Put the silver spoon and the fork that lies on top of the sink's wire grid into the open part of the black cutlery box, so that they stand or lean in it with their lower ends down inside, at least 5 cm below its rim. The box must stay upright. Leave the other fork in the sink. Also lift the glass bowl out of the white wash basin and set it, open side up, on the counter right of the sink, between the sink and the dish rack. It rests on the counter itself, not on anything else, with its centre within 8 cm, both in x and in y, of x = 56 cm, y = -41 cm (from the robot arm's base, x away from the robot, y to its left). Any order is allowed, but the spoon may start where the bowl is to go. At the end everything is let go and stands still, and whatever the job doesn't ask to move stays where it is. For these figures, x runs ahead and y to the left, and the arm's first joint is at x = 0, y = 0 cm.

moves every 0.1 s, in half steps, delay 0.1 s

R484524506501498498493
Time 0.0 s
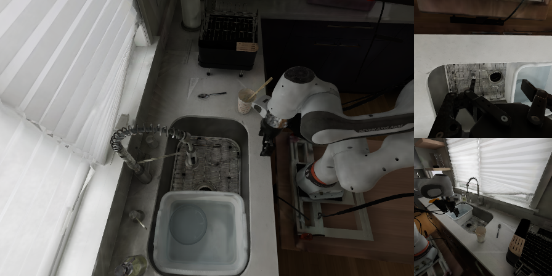C564 R551684333494599489492489401088e671602315

R466546511501496498493
R450568517503494499486
R440582520502492497493
R438588520503490495486
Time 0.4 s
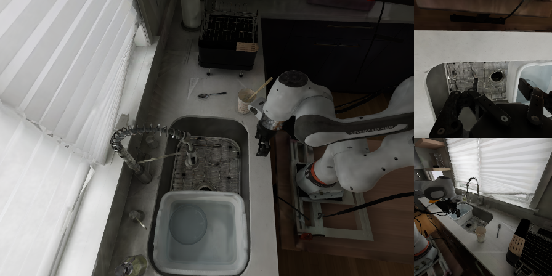C564 R547691334494599490493490401073e665599316

R435586521503488495493
R434586523503488495487
R434582525502488497492
R431580526502488497491
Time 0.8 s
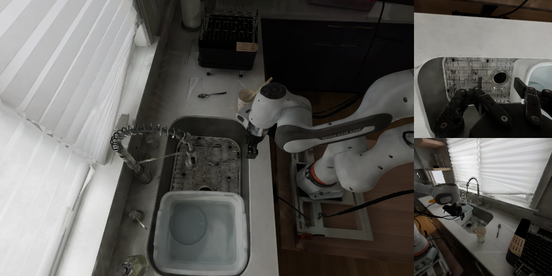C564 R539704336496600491497491400060e650593318

R430578528504488498500
R429578526505488496494
R430580525503488495500
R430582525503486495495
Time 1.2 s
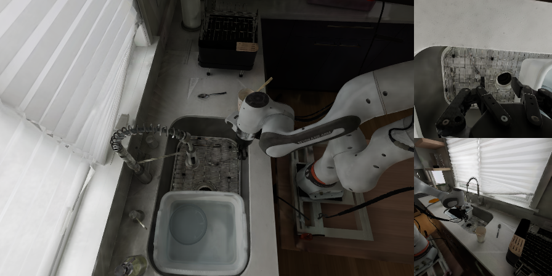C564 R532715339498600494501494400054e634590321

R427584525502486497500
R427584525502488497500
R427586525502488497500
R428586524502488497500
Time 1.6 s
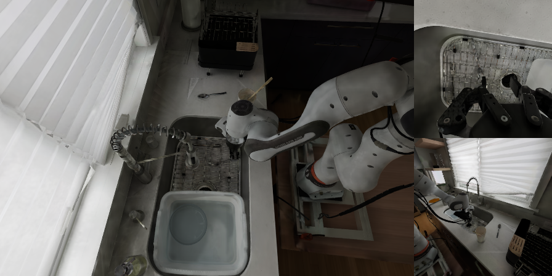C564 R525727342501600496507496400052e616591322

R428586524502488497500
R427588525504488498500
R427588525504488498500
R427588525504488498500
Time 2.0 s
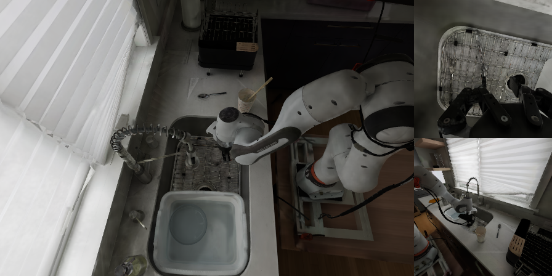C564 R517739345503600498512497401052e599595322

R428588524504488498500
R430590520504488498500
R434590518503488499500
R448568513500490500500
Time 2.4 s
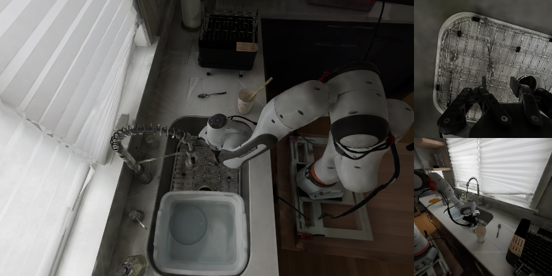C564 R509753347506600501517500402052e584603323

R458562512500494500500
R466556511
R469550510501496503500
R474538509
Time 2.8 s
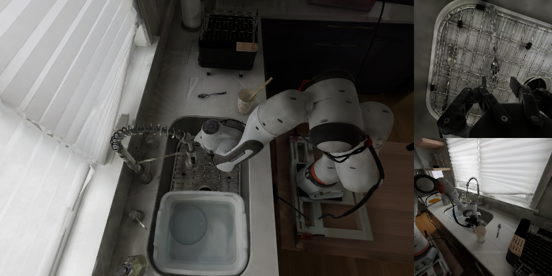C564 R507761348507600502519500402052e576608323

R478534507
R481530506
R482526505
R482524505
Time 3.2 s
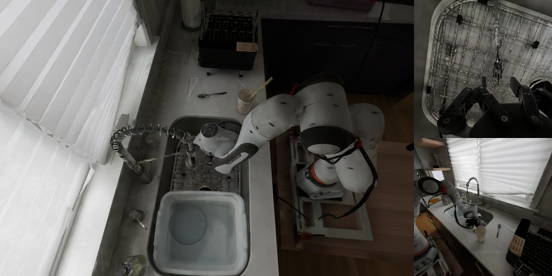C564 R506765348507600502520501402052e573611323

R483524503
R483522503
R485522504
R485518504
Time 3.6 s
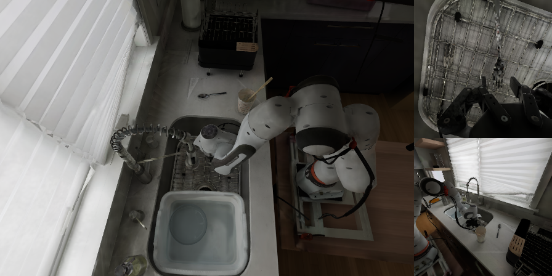C564 R506768348507600502520501402052e571613323

R485512504
R485508504
R485504504
R485502504
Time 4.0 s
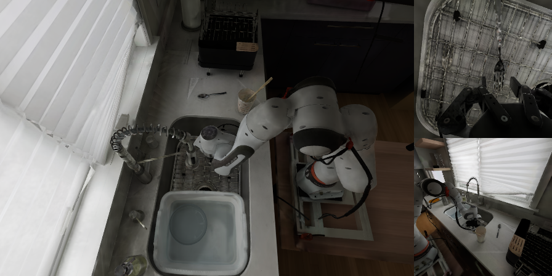C564 R506769348507600502520501402052e570614323

R485500504
R485500504
R488502504
R491502503
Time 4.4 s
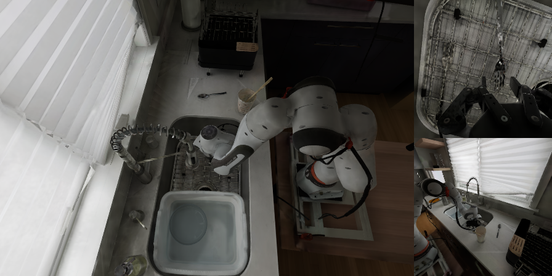C564 R505769349506600502520501402052e569614324

R492502502
R492502502
R492502502
R493502503
R496502502
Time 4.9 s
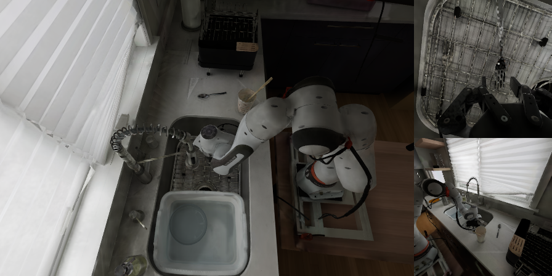C564 R504769349505600501520500402052e569614324

hold
hold
hold
hold
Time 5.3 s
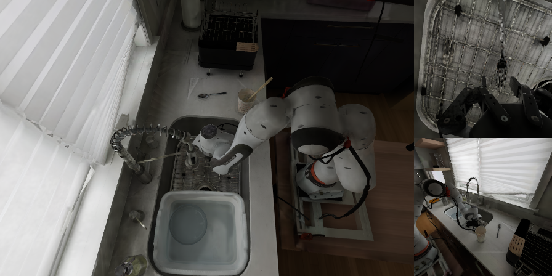C564 R504770349505600501520500402052e569615324

hold
R496504495500506500500
R492510490500510500500
R490516486500512500500
R490516486500514500500
R492518490501512498500
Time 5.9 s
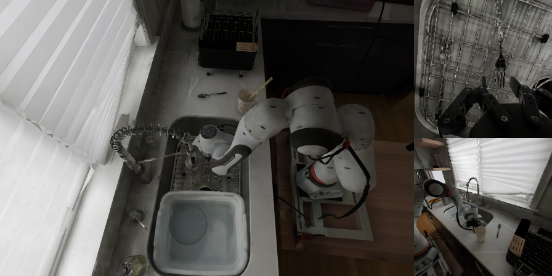C564 R503771348505600500517499402052e568615324

R495520494501508498500
R495520497503506499500
R497520498503506499500
R498514496
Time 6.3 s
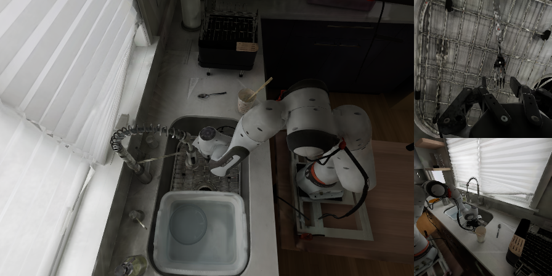C564 R503773347505600500516499401052e566617324

R498510496
R498504496
hold
hold
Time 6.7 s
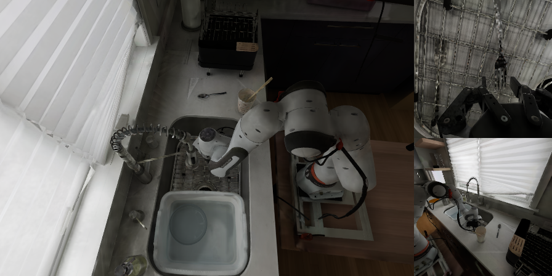C564 R503775347505600500516499401052e566618324

hold
hold
hold
hold
hold
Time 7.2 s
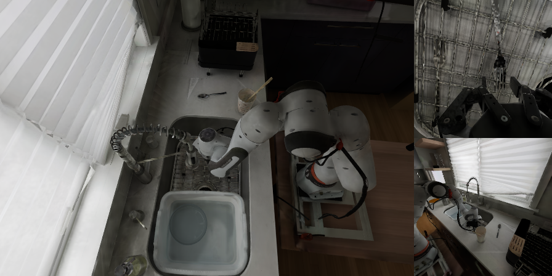C564 R502775347505600500513500401052e566618324

hold
R501500506
R503500507500498500460
R503500507500498500460
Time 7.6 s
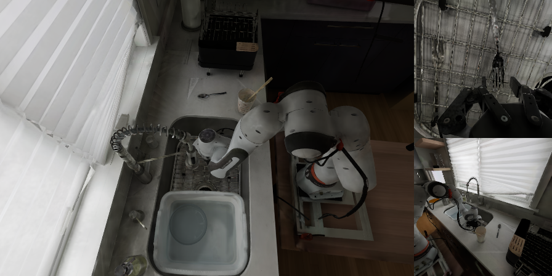C564 R502775346505600500513500401049e565618324

R501500506500498500460
R501500506500498500460
R501500506500498500469
R502500504500498500478
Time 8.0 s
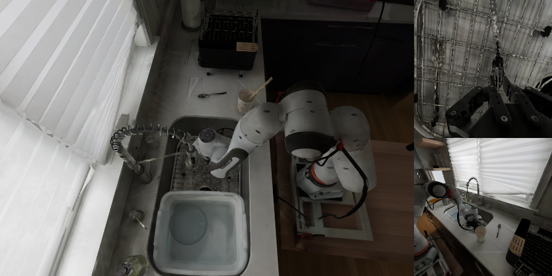C564 R502775346505600500513500401021e565618324

R502500504500498500479
R502500504500498500479
R502500504
R502500504
R502500504
R502500504
R502500504
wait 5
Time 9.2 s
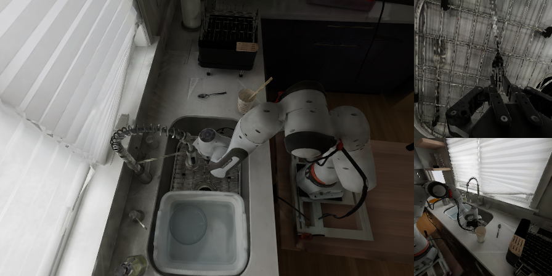C564 R502775347505600501514500401021e566618324

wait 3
R501480498
R501458498
R498434503502502501490
R497414508503504502490
R500398514504508505490
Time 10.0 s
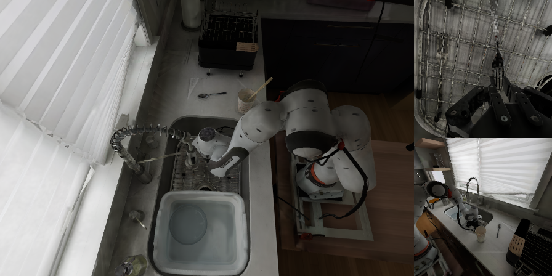C564 R500771349503600502515501401021e568616324

R503390517505512506490
R505388518507514507490
R505390518508516510490
R505392518508516510490
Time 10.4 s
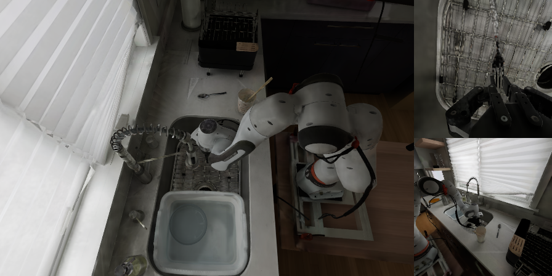C564 R497756355497600506510506401021e575609323

R505394518508518510490
R504396519508518510490
R504398519507518512490
R504398519507516512490
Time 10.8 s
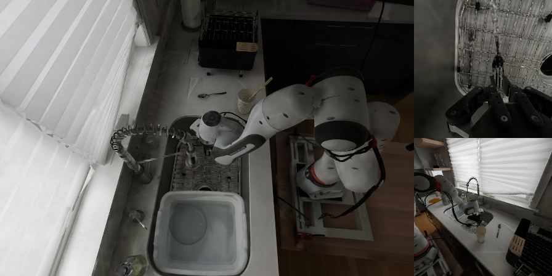C564 R494743361490599512504512401021e583603323

R502398518507516512490
R502398518507518512490
R503400517507518512490
R503400517507518512490
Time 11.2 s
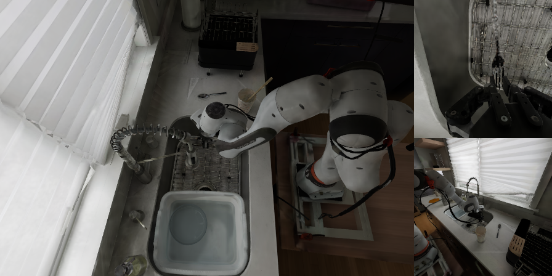C564 R492731366484597517498517401021e590599323

R503402517507518512490
R502402518504516512490
R502402518504516512490
R501402520504516512490
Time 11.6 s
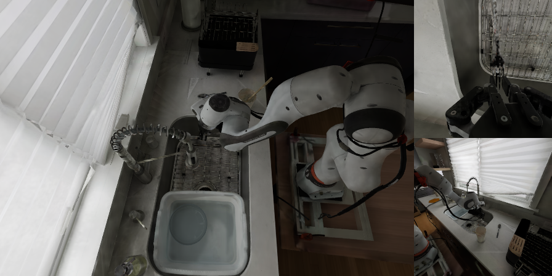C564 R490716372477595523490521403021e598595324

R500402522507518512490
R497402522507518512490
R493402524507518512490
R491402528505518513490
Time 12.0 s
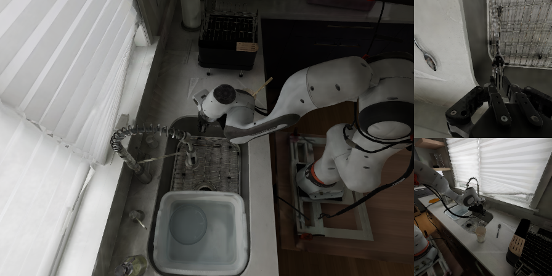C564 R488703376472592529482524405021e605593325

R491402530507518515490
R492402536508518513490
R495404540508518513490
R494406544508520513490
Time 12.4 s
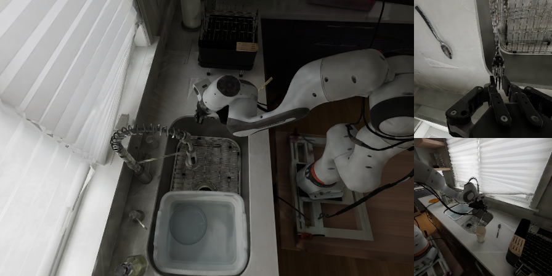C564 R486692381467588534476527407021e609592325

R494406547507520515490
R495408550509520516490
R496410553509520516490
R496412555510520514490
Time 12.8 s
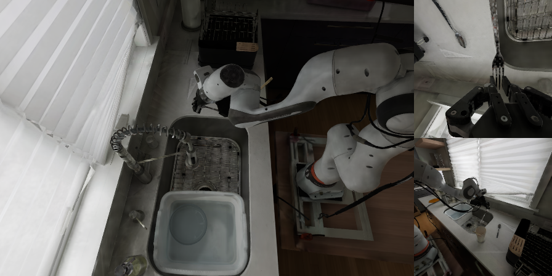C564 R484680389463583541467529410021e613591326

R498414557509520516490
R498416559509520516490
R497418561509520516490
R496418565510520517490
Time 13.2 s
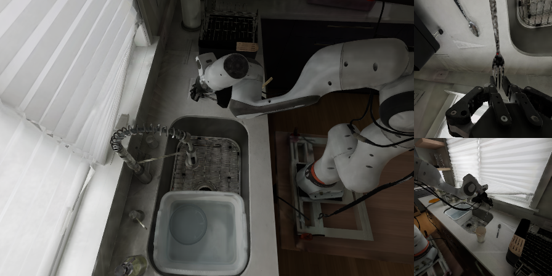C564 R482667399459577548458531415021e615591326

R495420567510520517490
R494422569511520520490
R493424570511518520490
R494426573510518521490
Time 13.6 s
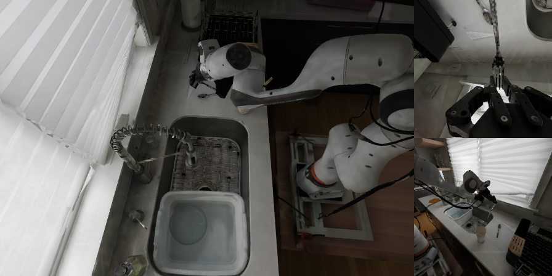C564 R483658407458572555450532420021e615591327

R491430576510518521490
R489432580511518522490
R486434580513518521490
R482438582513518521490
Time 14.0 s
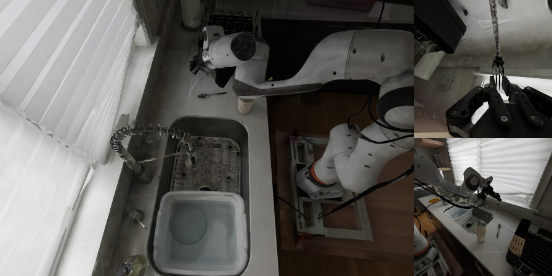C564 R483648420456564563441531426021e614591328

R481438584511518522490
R481438584511518522490
R482436587511518522490
R482436587514518522490
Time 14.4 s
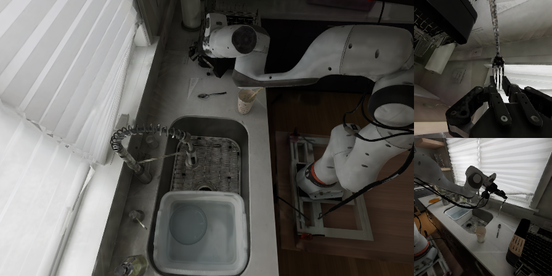C564 R483640431455556569433530432021e611592329

R482436587514518522490
R481436589513518523490
R481438589513518523490
R480438590515518525490
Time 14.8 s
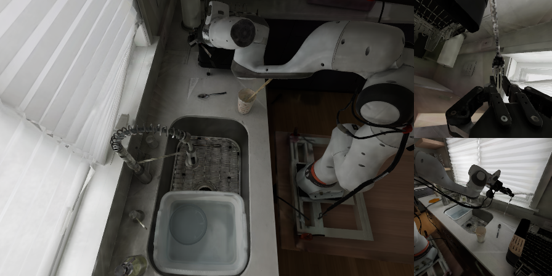C564 R483633441456549575426527439021e607593331

R478438592515518525490
R479442595516518526490
R478444596516518526490
R478458572514512519490
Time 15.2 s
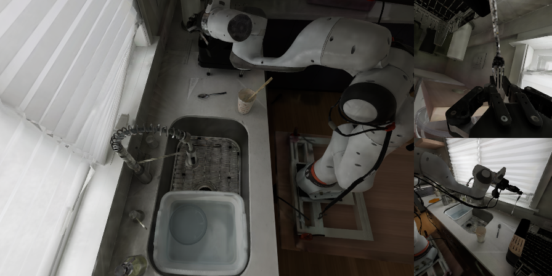C564 R483627454458540582418523447021e601596334

R475466568514512519490
R477472562512512518490
R477474562513512521490
R480476547510508517490
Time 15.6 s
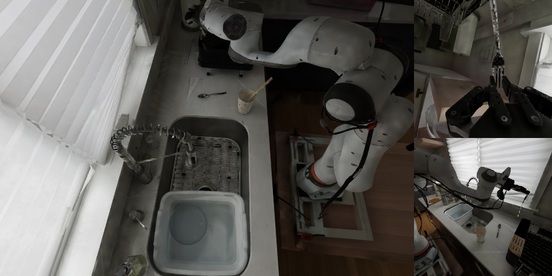C564 R482625464461533586414520453021e594599337

R479480541510506514490
R480482537508506513490
R484482535508506513490
R483482532508506513490
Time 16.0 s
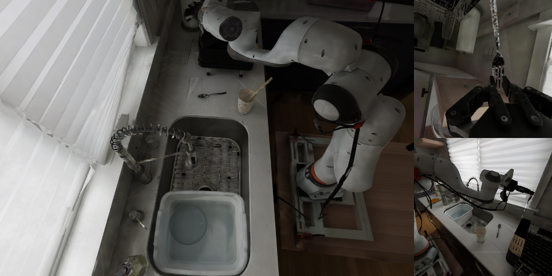C564 R482625468463529588412518457021e590602338

R485482529508504513490
R484482528508504513490
R485482526507504512490
R484482523507504512490
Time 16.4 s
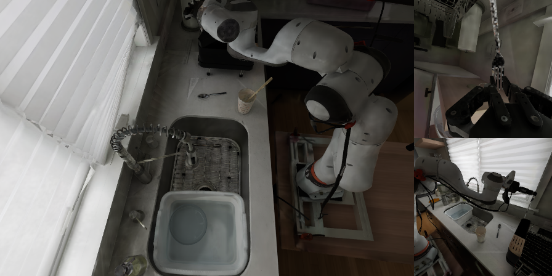C564 R482626472464527589410517459021e588603339

R483480518506502509490
R485480511506500509490
R485480507504500508490
R488478507504500508490
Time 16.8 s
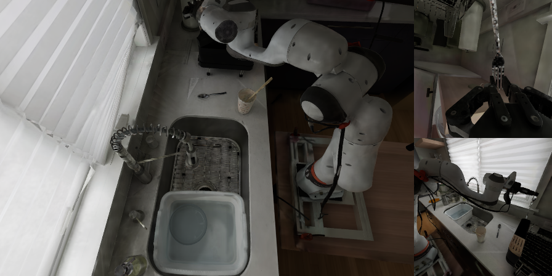C564 R481626473464525590410516460021e586604340

R488478504504500508490
R488478504504500508490
R489480502504500505490
R489480502504500505490
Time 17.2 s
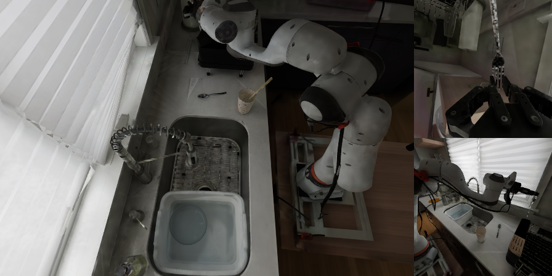C564 R481626473464525590410516460021e586605340

R489480502504500505490
R489480502504500505490
R489480502504500505490
R489480502504500505490
R489482502504500505490
R492488502
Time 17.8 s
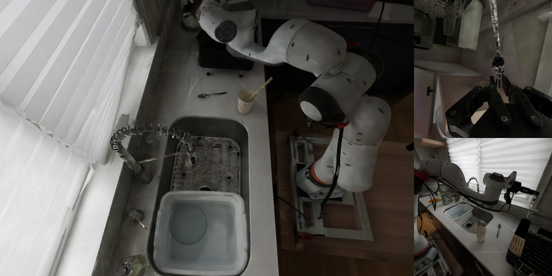C564 R480624474464523590410515460021e585605340

R494496501
hold
hold
hold
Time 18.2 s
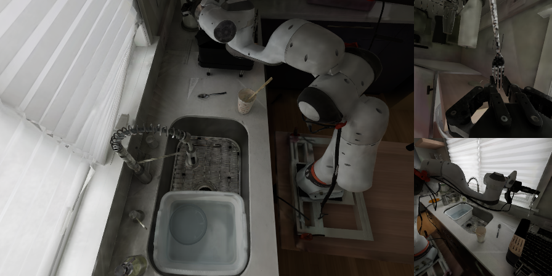C564 R480624474464523590410515460021e585605340

hold
hold
hold
hold
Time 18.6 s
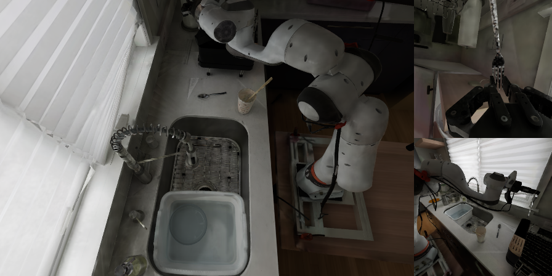C564 R480623474464522590409514460021e585605340

hold
hold
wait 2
R508514498
R514526497
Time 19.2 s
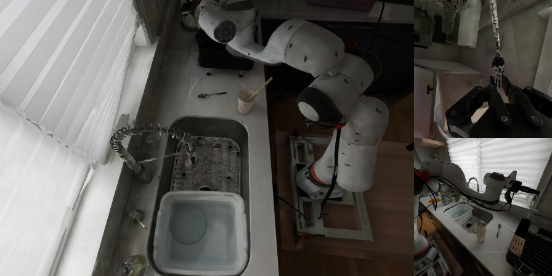C564 R480623474464522590409514460021e584606340

R518540498
R522548496
R525552495
R526552494
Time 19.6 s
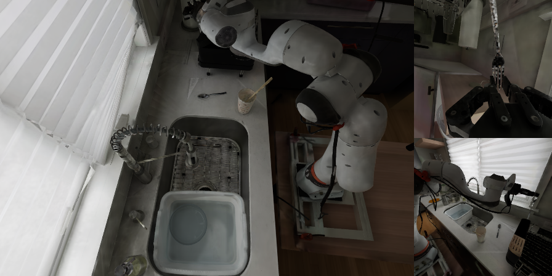C564 R482629474464521591409515460021e584606339

R527558492
R527566492
R527574492
R527576492
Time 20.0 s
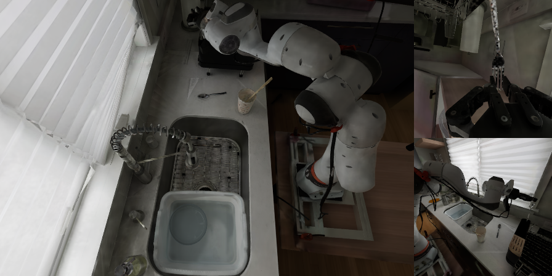C564 R485638474464521591410515460021e582606338

R522558493
R519552494
R517546492
R516544491
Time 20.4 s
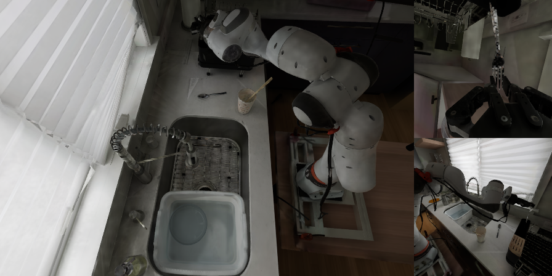C564 R488645474463521591410515460021e581607337

R516540491
R513534492
R510528492
R510526492
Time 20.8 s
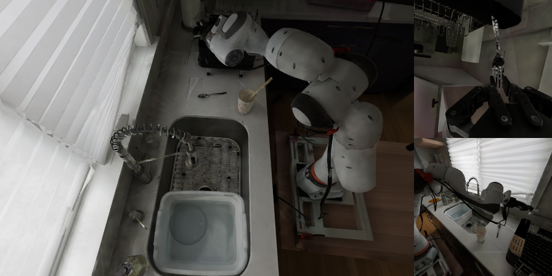C564 R490649474463522590410515460021e581607337

R508526491
R507526493
R506520492
R505514493
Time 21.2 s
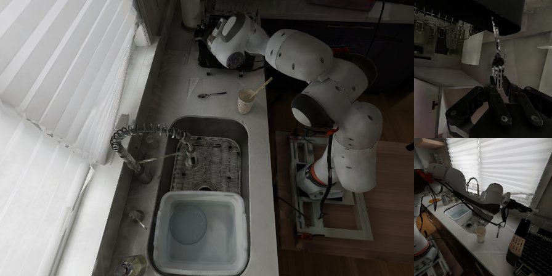C564 R490652473463523590410515459021e581607337

R503508495
R503506495499502502533
R503504495499502502533
R503504495499502502533
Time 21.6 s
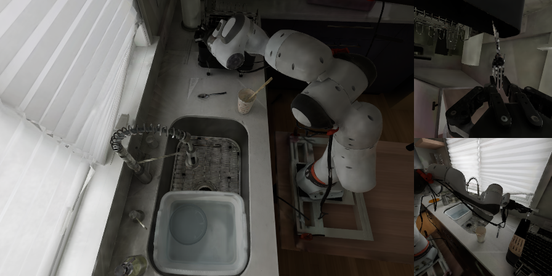C564 R490653473463523590410515459029e581607337

R503504495499502502526
R503504495499502502517
R503504495499502502508
R503504495
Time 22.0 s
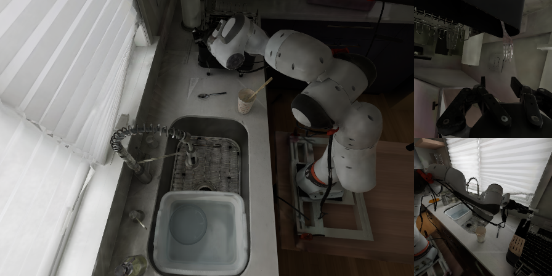C564 R490653473463522590410515460055e581607337

R505504496
R507500497
R507498497
R507496497
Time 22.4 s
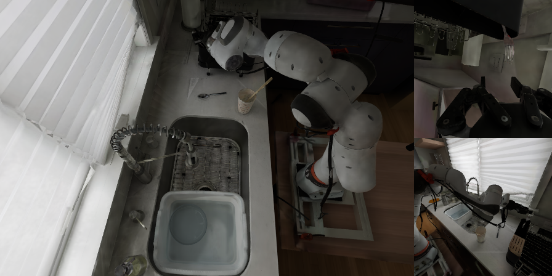C564 R490654473464522590409514460055e582606337

R507496497
R507498497
R507498497
R507498497
R507498497
R507498497
R507498497
R507498497
R515484474
R523472453
R527478429496494492500
R529492411491488484500
R532516408485484475500
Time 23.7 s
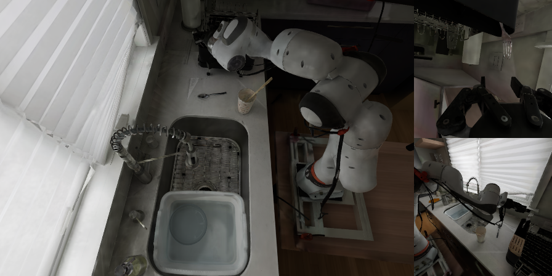C564 R492651465461525589411516457055e588602335

R534536412483482469500
R529552415479478466500
R525558418478476465500
R520558424478474465500
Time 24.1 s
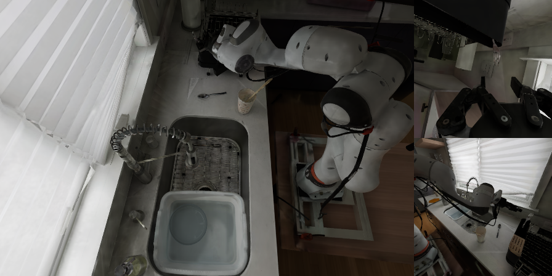C564 R495657454458539582419524447055e597597333

R517552429479474466500
R515548435483476469500
R515546440483476472500
R510544444483476472500
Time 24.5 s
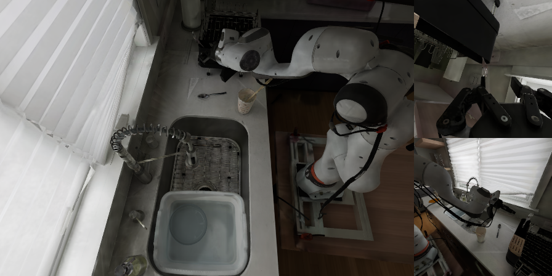C564 R496664446458551575427531438055e602595332

R508540445482476473500
R508538452485476473500
R513538460485476473500
R514540466484478470500
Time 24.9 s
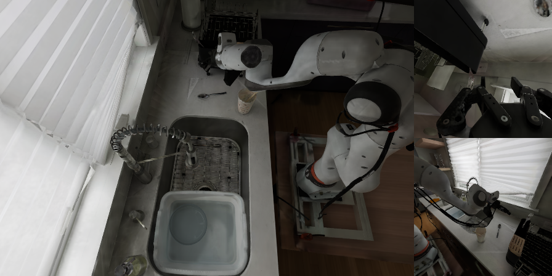C564 R496670438457563565439533428055e605594332

R514542469483478469500
R511544469484476467500
R509544470482474466500
R507544476480472465500
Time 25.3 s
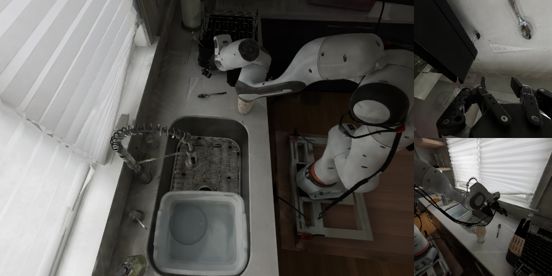C564 R497679431463577552456534417055e606593331

R504544481480472465500
R498540489480472465500
R491538499483472464500
R486540510483474464500
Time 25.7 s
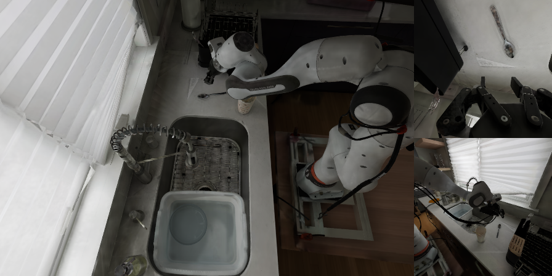C564 R498684425469587538472531409055e604594331

R480542518484474463500
R477544523484474463500
R472546527484474463500
R468548529484474463500
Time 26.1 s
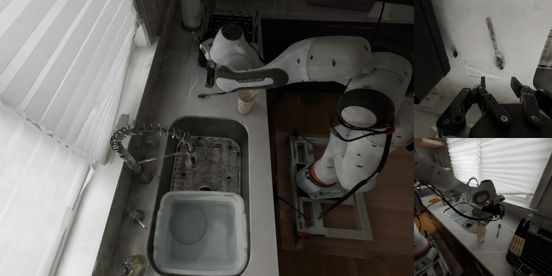C564 R498690423482595526491524403055e597597332

R468548529482474463500
R465552530482474463500
R465554530482474463500
R464560531483474464500
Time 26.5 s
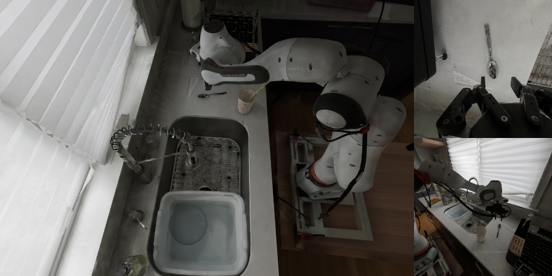C564 R497697422500599512510512401055e584605336

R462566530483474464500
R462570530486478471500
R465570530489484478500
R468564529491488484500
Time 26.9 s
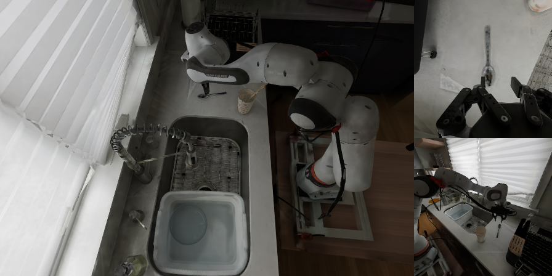C564 R496705422513599506521503402055e575613340

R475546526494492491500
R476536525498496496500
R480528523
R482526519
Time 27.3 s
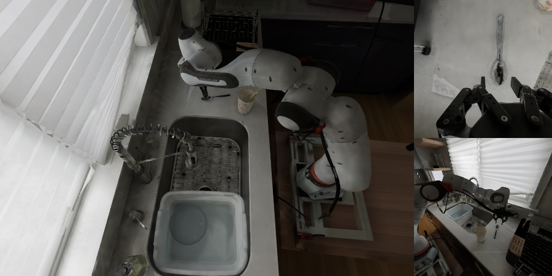C564 R494711424518598504524500403055e570619343

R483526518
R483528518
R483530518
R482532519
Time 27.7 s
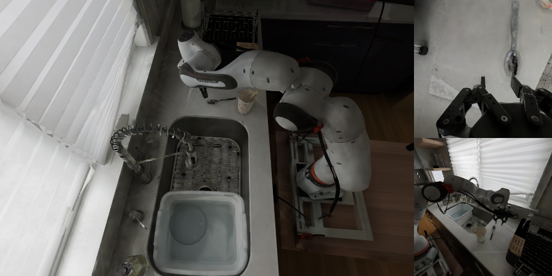C564 R495714423519598503524499403055e570620344

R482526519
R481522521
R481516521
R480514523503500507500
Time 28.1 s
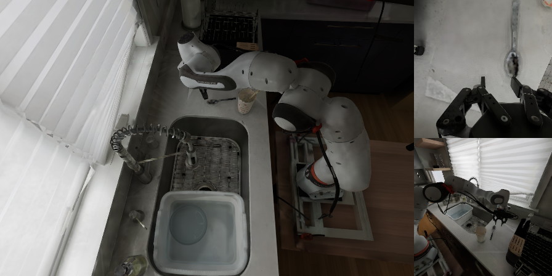C564 R495715423520598503524498403055e569620344

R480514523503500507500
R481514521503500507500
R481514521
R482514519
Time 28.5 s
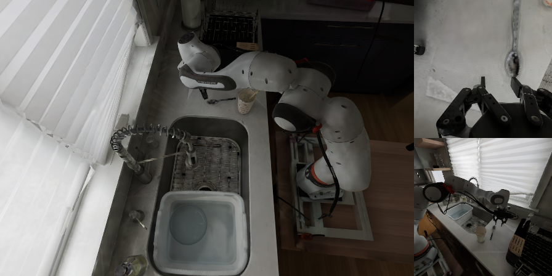C564 R494715423519598503524499403055e569621344

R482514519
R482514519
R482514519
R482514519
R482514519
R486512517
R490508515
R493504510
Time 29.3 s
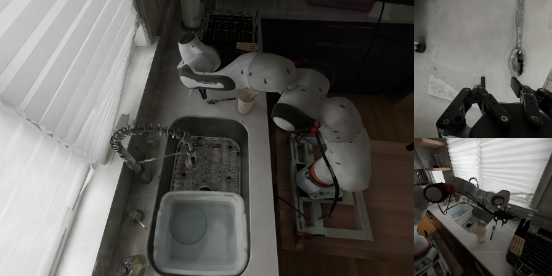C564 R493717425517599504524499403055e569621344

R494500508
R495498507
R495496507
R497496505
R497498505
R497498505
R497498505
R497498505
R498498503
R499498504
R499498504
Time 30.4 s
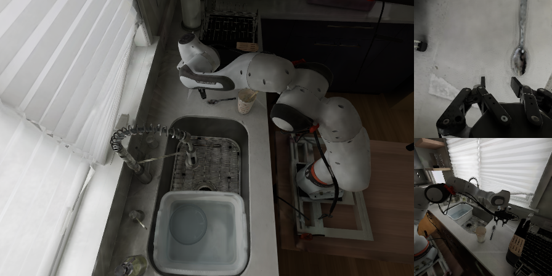C564 R492717425516599504524500403055e569621344

R499498504
R499498504
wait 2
R516500487
R533500469
R548500451
R558496440
R555490441
R558492447
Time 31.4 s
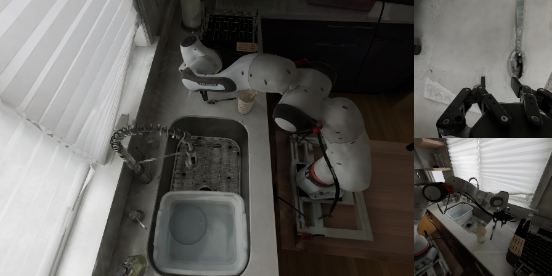C564 R496718422516599503524499403055e570619342

R558496455
R552500463
R546504471
R540506477
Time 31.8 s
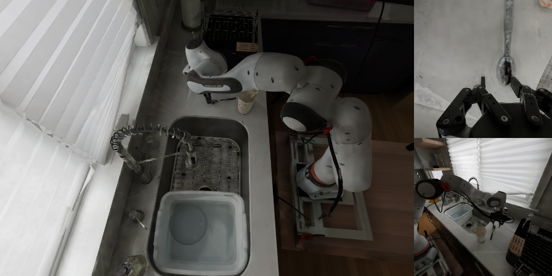C564 R500719418516599502524499403055e573614340

R537506482
R536508483
R535508485
R533508487
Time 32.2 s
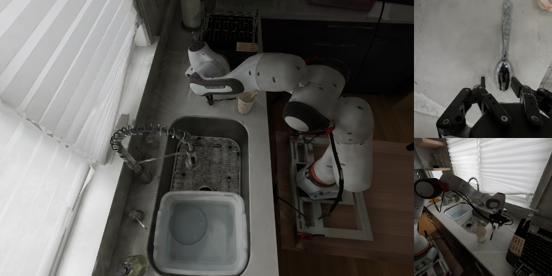C564 R502722418516599502523499403055e574614340

R529502486
R527496485
R523492484
R523490484
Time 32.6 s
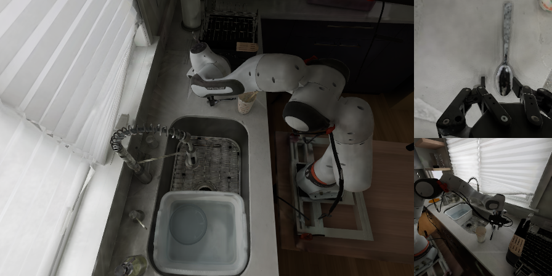C564 R503723418516599502523499403055e574613340

R522490486
R522490486
R520490485
R520490485
R520490485
R520492485
R520492485
R520492485
R519494486
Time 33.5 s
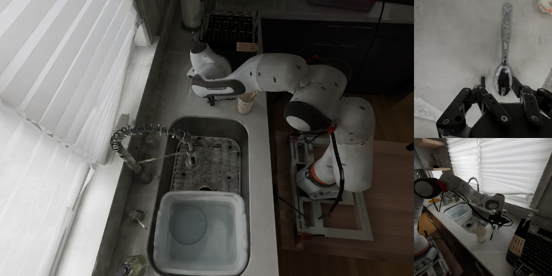C564 R503722418516599503524499403055e575613339

R518498488
R518498488
R515500489
R515498489
R515498489
R515498489
R515498489
R515498489
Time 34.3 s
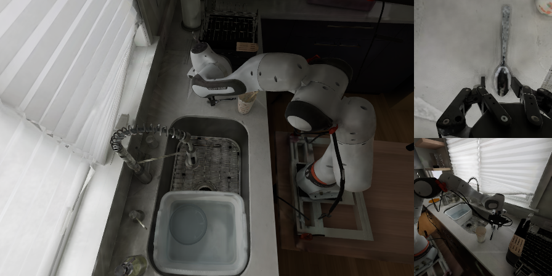C564 R504722417516599504524500403055e575612339

R512498489
R510498492
R506498495
R504498498
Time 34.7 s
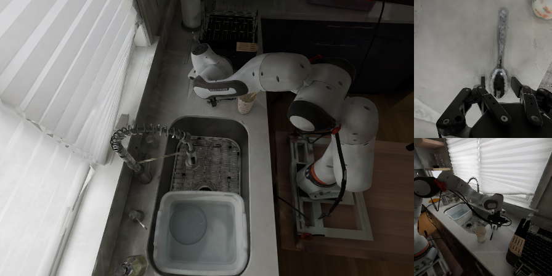C564 R505722416516599504525500403055e576611338

hold
hold
hold
hold
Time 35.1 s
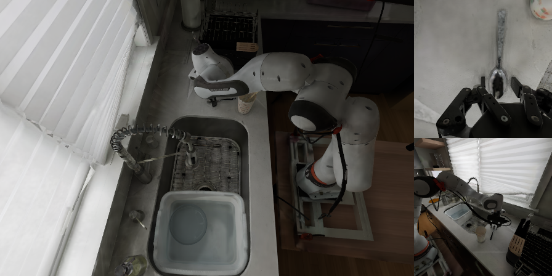C564 R506722416517599504524500403055e577611338

hold
hold
hold
R499502502500500500460
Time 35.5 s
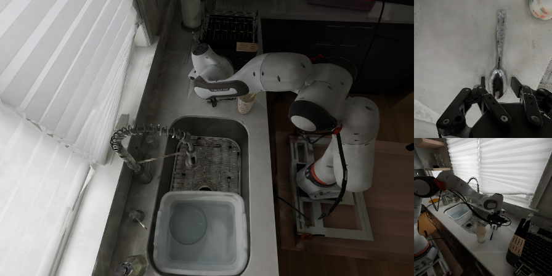C564 R506722416517599504524500403054e577611338

R499502502500500500460
R499502502500500500460
R499502502498500499460
R500502500498500499466
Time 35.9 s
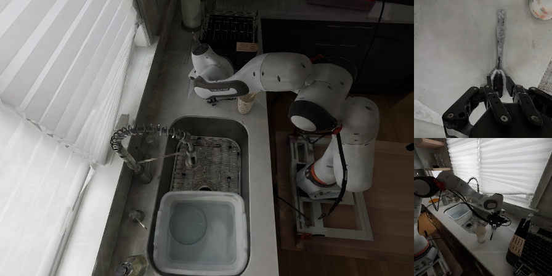C564 R506722416517599504524500403031e577611338

R500502500498500499468
R500502500498500499468
R500502500498500499468
R501480503
R501458506
R502436518
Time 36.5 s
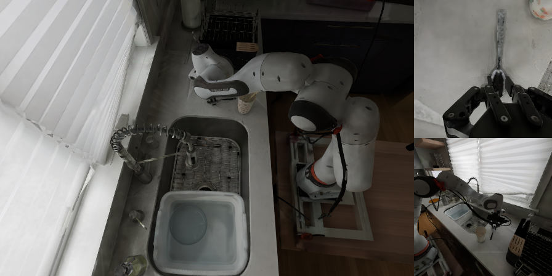C564 R506720417516599504524500403031e577610338

R501416530
R499404533
R495402533
R490402525
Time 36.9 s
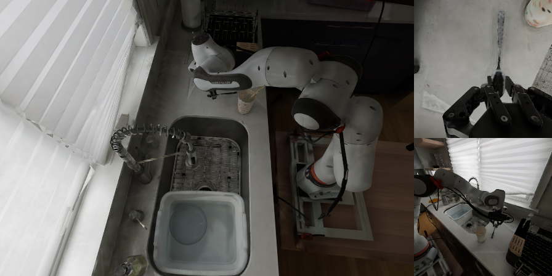C564 R506709420516599505522501402031e579609338

R488404518
R485404511
R483404510
R484404513499498504490
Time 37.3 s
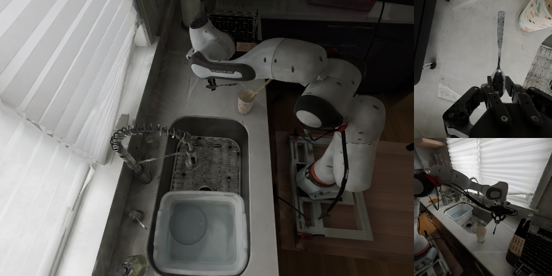C564 R504694422516599505521501402031e581607339

R485404519500500510490
R489406524500504517490
R494406527500506524490
R494406530500510532490
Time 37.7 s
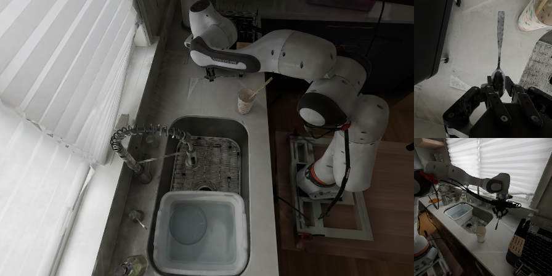C564 R503680426508599508519506402031e585605339

R490408532500512539490
R486412534500514546490
R489418534501516549490
R492424533501516552490
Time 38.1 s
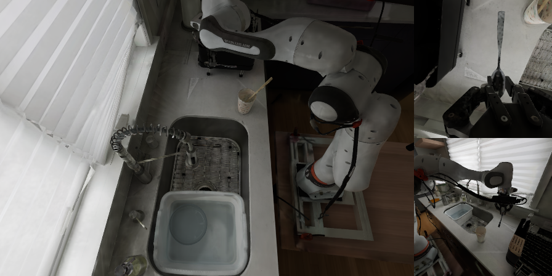C564 R502666433489599511510512401031e592601339

R495428533501516552490
R496430531501516552490
R497432529501516552490
R497432532503516553490
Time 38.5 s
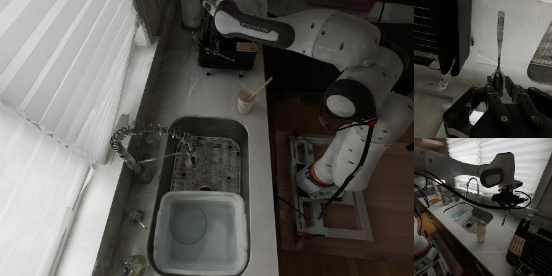C564 R501655440466593516497516401031e600597337

R499432533503514553490
R500434536506512552490
R502434540507512551490
R503434546507512551490
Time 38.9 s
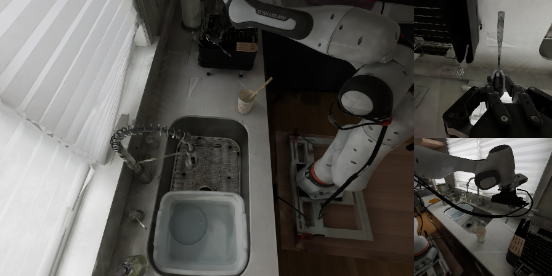C564 R501645447446581523483516403031e606594336

R502436550507512551490
R503438560508512549490
R503442567509512547490
R502462572510508536490
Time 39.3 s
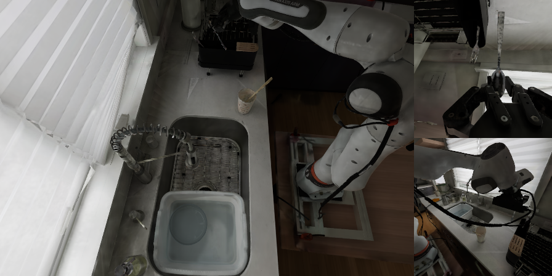C564 R502636456430565530471512405031e609594336

R501480569509506526490
R498494567509502516490
R490500554506500509490
R485502550507498505490
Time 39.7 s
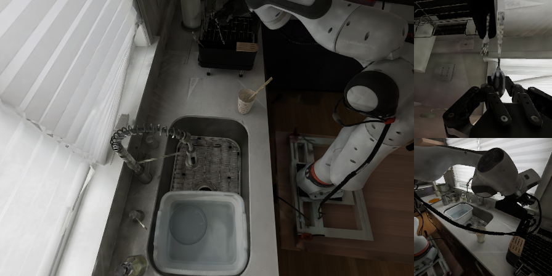C564 R505636462426559532467510406031e608594337

R480500547508498503490
R481500545506496502490
R482500544506496502490
R483500542506496502490
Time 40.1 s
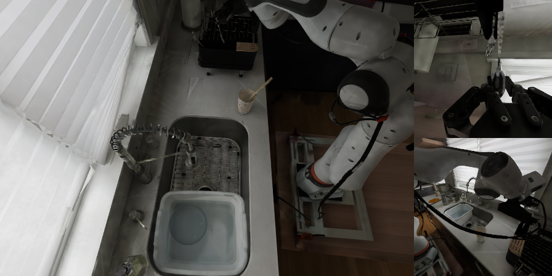C564 R505637466426558534466511407031e606595339

R484500538506494502490
R484500535503494502490
R483498532503494502490
R484496528503494502490
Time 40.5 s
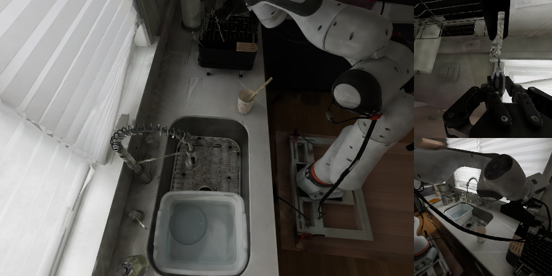C564 R505638469426558534465511407031e604597341

R483494522503492502490
R483494518503492502490
R483492518503492502490
R484492516504494501490
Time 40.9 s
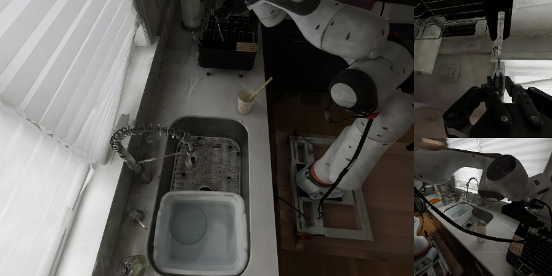C564 R505638470426558534466511407031e603597342

R484494516506494502490
R484494513504494501490
R484496513504494501490
R484494513503494502490
R484494513503494502490
R484494513503494502490
R484494513503494502490
R484494513503494502490
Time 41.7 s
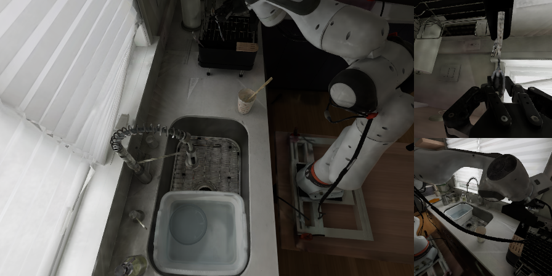C564 R504638470426558534466511407031e602597342

R485496514504494501490
R491498513
R494500508
R498500503
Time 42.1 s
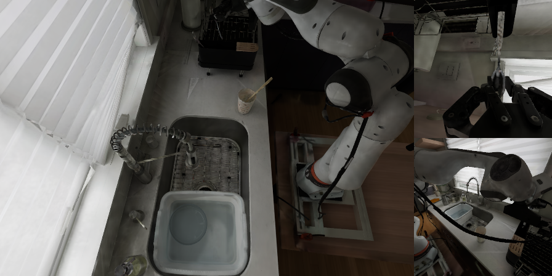C564 R503638472425558533468513406031e601598343

hold
hold
hold
hold
R506510499
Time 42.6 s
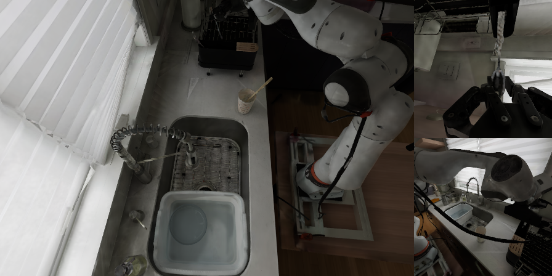C564 R503638472425558533468513406031e601599344

R511524498
R517538497
R521550495
R523554491
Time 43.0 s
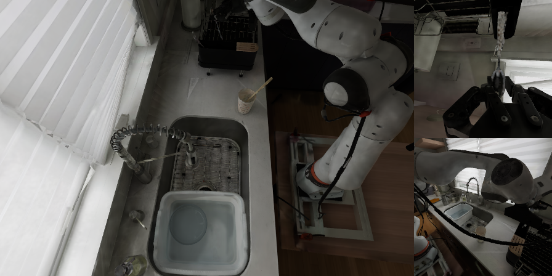C564 R504641473425557533469513406031e601599344

R524552490
R530558489
R532566488
R537572489
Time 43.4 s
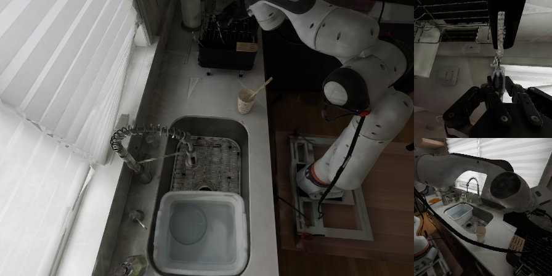C564 R507649473424557532470512405031e601599344

R538574487
R529556486
R526548486
R522542486
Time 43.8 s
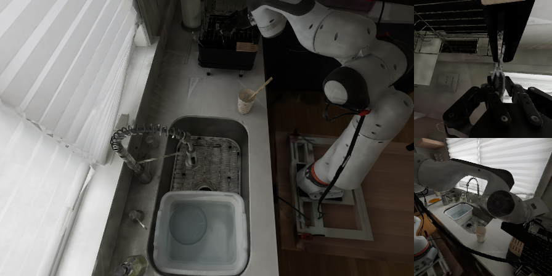C564 R511658473424557531470512405031e601599345

R522540486
R522538486
R521534487
R518528488
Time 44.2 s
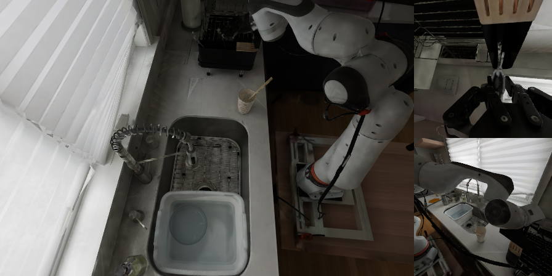C564 R513662472424557531470512405031e601599345

R517526490
R515524489
R515526489
R514522490
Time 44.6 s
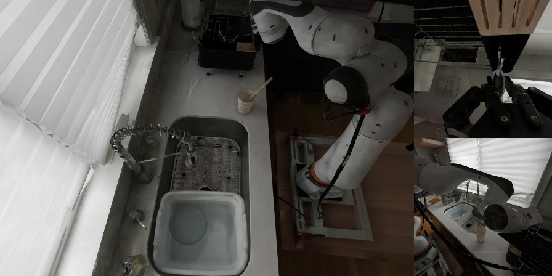C564 R514665472424557531470512405031e601599345

R511518491
R510514490
R508512491501504498523
R508510491501504498523
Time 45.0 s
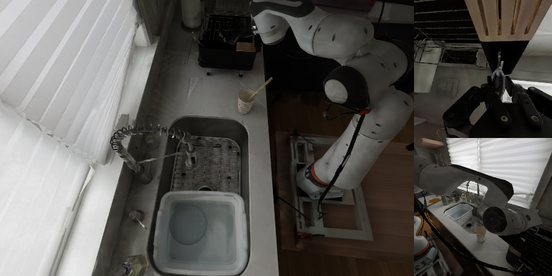C564 R515666472424557531470512405034e602599345

R508510491501504498523
R508510491501504498517
R507510490501504498508
R507510490
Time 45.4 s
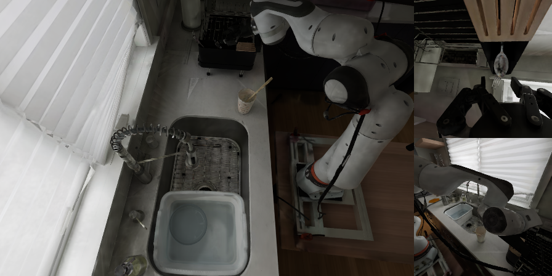C564 R515666472424556532470512405054e602599345

R507510490
R508510491
R508510491
R507508490
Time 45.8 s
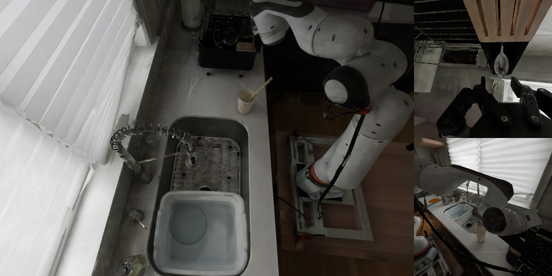C564 R515666472424557532469512406054e601599345

R507506490
R507504490
R507502490
R507500490
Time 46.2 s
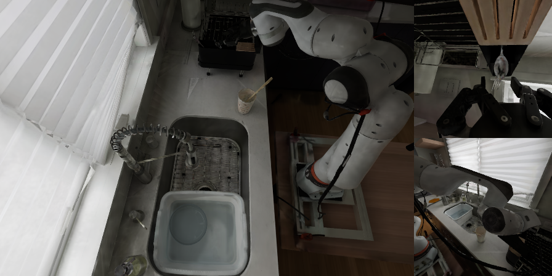C564 R515667472425557533469513406054e601599345

R507498490
R505498489
R504498491
R504496491
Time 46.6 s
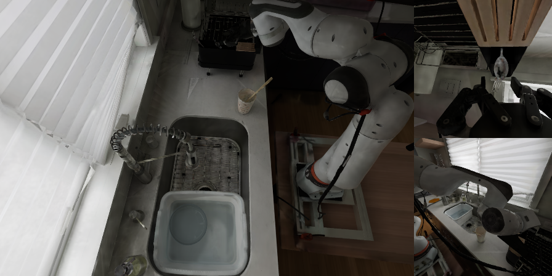C564 R516668472425557533468513406054e602599345

R503496492
R503496492
R502498494
R502498494
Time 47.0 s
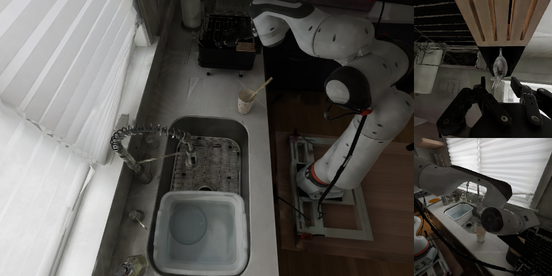C564 R516667471425557533468513406054e602598345

R503500495
R503498495
R503498495
R503498495
R503498495
R503498495
R501498496
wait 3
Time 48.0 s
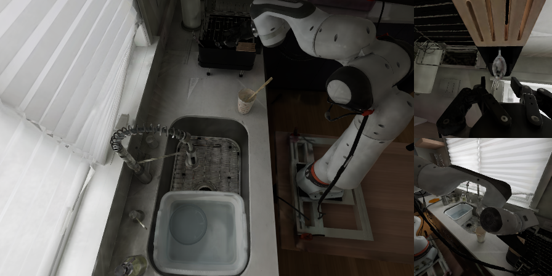C564 R516667471425557533468513406054e603598344

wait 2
R525474481499500497500
R553446461498502496500
R553456432492502490500
R544472407487504487500
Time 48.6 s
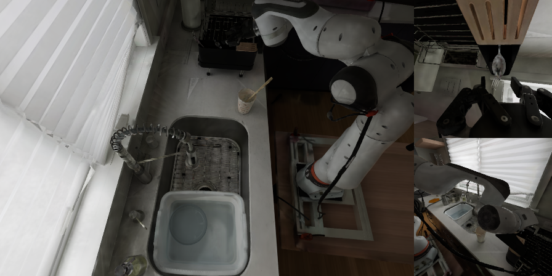C564 R520663469426558534468514406054e607596341

R530496392482506483500
R515520386482508480500
R506534388480508479500
R506538392482508480500
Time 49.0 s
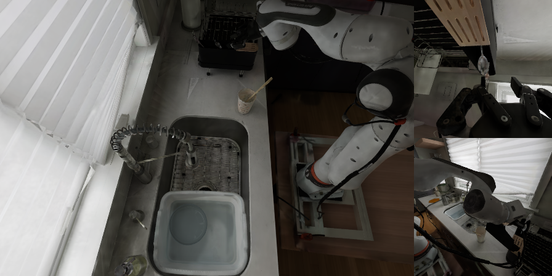C564 R523663454432566531468511406054e616592333

R506538395482508480500
R508536399483510479500
R510534400483510479500
R509532402485510480500
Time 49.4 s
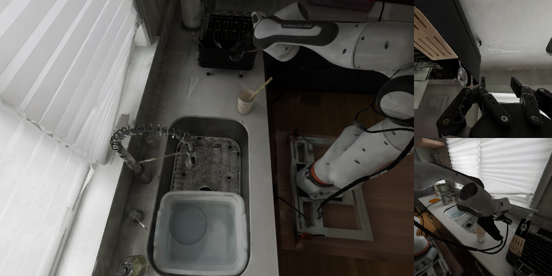C564 R522668439440575527467507406054e623590327

R512532404486508481500
R516532409486508481500
R516532409488506482500
R517534408488504482500
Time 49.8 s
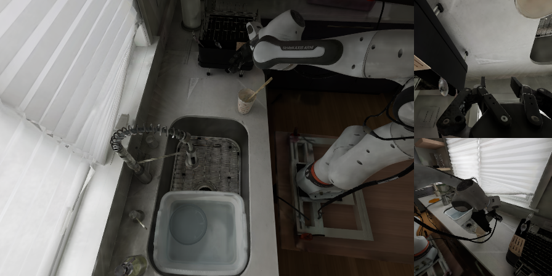C564 R521672424447581524467506406054e628590322

R517534408489502480500
R518532406489500480500
R518530406489498480500
R517530408491498482500
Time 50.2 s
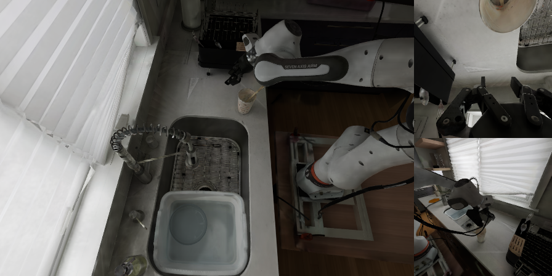C564 R521676410453586520470505405054e631589317

R519528409492496483500
R519528409495494482500
R518528410497492483500
R516526409497490483500
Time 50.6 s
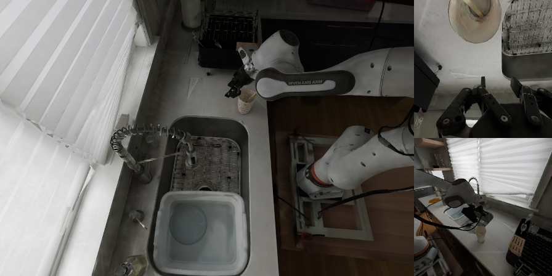C564 R521681394458589516478506403054e636590312

R514526408499488484500
R513524407497486486500
R509524405499484487500
R508522404501482488500
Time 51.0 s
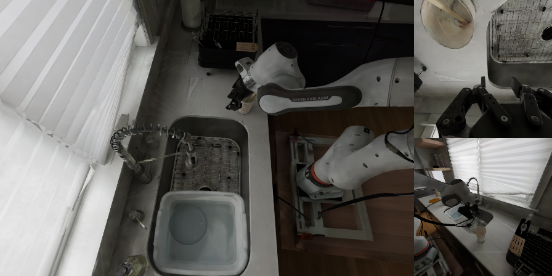C564 R521684382461591513487508401054e639591309

R508522404502482487500
R508520406503480488500
R508520406502480489500
R507518408502480489500
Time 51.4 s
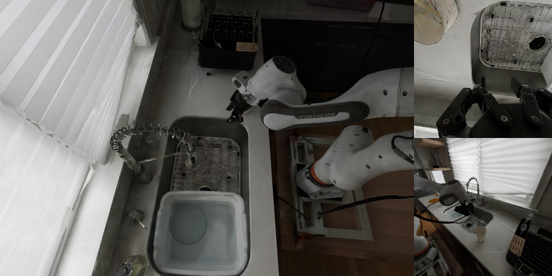C564 R520688365463592510501511401054e643592307

R507518408502480489500
R506518410503478488500
R506518410505478489500
R506520410505478489500
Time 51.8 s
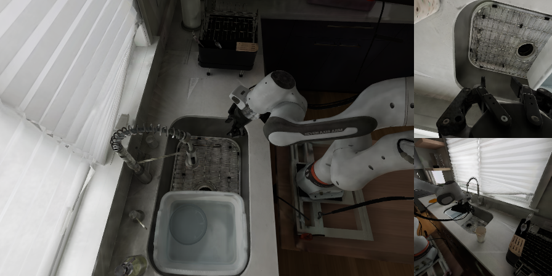C564 R519691351465593508515514402054e646592306

R506520410505478489500
R503518410505478489500
R502518412505478489500
R500518411505478489500
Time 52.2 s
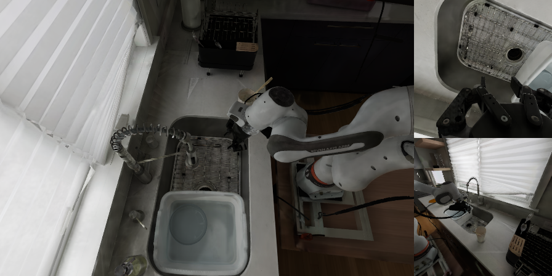C564 R519694337467594507528517406054e648593305

R500520411503478488500
R499520412503478488500
R497522413503478488500
R494526413505478489500
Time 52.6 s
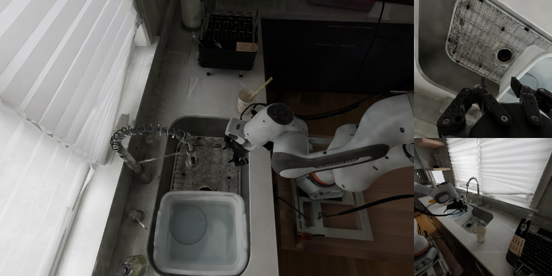C564 R519696324469595505540518410054e648593306

R489530413505478489500
R484534414503480488500
R477536414503480488500
R469536414505482489500
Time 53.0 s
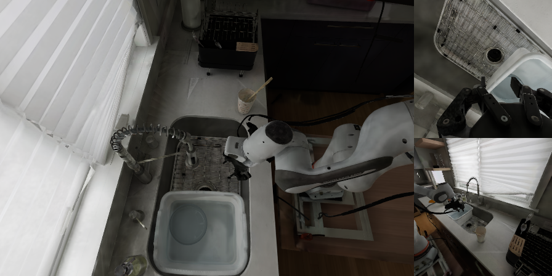C564 R519700311472596504552519417054e646592306

R460536412504482491500
R456540412504484491500
R453542412501484491500
R449548415501486491500
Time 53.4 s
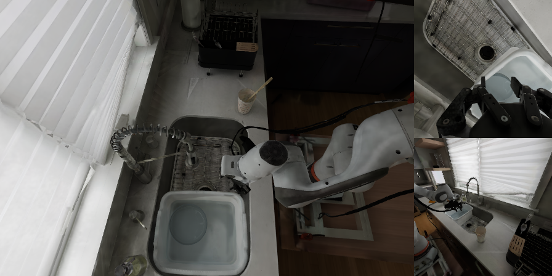C564 R516706298475597504564520426054e637591307

R445550417501486491500
R442556419501488491500
R440558421501488491500
R438562421501486491500
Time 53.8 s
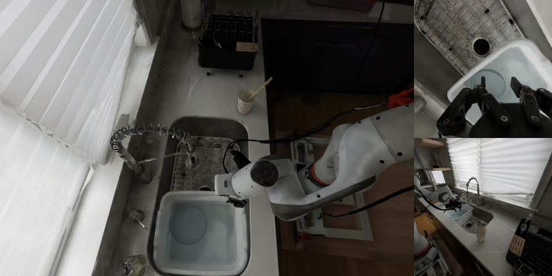C564 R512713286477597504572520433054e624590308

R435564424501486491500
R433566428501484491500
R434568430501484491500
R431572434502480489500
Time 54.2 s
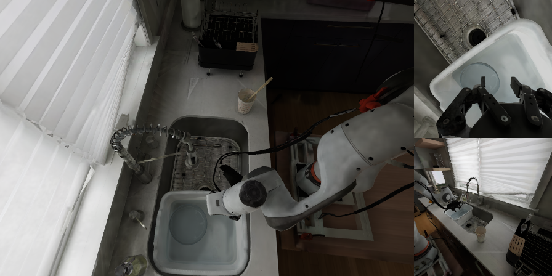C564 R507720277479598504579519442054e611592309

R431574434502478489500
R433578435503474488500
R435582436506474487500
R441588445506474487500
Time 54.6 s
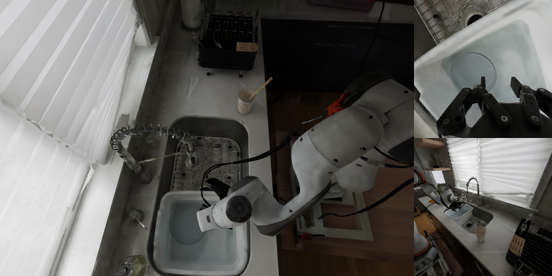C564 R501729267482598503588517456054e596596311

R446592456508478488500
R455572477507486490500
R462572491507492493500
R467566502508496496500
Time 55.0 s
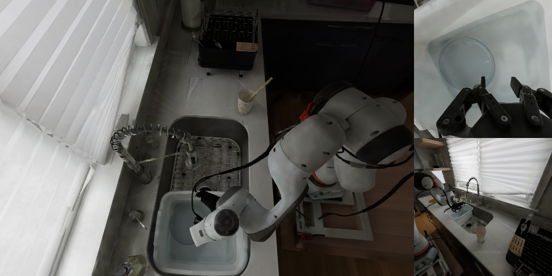C564 R497738260485599501593514466054e584602312

R469564506508498496500
R474552506507500497500
R474548506506504499500
R476544507506504499500
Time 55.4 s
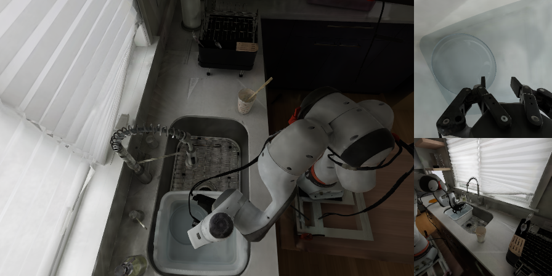C564 R497745260488599502594513470054e578606311

R476542507504506501500
R478540507504506501500
R478538507505508503500
R478538507505508503500
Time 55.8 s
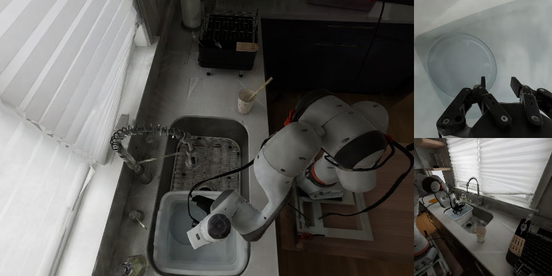C564 R496748260488599502595512470054e576608311

R478538507503508502500
R477534509503508502500
R477530509503508502500
R476524510504508501500
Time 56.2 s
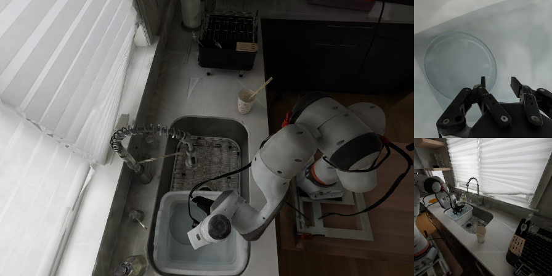C564 R496750260488599502595512470054e575609311

R479520510506508502500
R479518510506508502500
R480518511506506502500
R480518511506506502500
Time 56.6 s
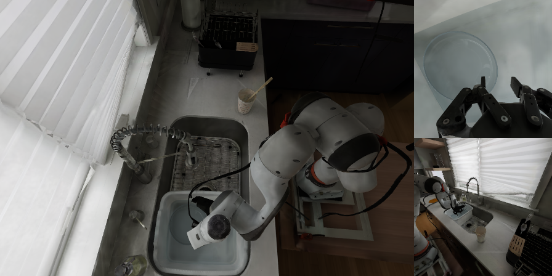C564 R496751260488599502595512470054e574610311

R482518512506508502500
R482518512506508502500
R482518512506508502500
R482518512504508501500
R481518514504508501500
R483518510504506501500
R485516507504506501500
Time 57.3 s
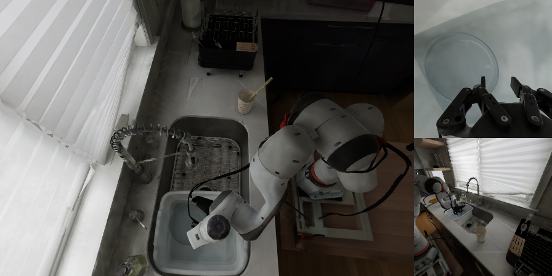C564 R495751260487599503594513469054e574610310

R487514505504506501500
R488512507504506501500
R488512507504506501500
R487510508504504501500
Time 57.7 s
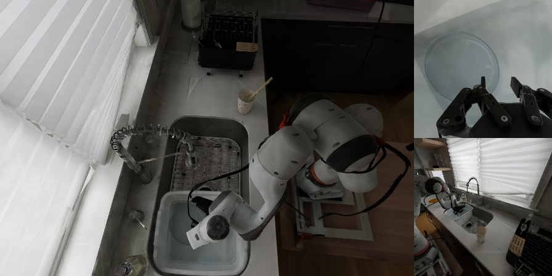C564 R495752260487599503594513469054e573611310

R489510509504504501500
R489512509504504501500
R489512509504506501500
R489512509504506501500
R489512509503506499500
R490510508503506499500
R490510508
R489524509503506499500
R489538509
R490548510
R487552508
R487548505
R487542505
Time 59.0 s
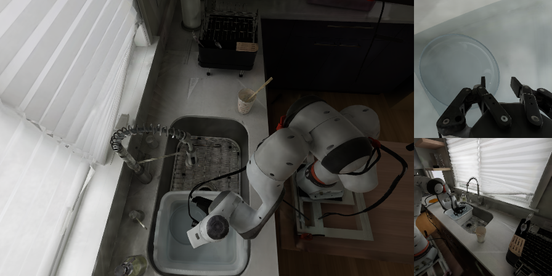C564 R496757261488599503594512469054e571613310

R485536504
R484532506
R485532507
R485528507
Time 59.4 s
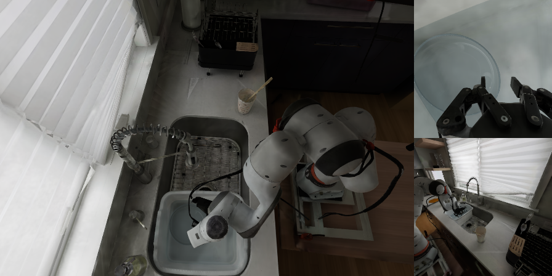C564 R496760261488599503594512469054e569615309

R487524505
R487520505
R487516505503504502460
R487512505503504502460
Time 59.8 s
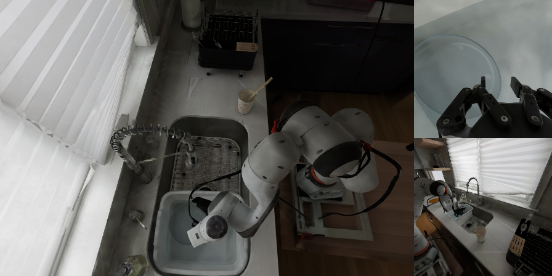C564 R495762261488599503594512469047e568616309

R487512505503504502460
R487512505503504502460
R488512507503506502466
R488512507503506502476
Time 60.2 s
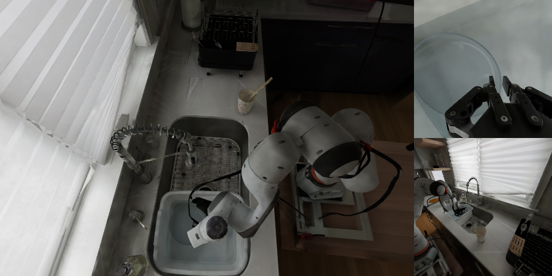C564 R495761261487599503594513469013e568616309

R491514506502506501485
R496518509503506499489
R498518511503506499489
R498518511503506499489
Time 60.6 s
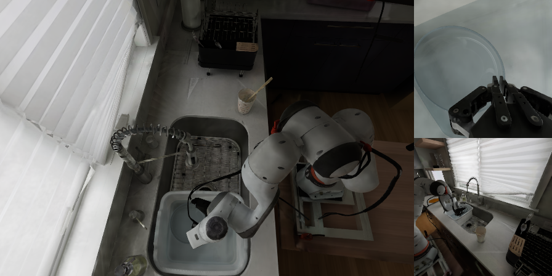C564 R494761260487599503594513469010e568616309

R498518511503506499490
R498518511503506499490
R498518511503506499490
R498518511
R498518511
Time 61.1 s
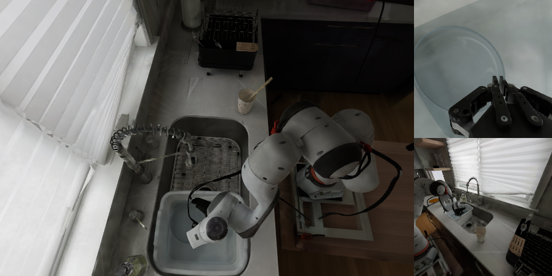C564 R494761261486599504594514468010e568616308

R500516507
R503516507
R504516505
R505516503
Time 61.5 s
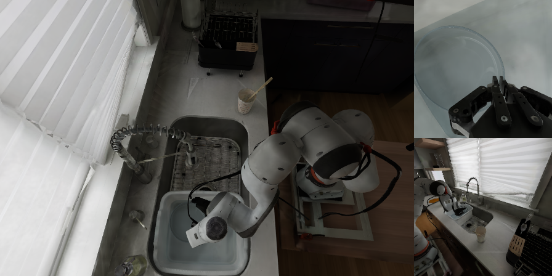C564 R493761261486599505593515467010e568616308

R505516503
R505516503
R505516503
R505516503
R505516503
R505516503
R505498503
R505480503503502499490
R506460502503504502490
R506440499503506502490
R508400488506512509490
R513364477510518514490
R520334467512524518491
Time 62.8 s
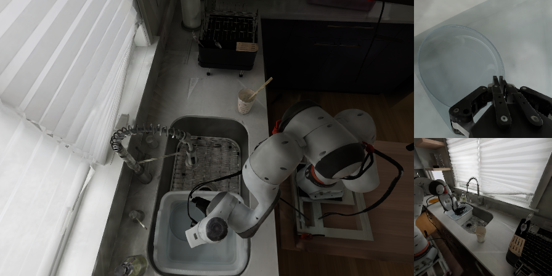C564 R492756260483598506591518462006e571613307

R525360474510518514493
R532354474510518517495
R540346481512526518495
R547330484514534519495
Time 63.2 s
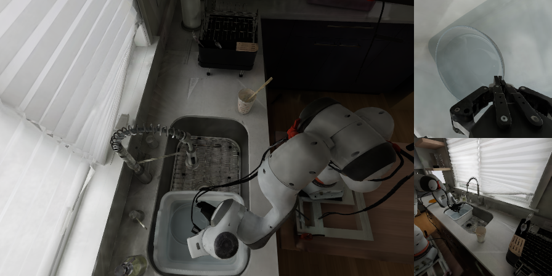C564 R493741255477597513585526454005e581606304

R543356490511526515495
R551364496510526514495
R557376505509526511495
R569382513510532510495
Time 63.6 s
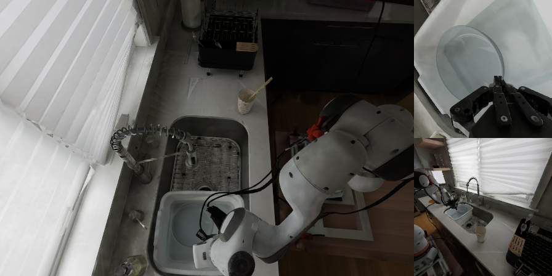C564 R497726252474594521575534443005e591600302

R578380514510536510495
R583380520509538508495
R588382527509536508495
R585390546507532507495
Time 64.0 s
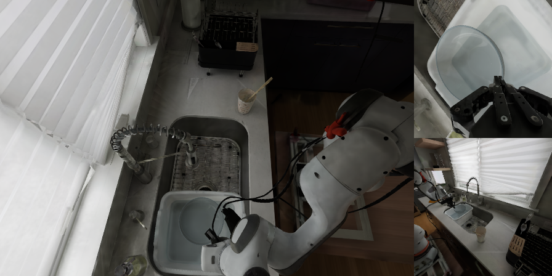C564 R505715253476592529562538432005e600596303

R582398561508528506495
R574408580507520505495
R569418591507514505495
R562428601505508503495
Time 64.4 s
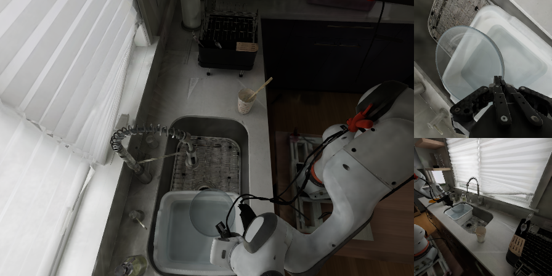C564 R513705261478591535552541425005e611592306

R556436609
R549444613502496501495
R544448613500492500495
R536454610499488502495
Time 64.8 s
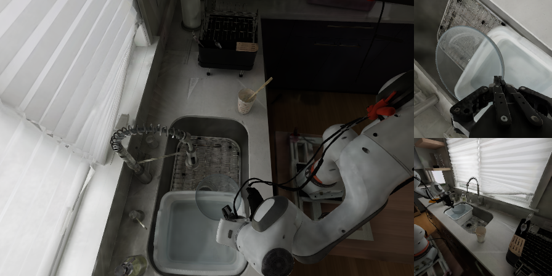C564 R517702274479591537550542424005e620590309

R533458607497486501495
R530462605497484501495
R527464603497484501495
R523466601496484502495
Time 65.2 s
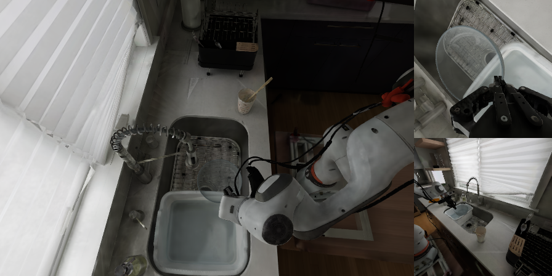C564 R518701290479591536553541426005e629590314

R522466600498484503495
R517466599498486503495
R514464599499486504495
R509464601501488506495
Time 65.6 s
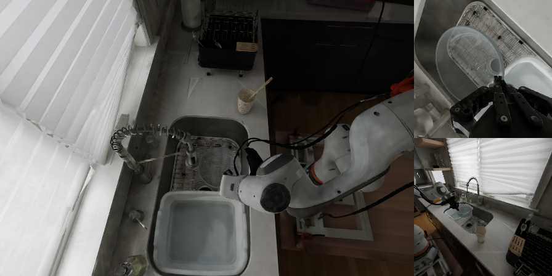C564 R519700305479592533555539426005e636590317

R504464600501490506495
R501464602503492507495
R496464601503492507495
R494462600505494506495
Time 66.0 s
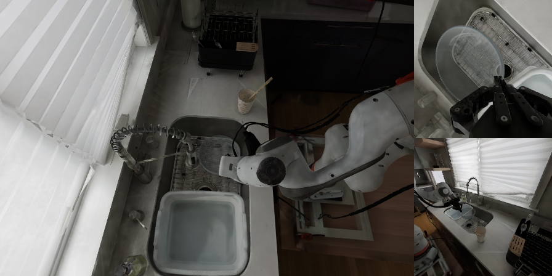C564 R518700320479592532555538425005e638590319

R491462598505494506495
R489462597505496506495
R485462596505498506495
R481462596505498506495
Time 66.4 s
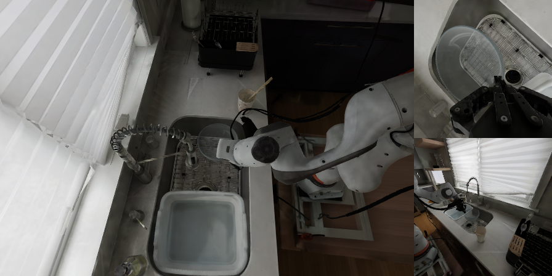C564 R517699333480592534552539424005e638590319

R475462597507500507495
R468462597507502507495
R463462596508504506495
R459464596507504505495
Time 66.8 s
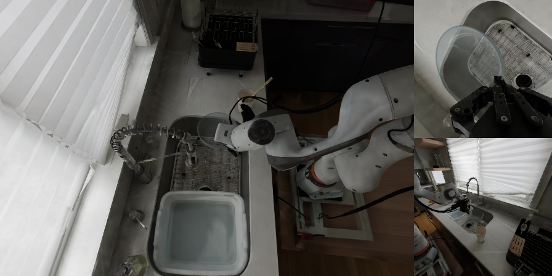C564 R516698346480591536547541422005e636590320

R456464596507504505495
R453464597508506506495
R454464599509506504495
R454462599509506504495
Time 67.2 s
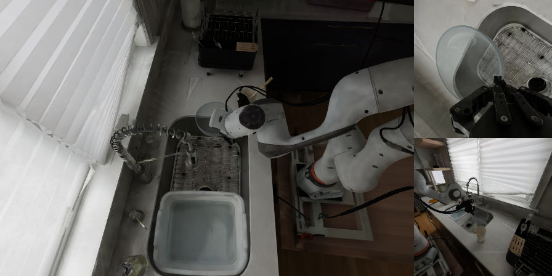C564 R511697362482590539540543419005e629590321

R453462597508506506495
R452462598507506505495
R452462598507506505495
R452460598507506505495
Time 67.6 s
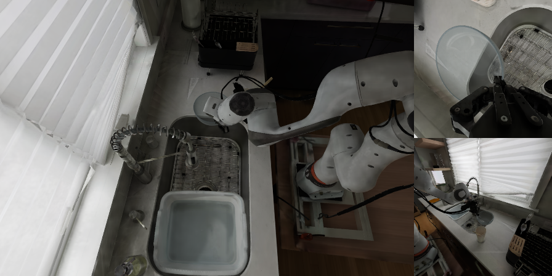C564 R507696376485590541533544417005e622590322

R452460598507506505495
R453462597507506505495
R456466593507504505495
R464468567505500503495
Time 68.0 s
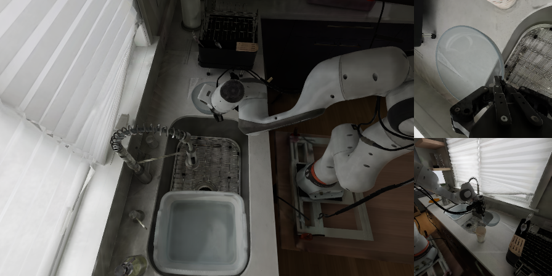C564 R503696388487589544528546416005e615591324

R468472561505498503495
R474476552
R476476549502496504495
R480472540502494504495
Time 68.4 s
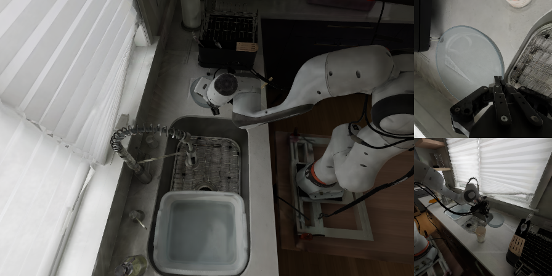C564 R501697396488588546525548416005e609592326

R482474534501494503495
R484474528501492503495
R486474524501492503495
R485474521499492504495
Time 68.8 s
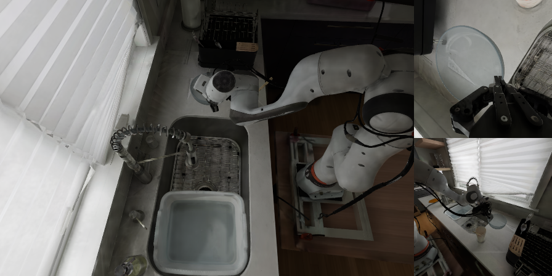C564 R501698401489588547525548416005e607593327

R486474520499492504495
R486474520499492504495
R486474520499492504495
R486472517499492504495
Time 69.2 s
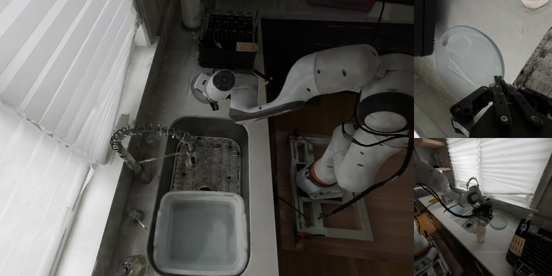C564 R501700403488587547525548416005e605593328

R485468511499492504495
R484466506499494504495
R484464501499494504495
R486464500498494503495
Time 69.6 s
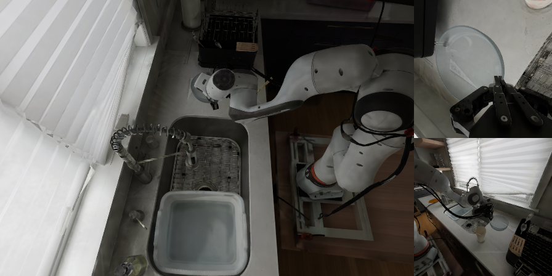C564 R501700405488587547525549416005e604593328

R486464500498494503495
R486464500498492503495
R487464501499492504495
R488464499499492504495
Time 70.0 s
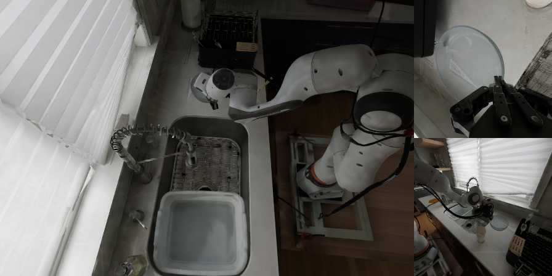C564 R501700405488588547525548416005e604594328

R488464499499492504495
R488464499499492504495
R488464499499492504495
R488464499499492504495
R488464499499492504495
R491466499498494503495
R497472498
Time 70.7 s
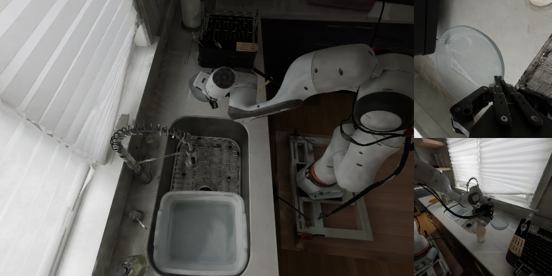C564 R499698406486587547526549417005e604593328

R501482496
R505490493
R506494492
R504496491
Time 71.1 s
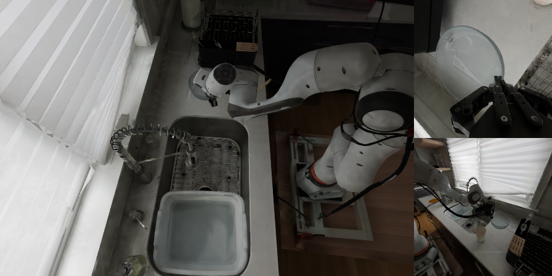C564 R499697406485587546526548417005e605593328

R506496492
R506496492
R505496493
R505496493
R505496493
R505496493
R505496493
R505496493
R506496495
R508496496
R508498496
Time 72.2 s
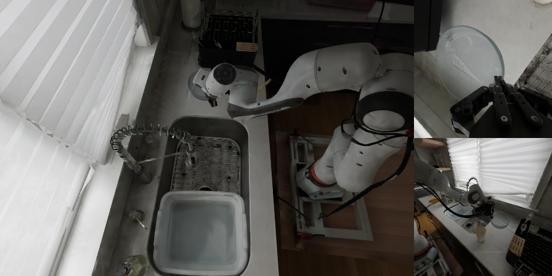C564 R498696405485587546527548417005e605593328

R509500497
R509502497
R509502497
R508502496
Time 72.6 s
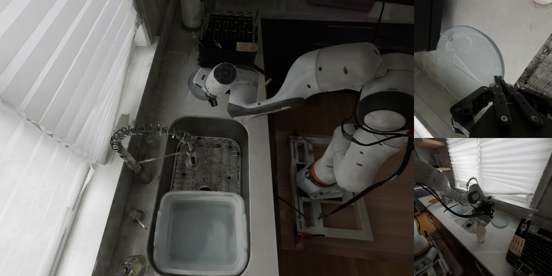C564 R499696405485588546527548417005e606593328

R505502496
R502502497
hold
hold
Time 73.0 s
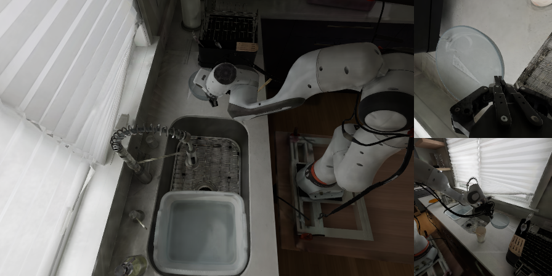C564 R499696405486588546527548416005e606593328

hold
R500518500
R500534500
R499534502
R495540504
R487542508
R486538510
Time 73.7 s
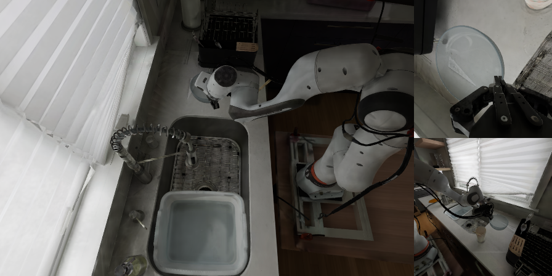C564 R501701404487589544528546416005e605593328

R485536511504500505495
R485534511504502505495
R485530511505502506495
R485528511507502505495
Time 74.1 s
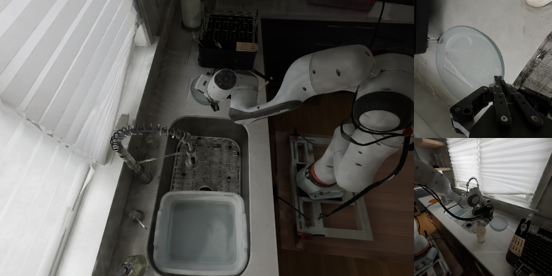C564 R501704403487589544528546416005e603594329

R485528514507502505495
R487528513505502503495
R485524514504502505495
R485520514504502505495
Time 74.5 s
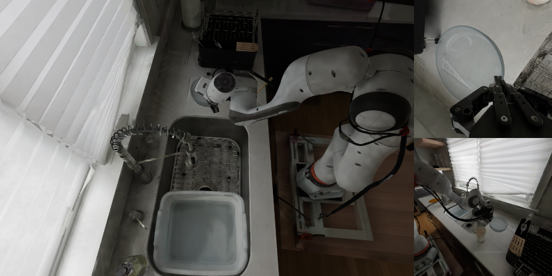C564 R501707403487589544528546416005e602594329

R485514514504502505495
R487510513504502505535
R487508513505502506535
R487508513505502506534
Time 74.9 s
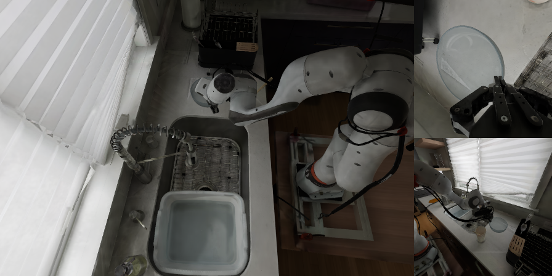C564 R500707404486589544528547416019e602595329

R489512512505502503525
R493516510503502502516
R494516508503502502507
R496518509
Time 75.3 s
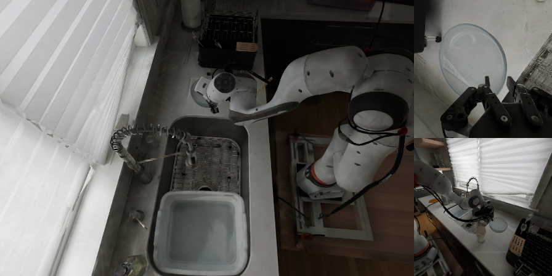C564 R500706404486588545528547416040e602594329

R496518509
R496518509
R494518508
R494518508
R495518507
R495520507
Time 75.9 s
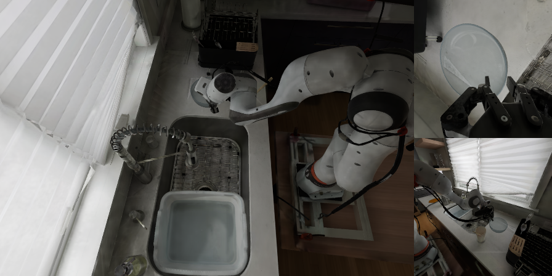C564 R500706404485588545528548417040e601595329

R495520507
R495520507
R495520507
R495520507
R497518505
R498516503
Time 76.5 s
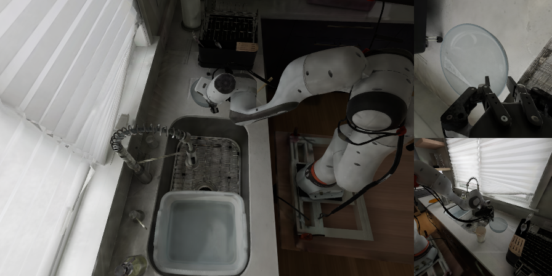C564 R500708405485588546527548417040e601595330

R497508501
hold
hold
hold
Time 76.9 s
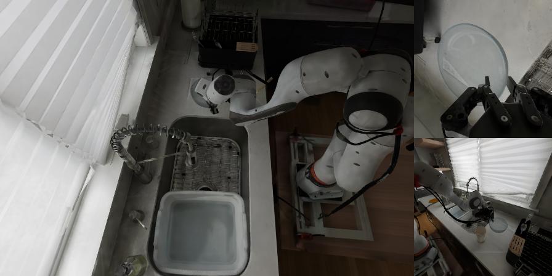C564 R500709405485588546527548417040e600595330

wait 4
R501478488
R505460479
R509438472500500500513
R517422468499502497513
R523410470499502497529
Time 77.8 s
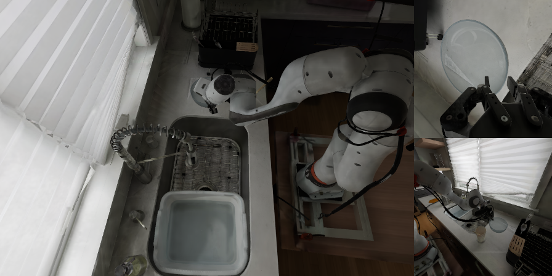C564 R498703403484587547526549417050e603594329

R524406468498502496520
R523408470498500496535
R523410470496500495528
R519438472495498494520
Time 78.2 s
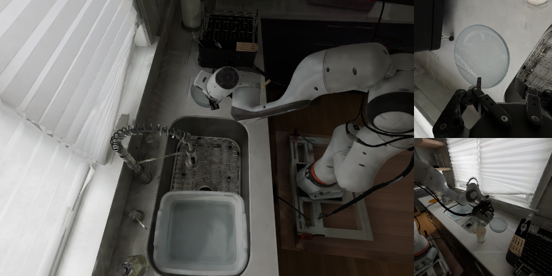C564 R499690401484586549525551418077e610592326

R519464476493498495511
R515488481493498495500
R514500483493498493500
R514504483493496493500
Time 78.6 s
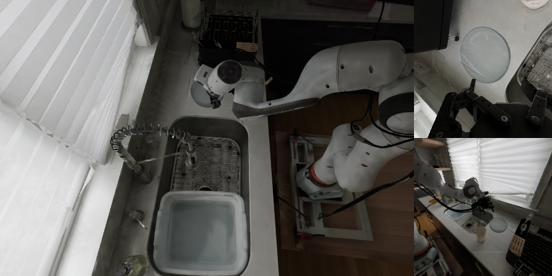C564 R500685400484586549524552418088e614591325

R514504483493496493500
R511504483495496494500
R511504483495498494500
R511504483495498494500
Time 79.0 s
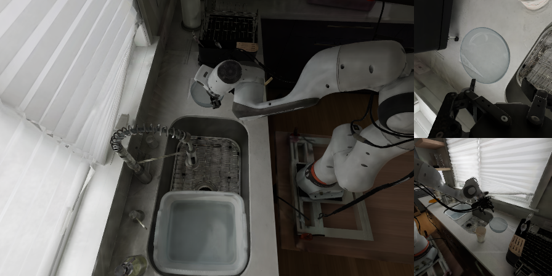C564 R500685400484586549525551418088e614591325

R511504483495498494500
R511504483495498494500
R513504485493498495500
R510502485493498495500
R508498491
R509496494
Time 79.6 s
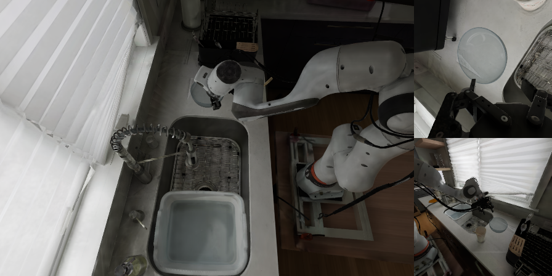C564 R501686399485587547526549417088e614591325

R508496496
R508496496
R508496496
R508496496
R508496496
R508496496
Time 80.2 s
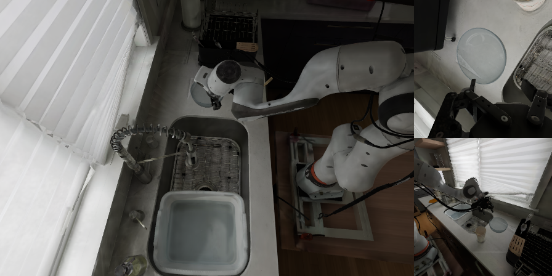C564 R501686399486587547526549417088e614591325

R507494497
R504496498
R503498499
hold
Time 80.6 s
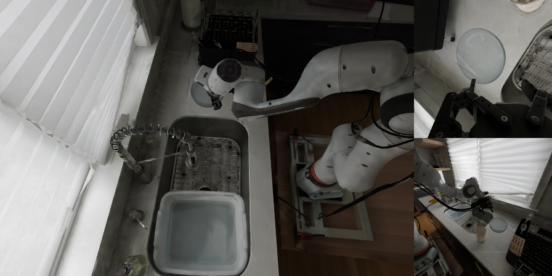C564 R501685398486588546526548416088e615591325

hold
hold
hold
hold
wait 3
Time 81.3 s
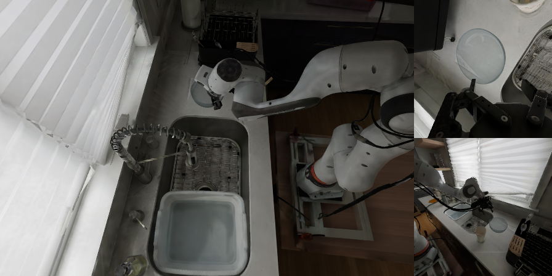C564 R501685398486588546526548416088e615591325

hold
hold
hold
hold
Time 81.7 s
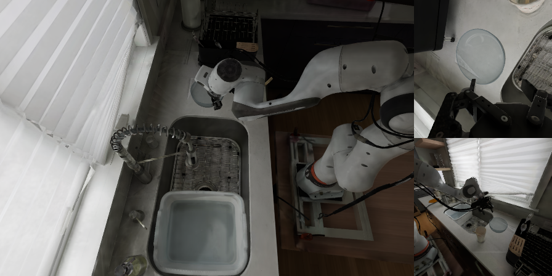C564 R502686398486588546526548416088e615591325

hold
hold
hold
hold
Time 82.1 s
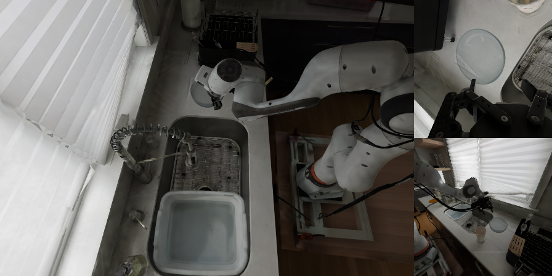C564 R502686398486588546526548416088e615591325

hold
hold
hold
hold
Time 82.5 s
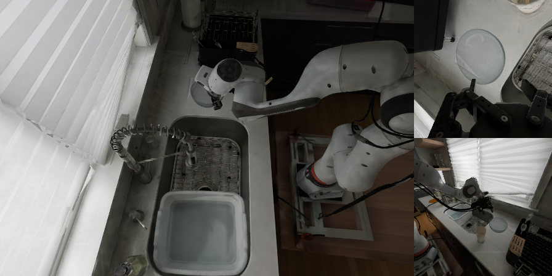C564 R502686398486588546526548416088e615591325

done
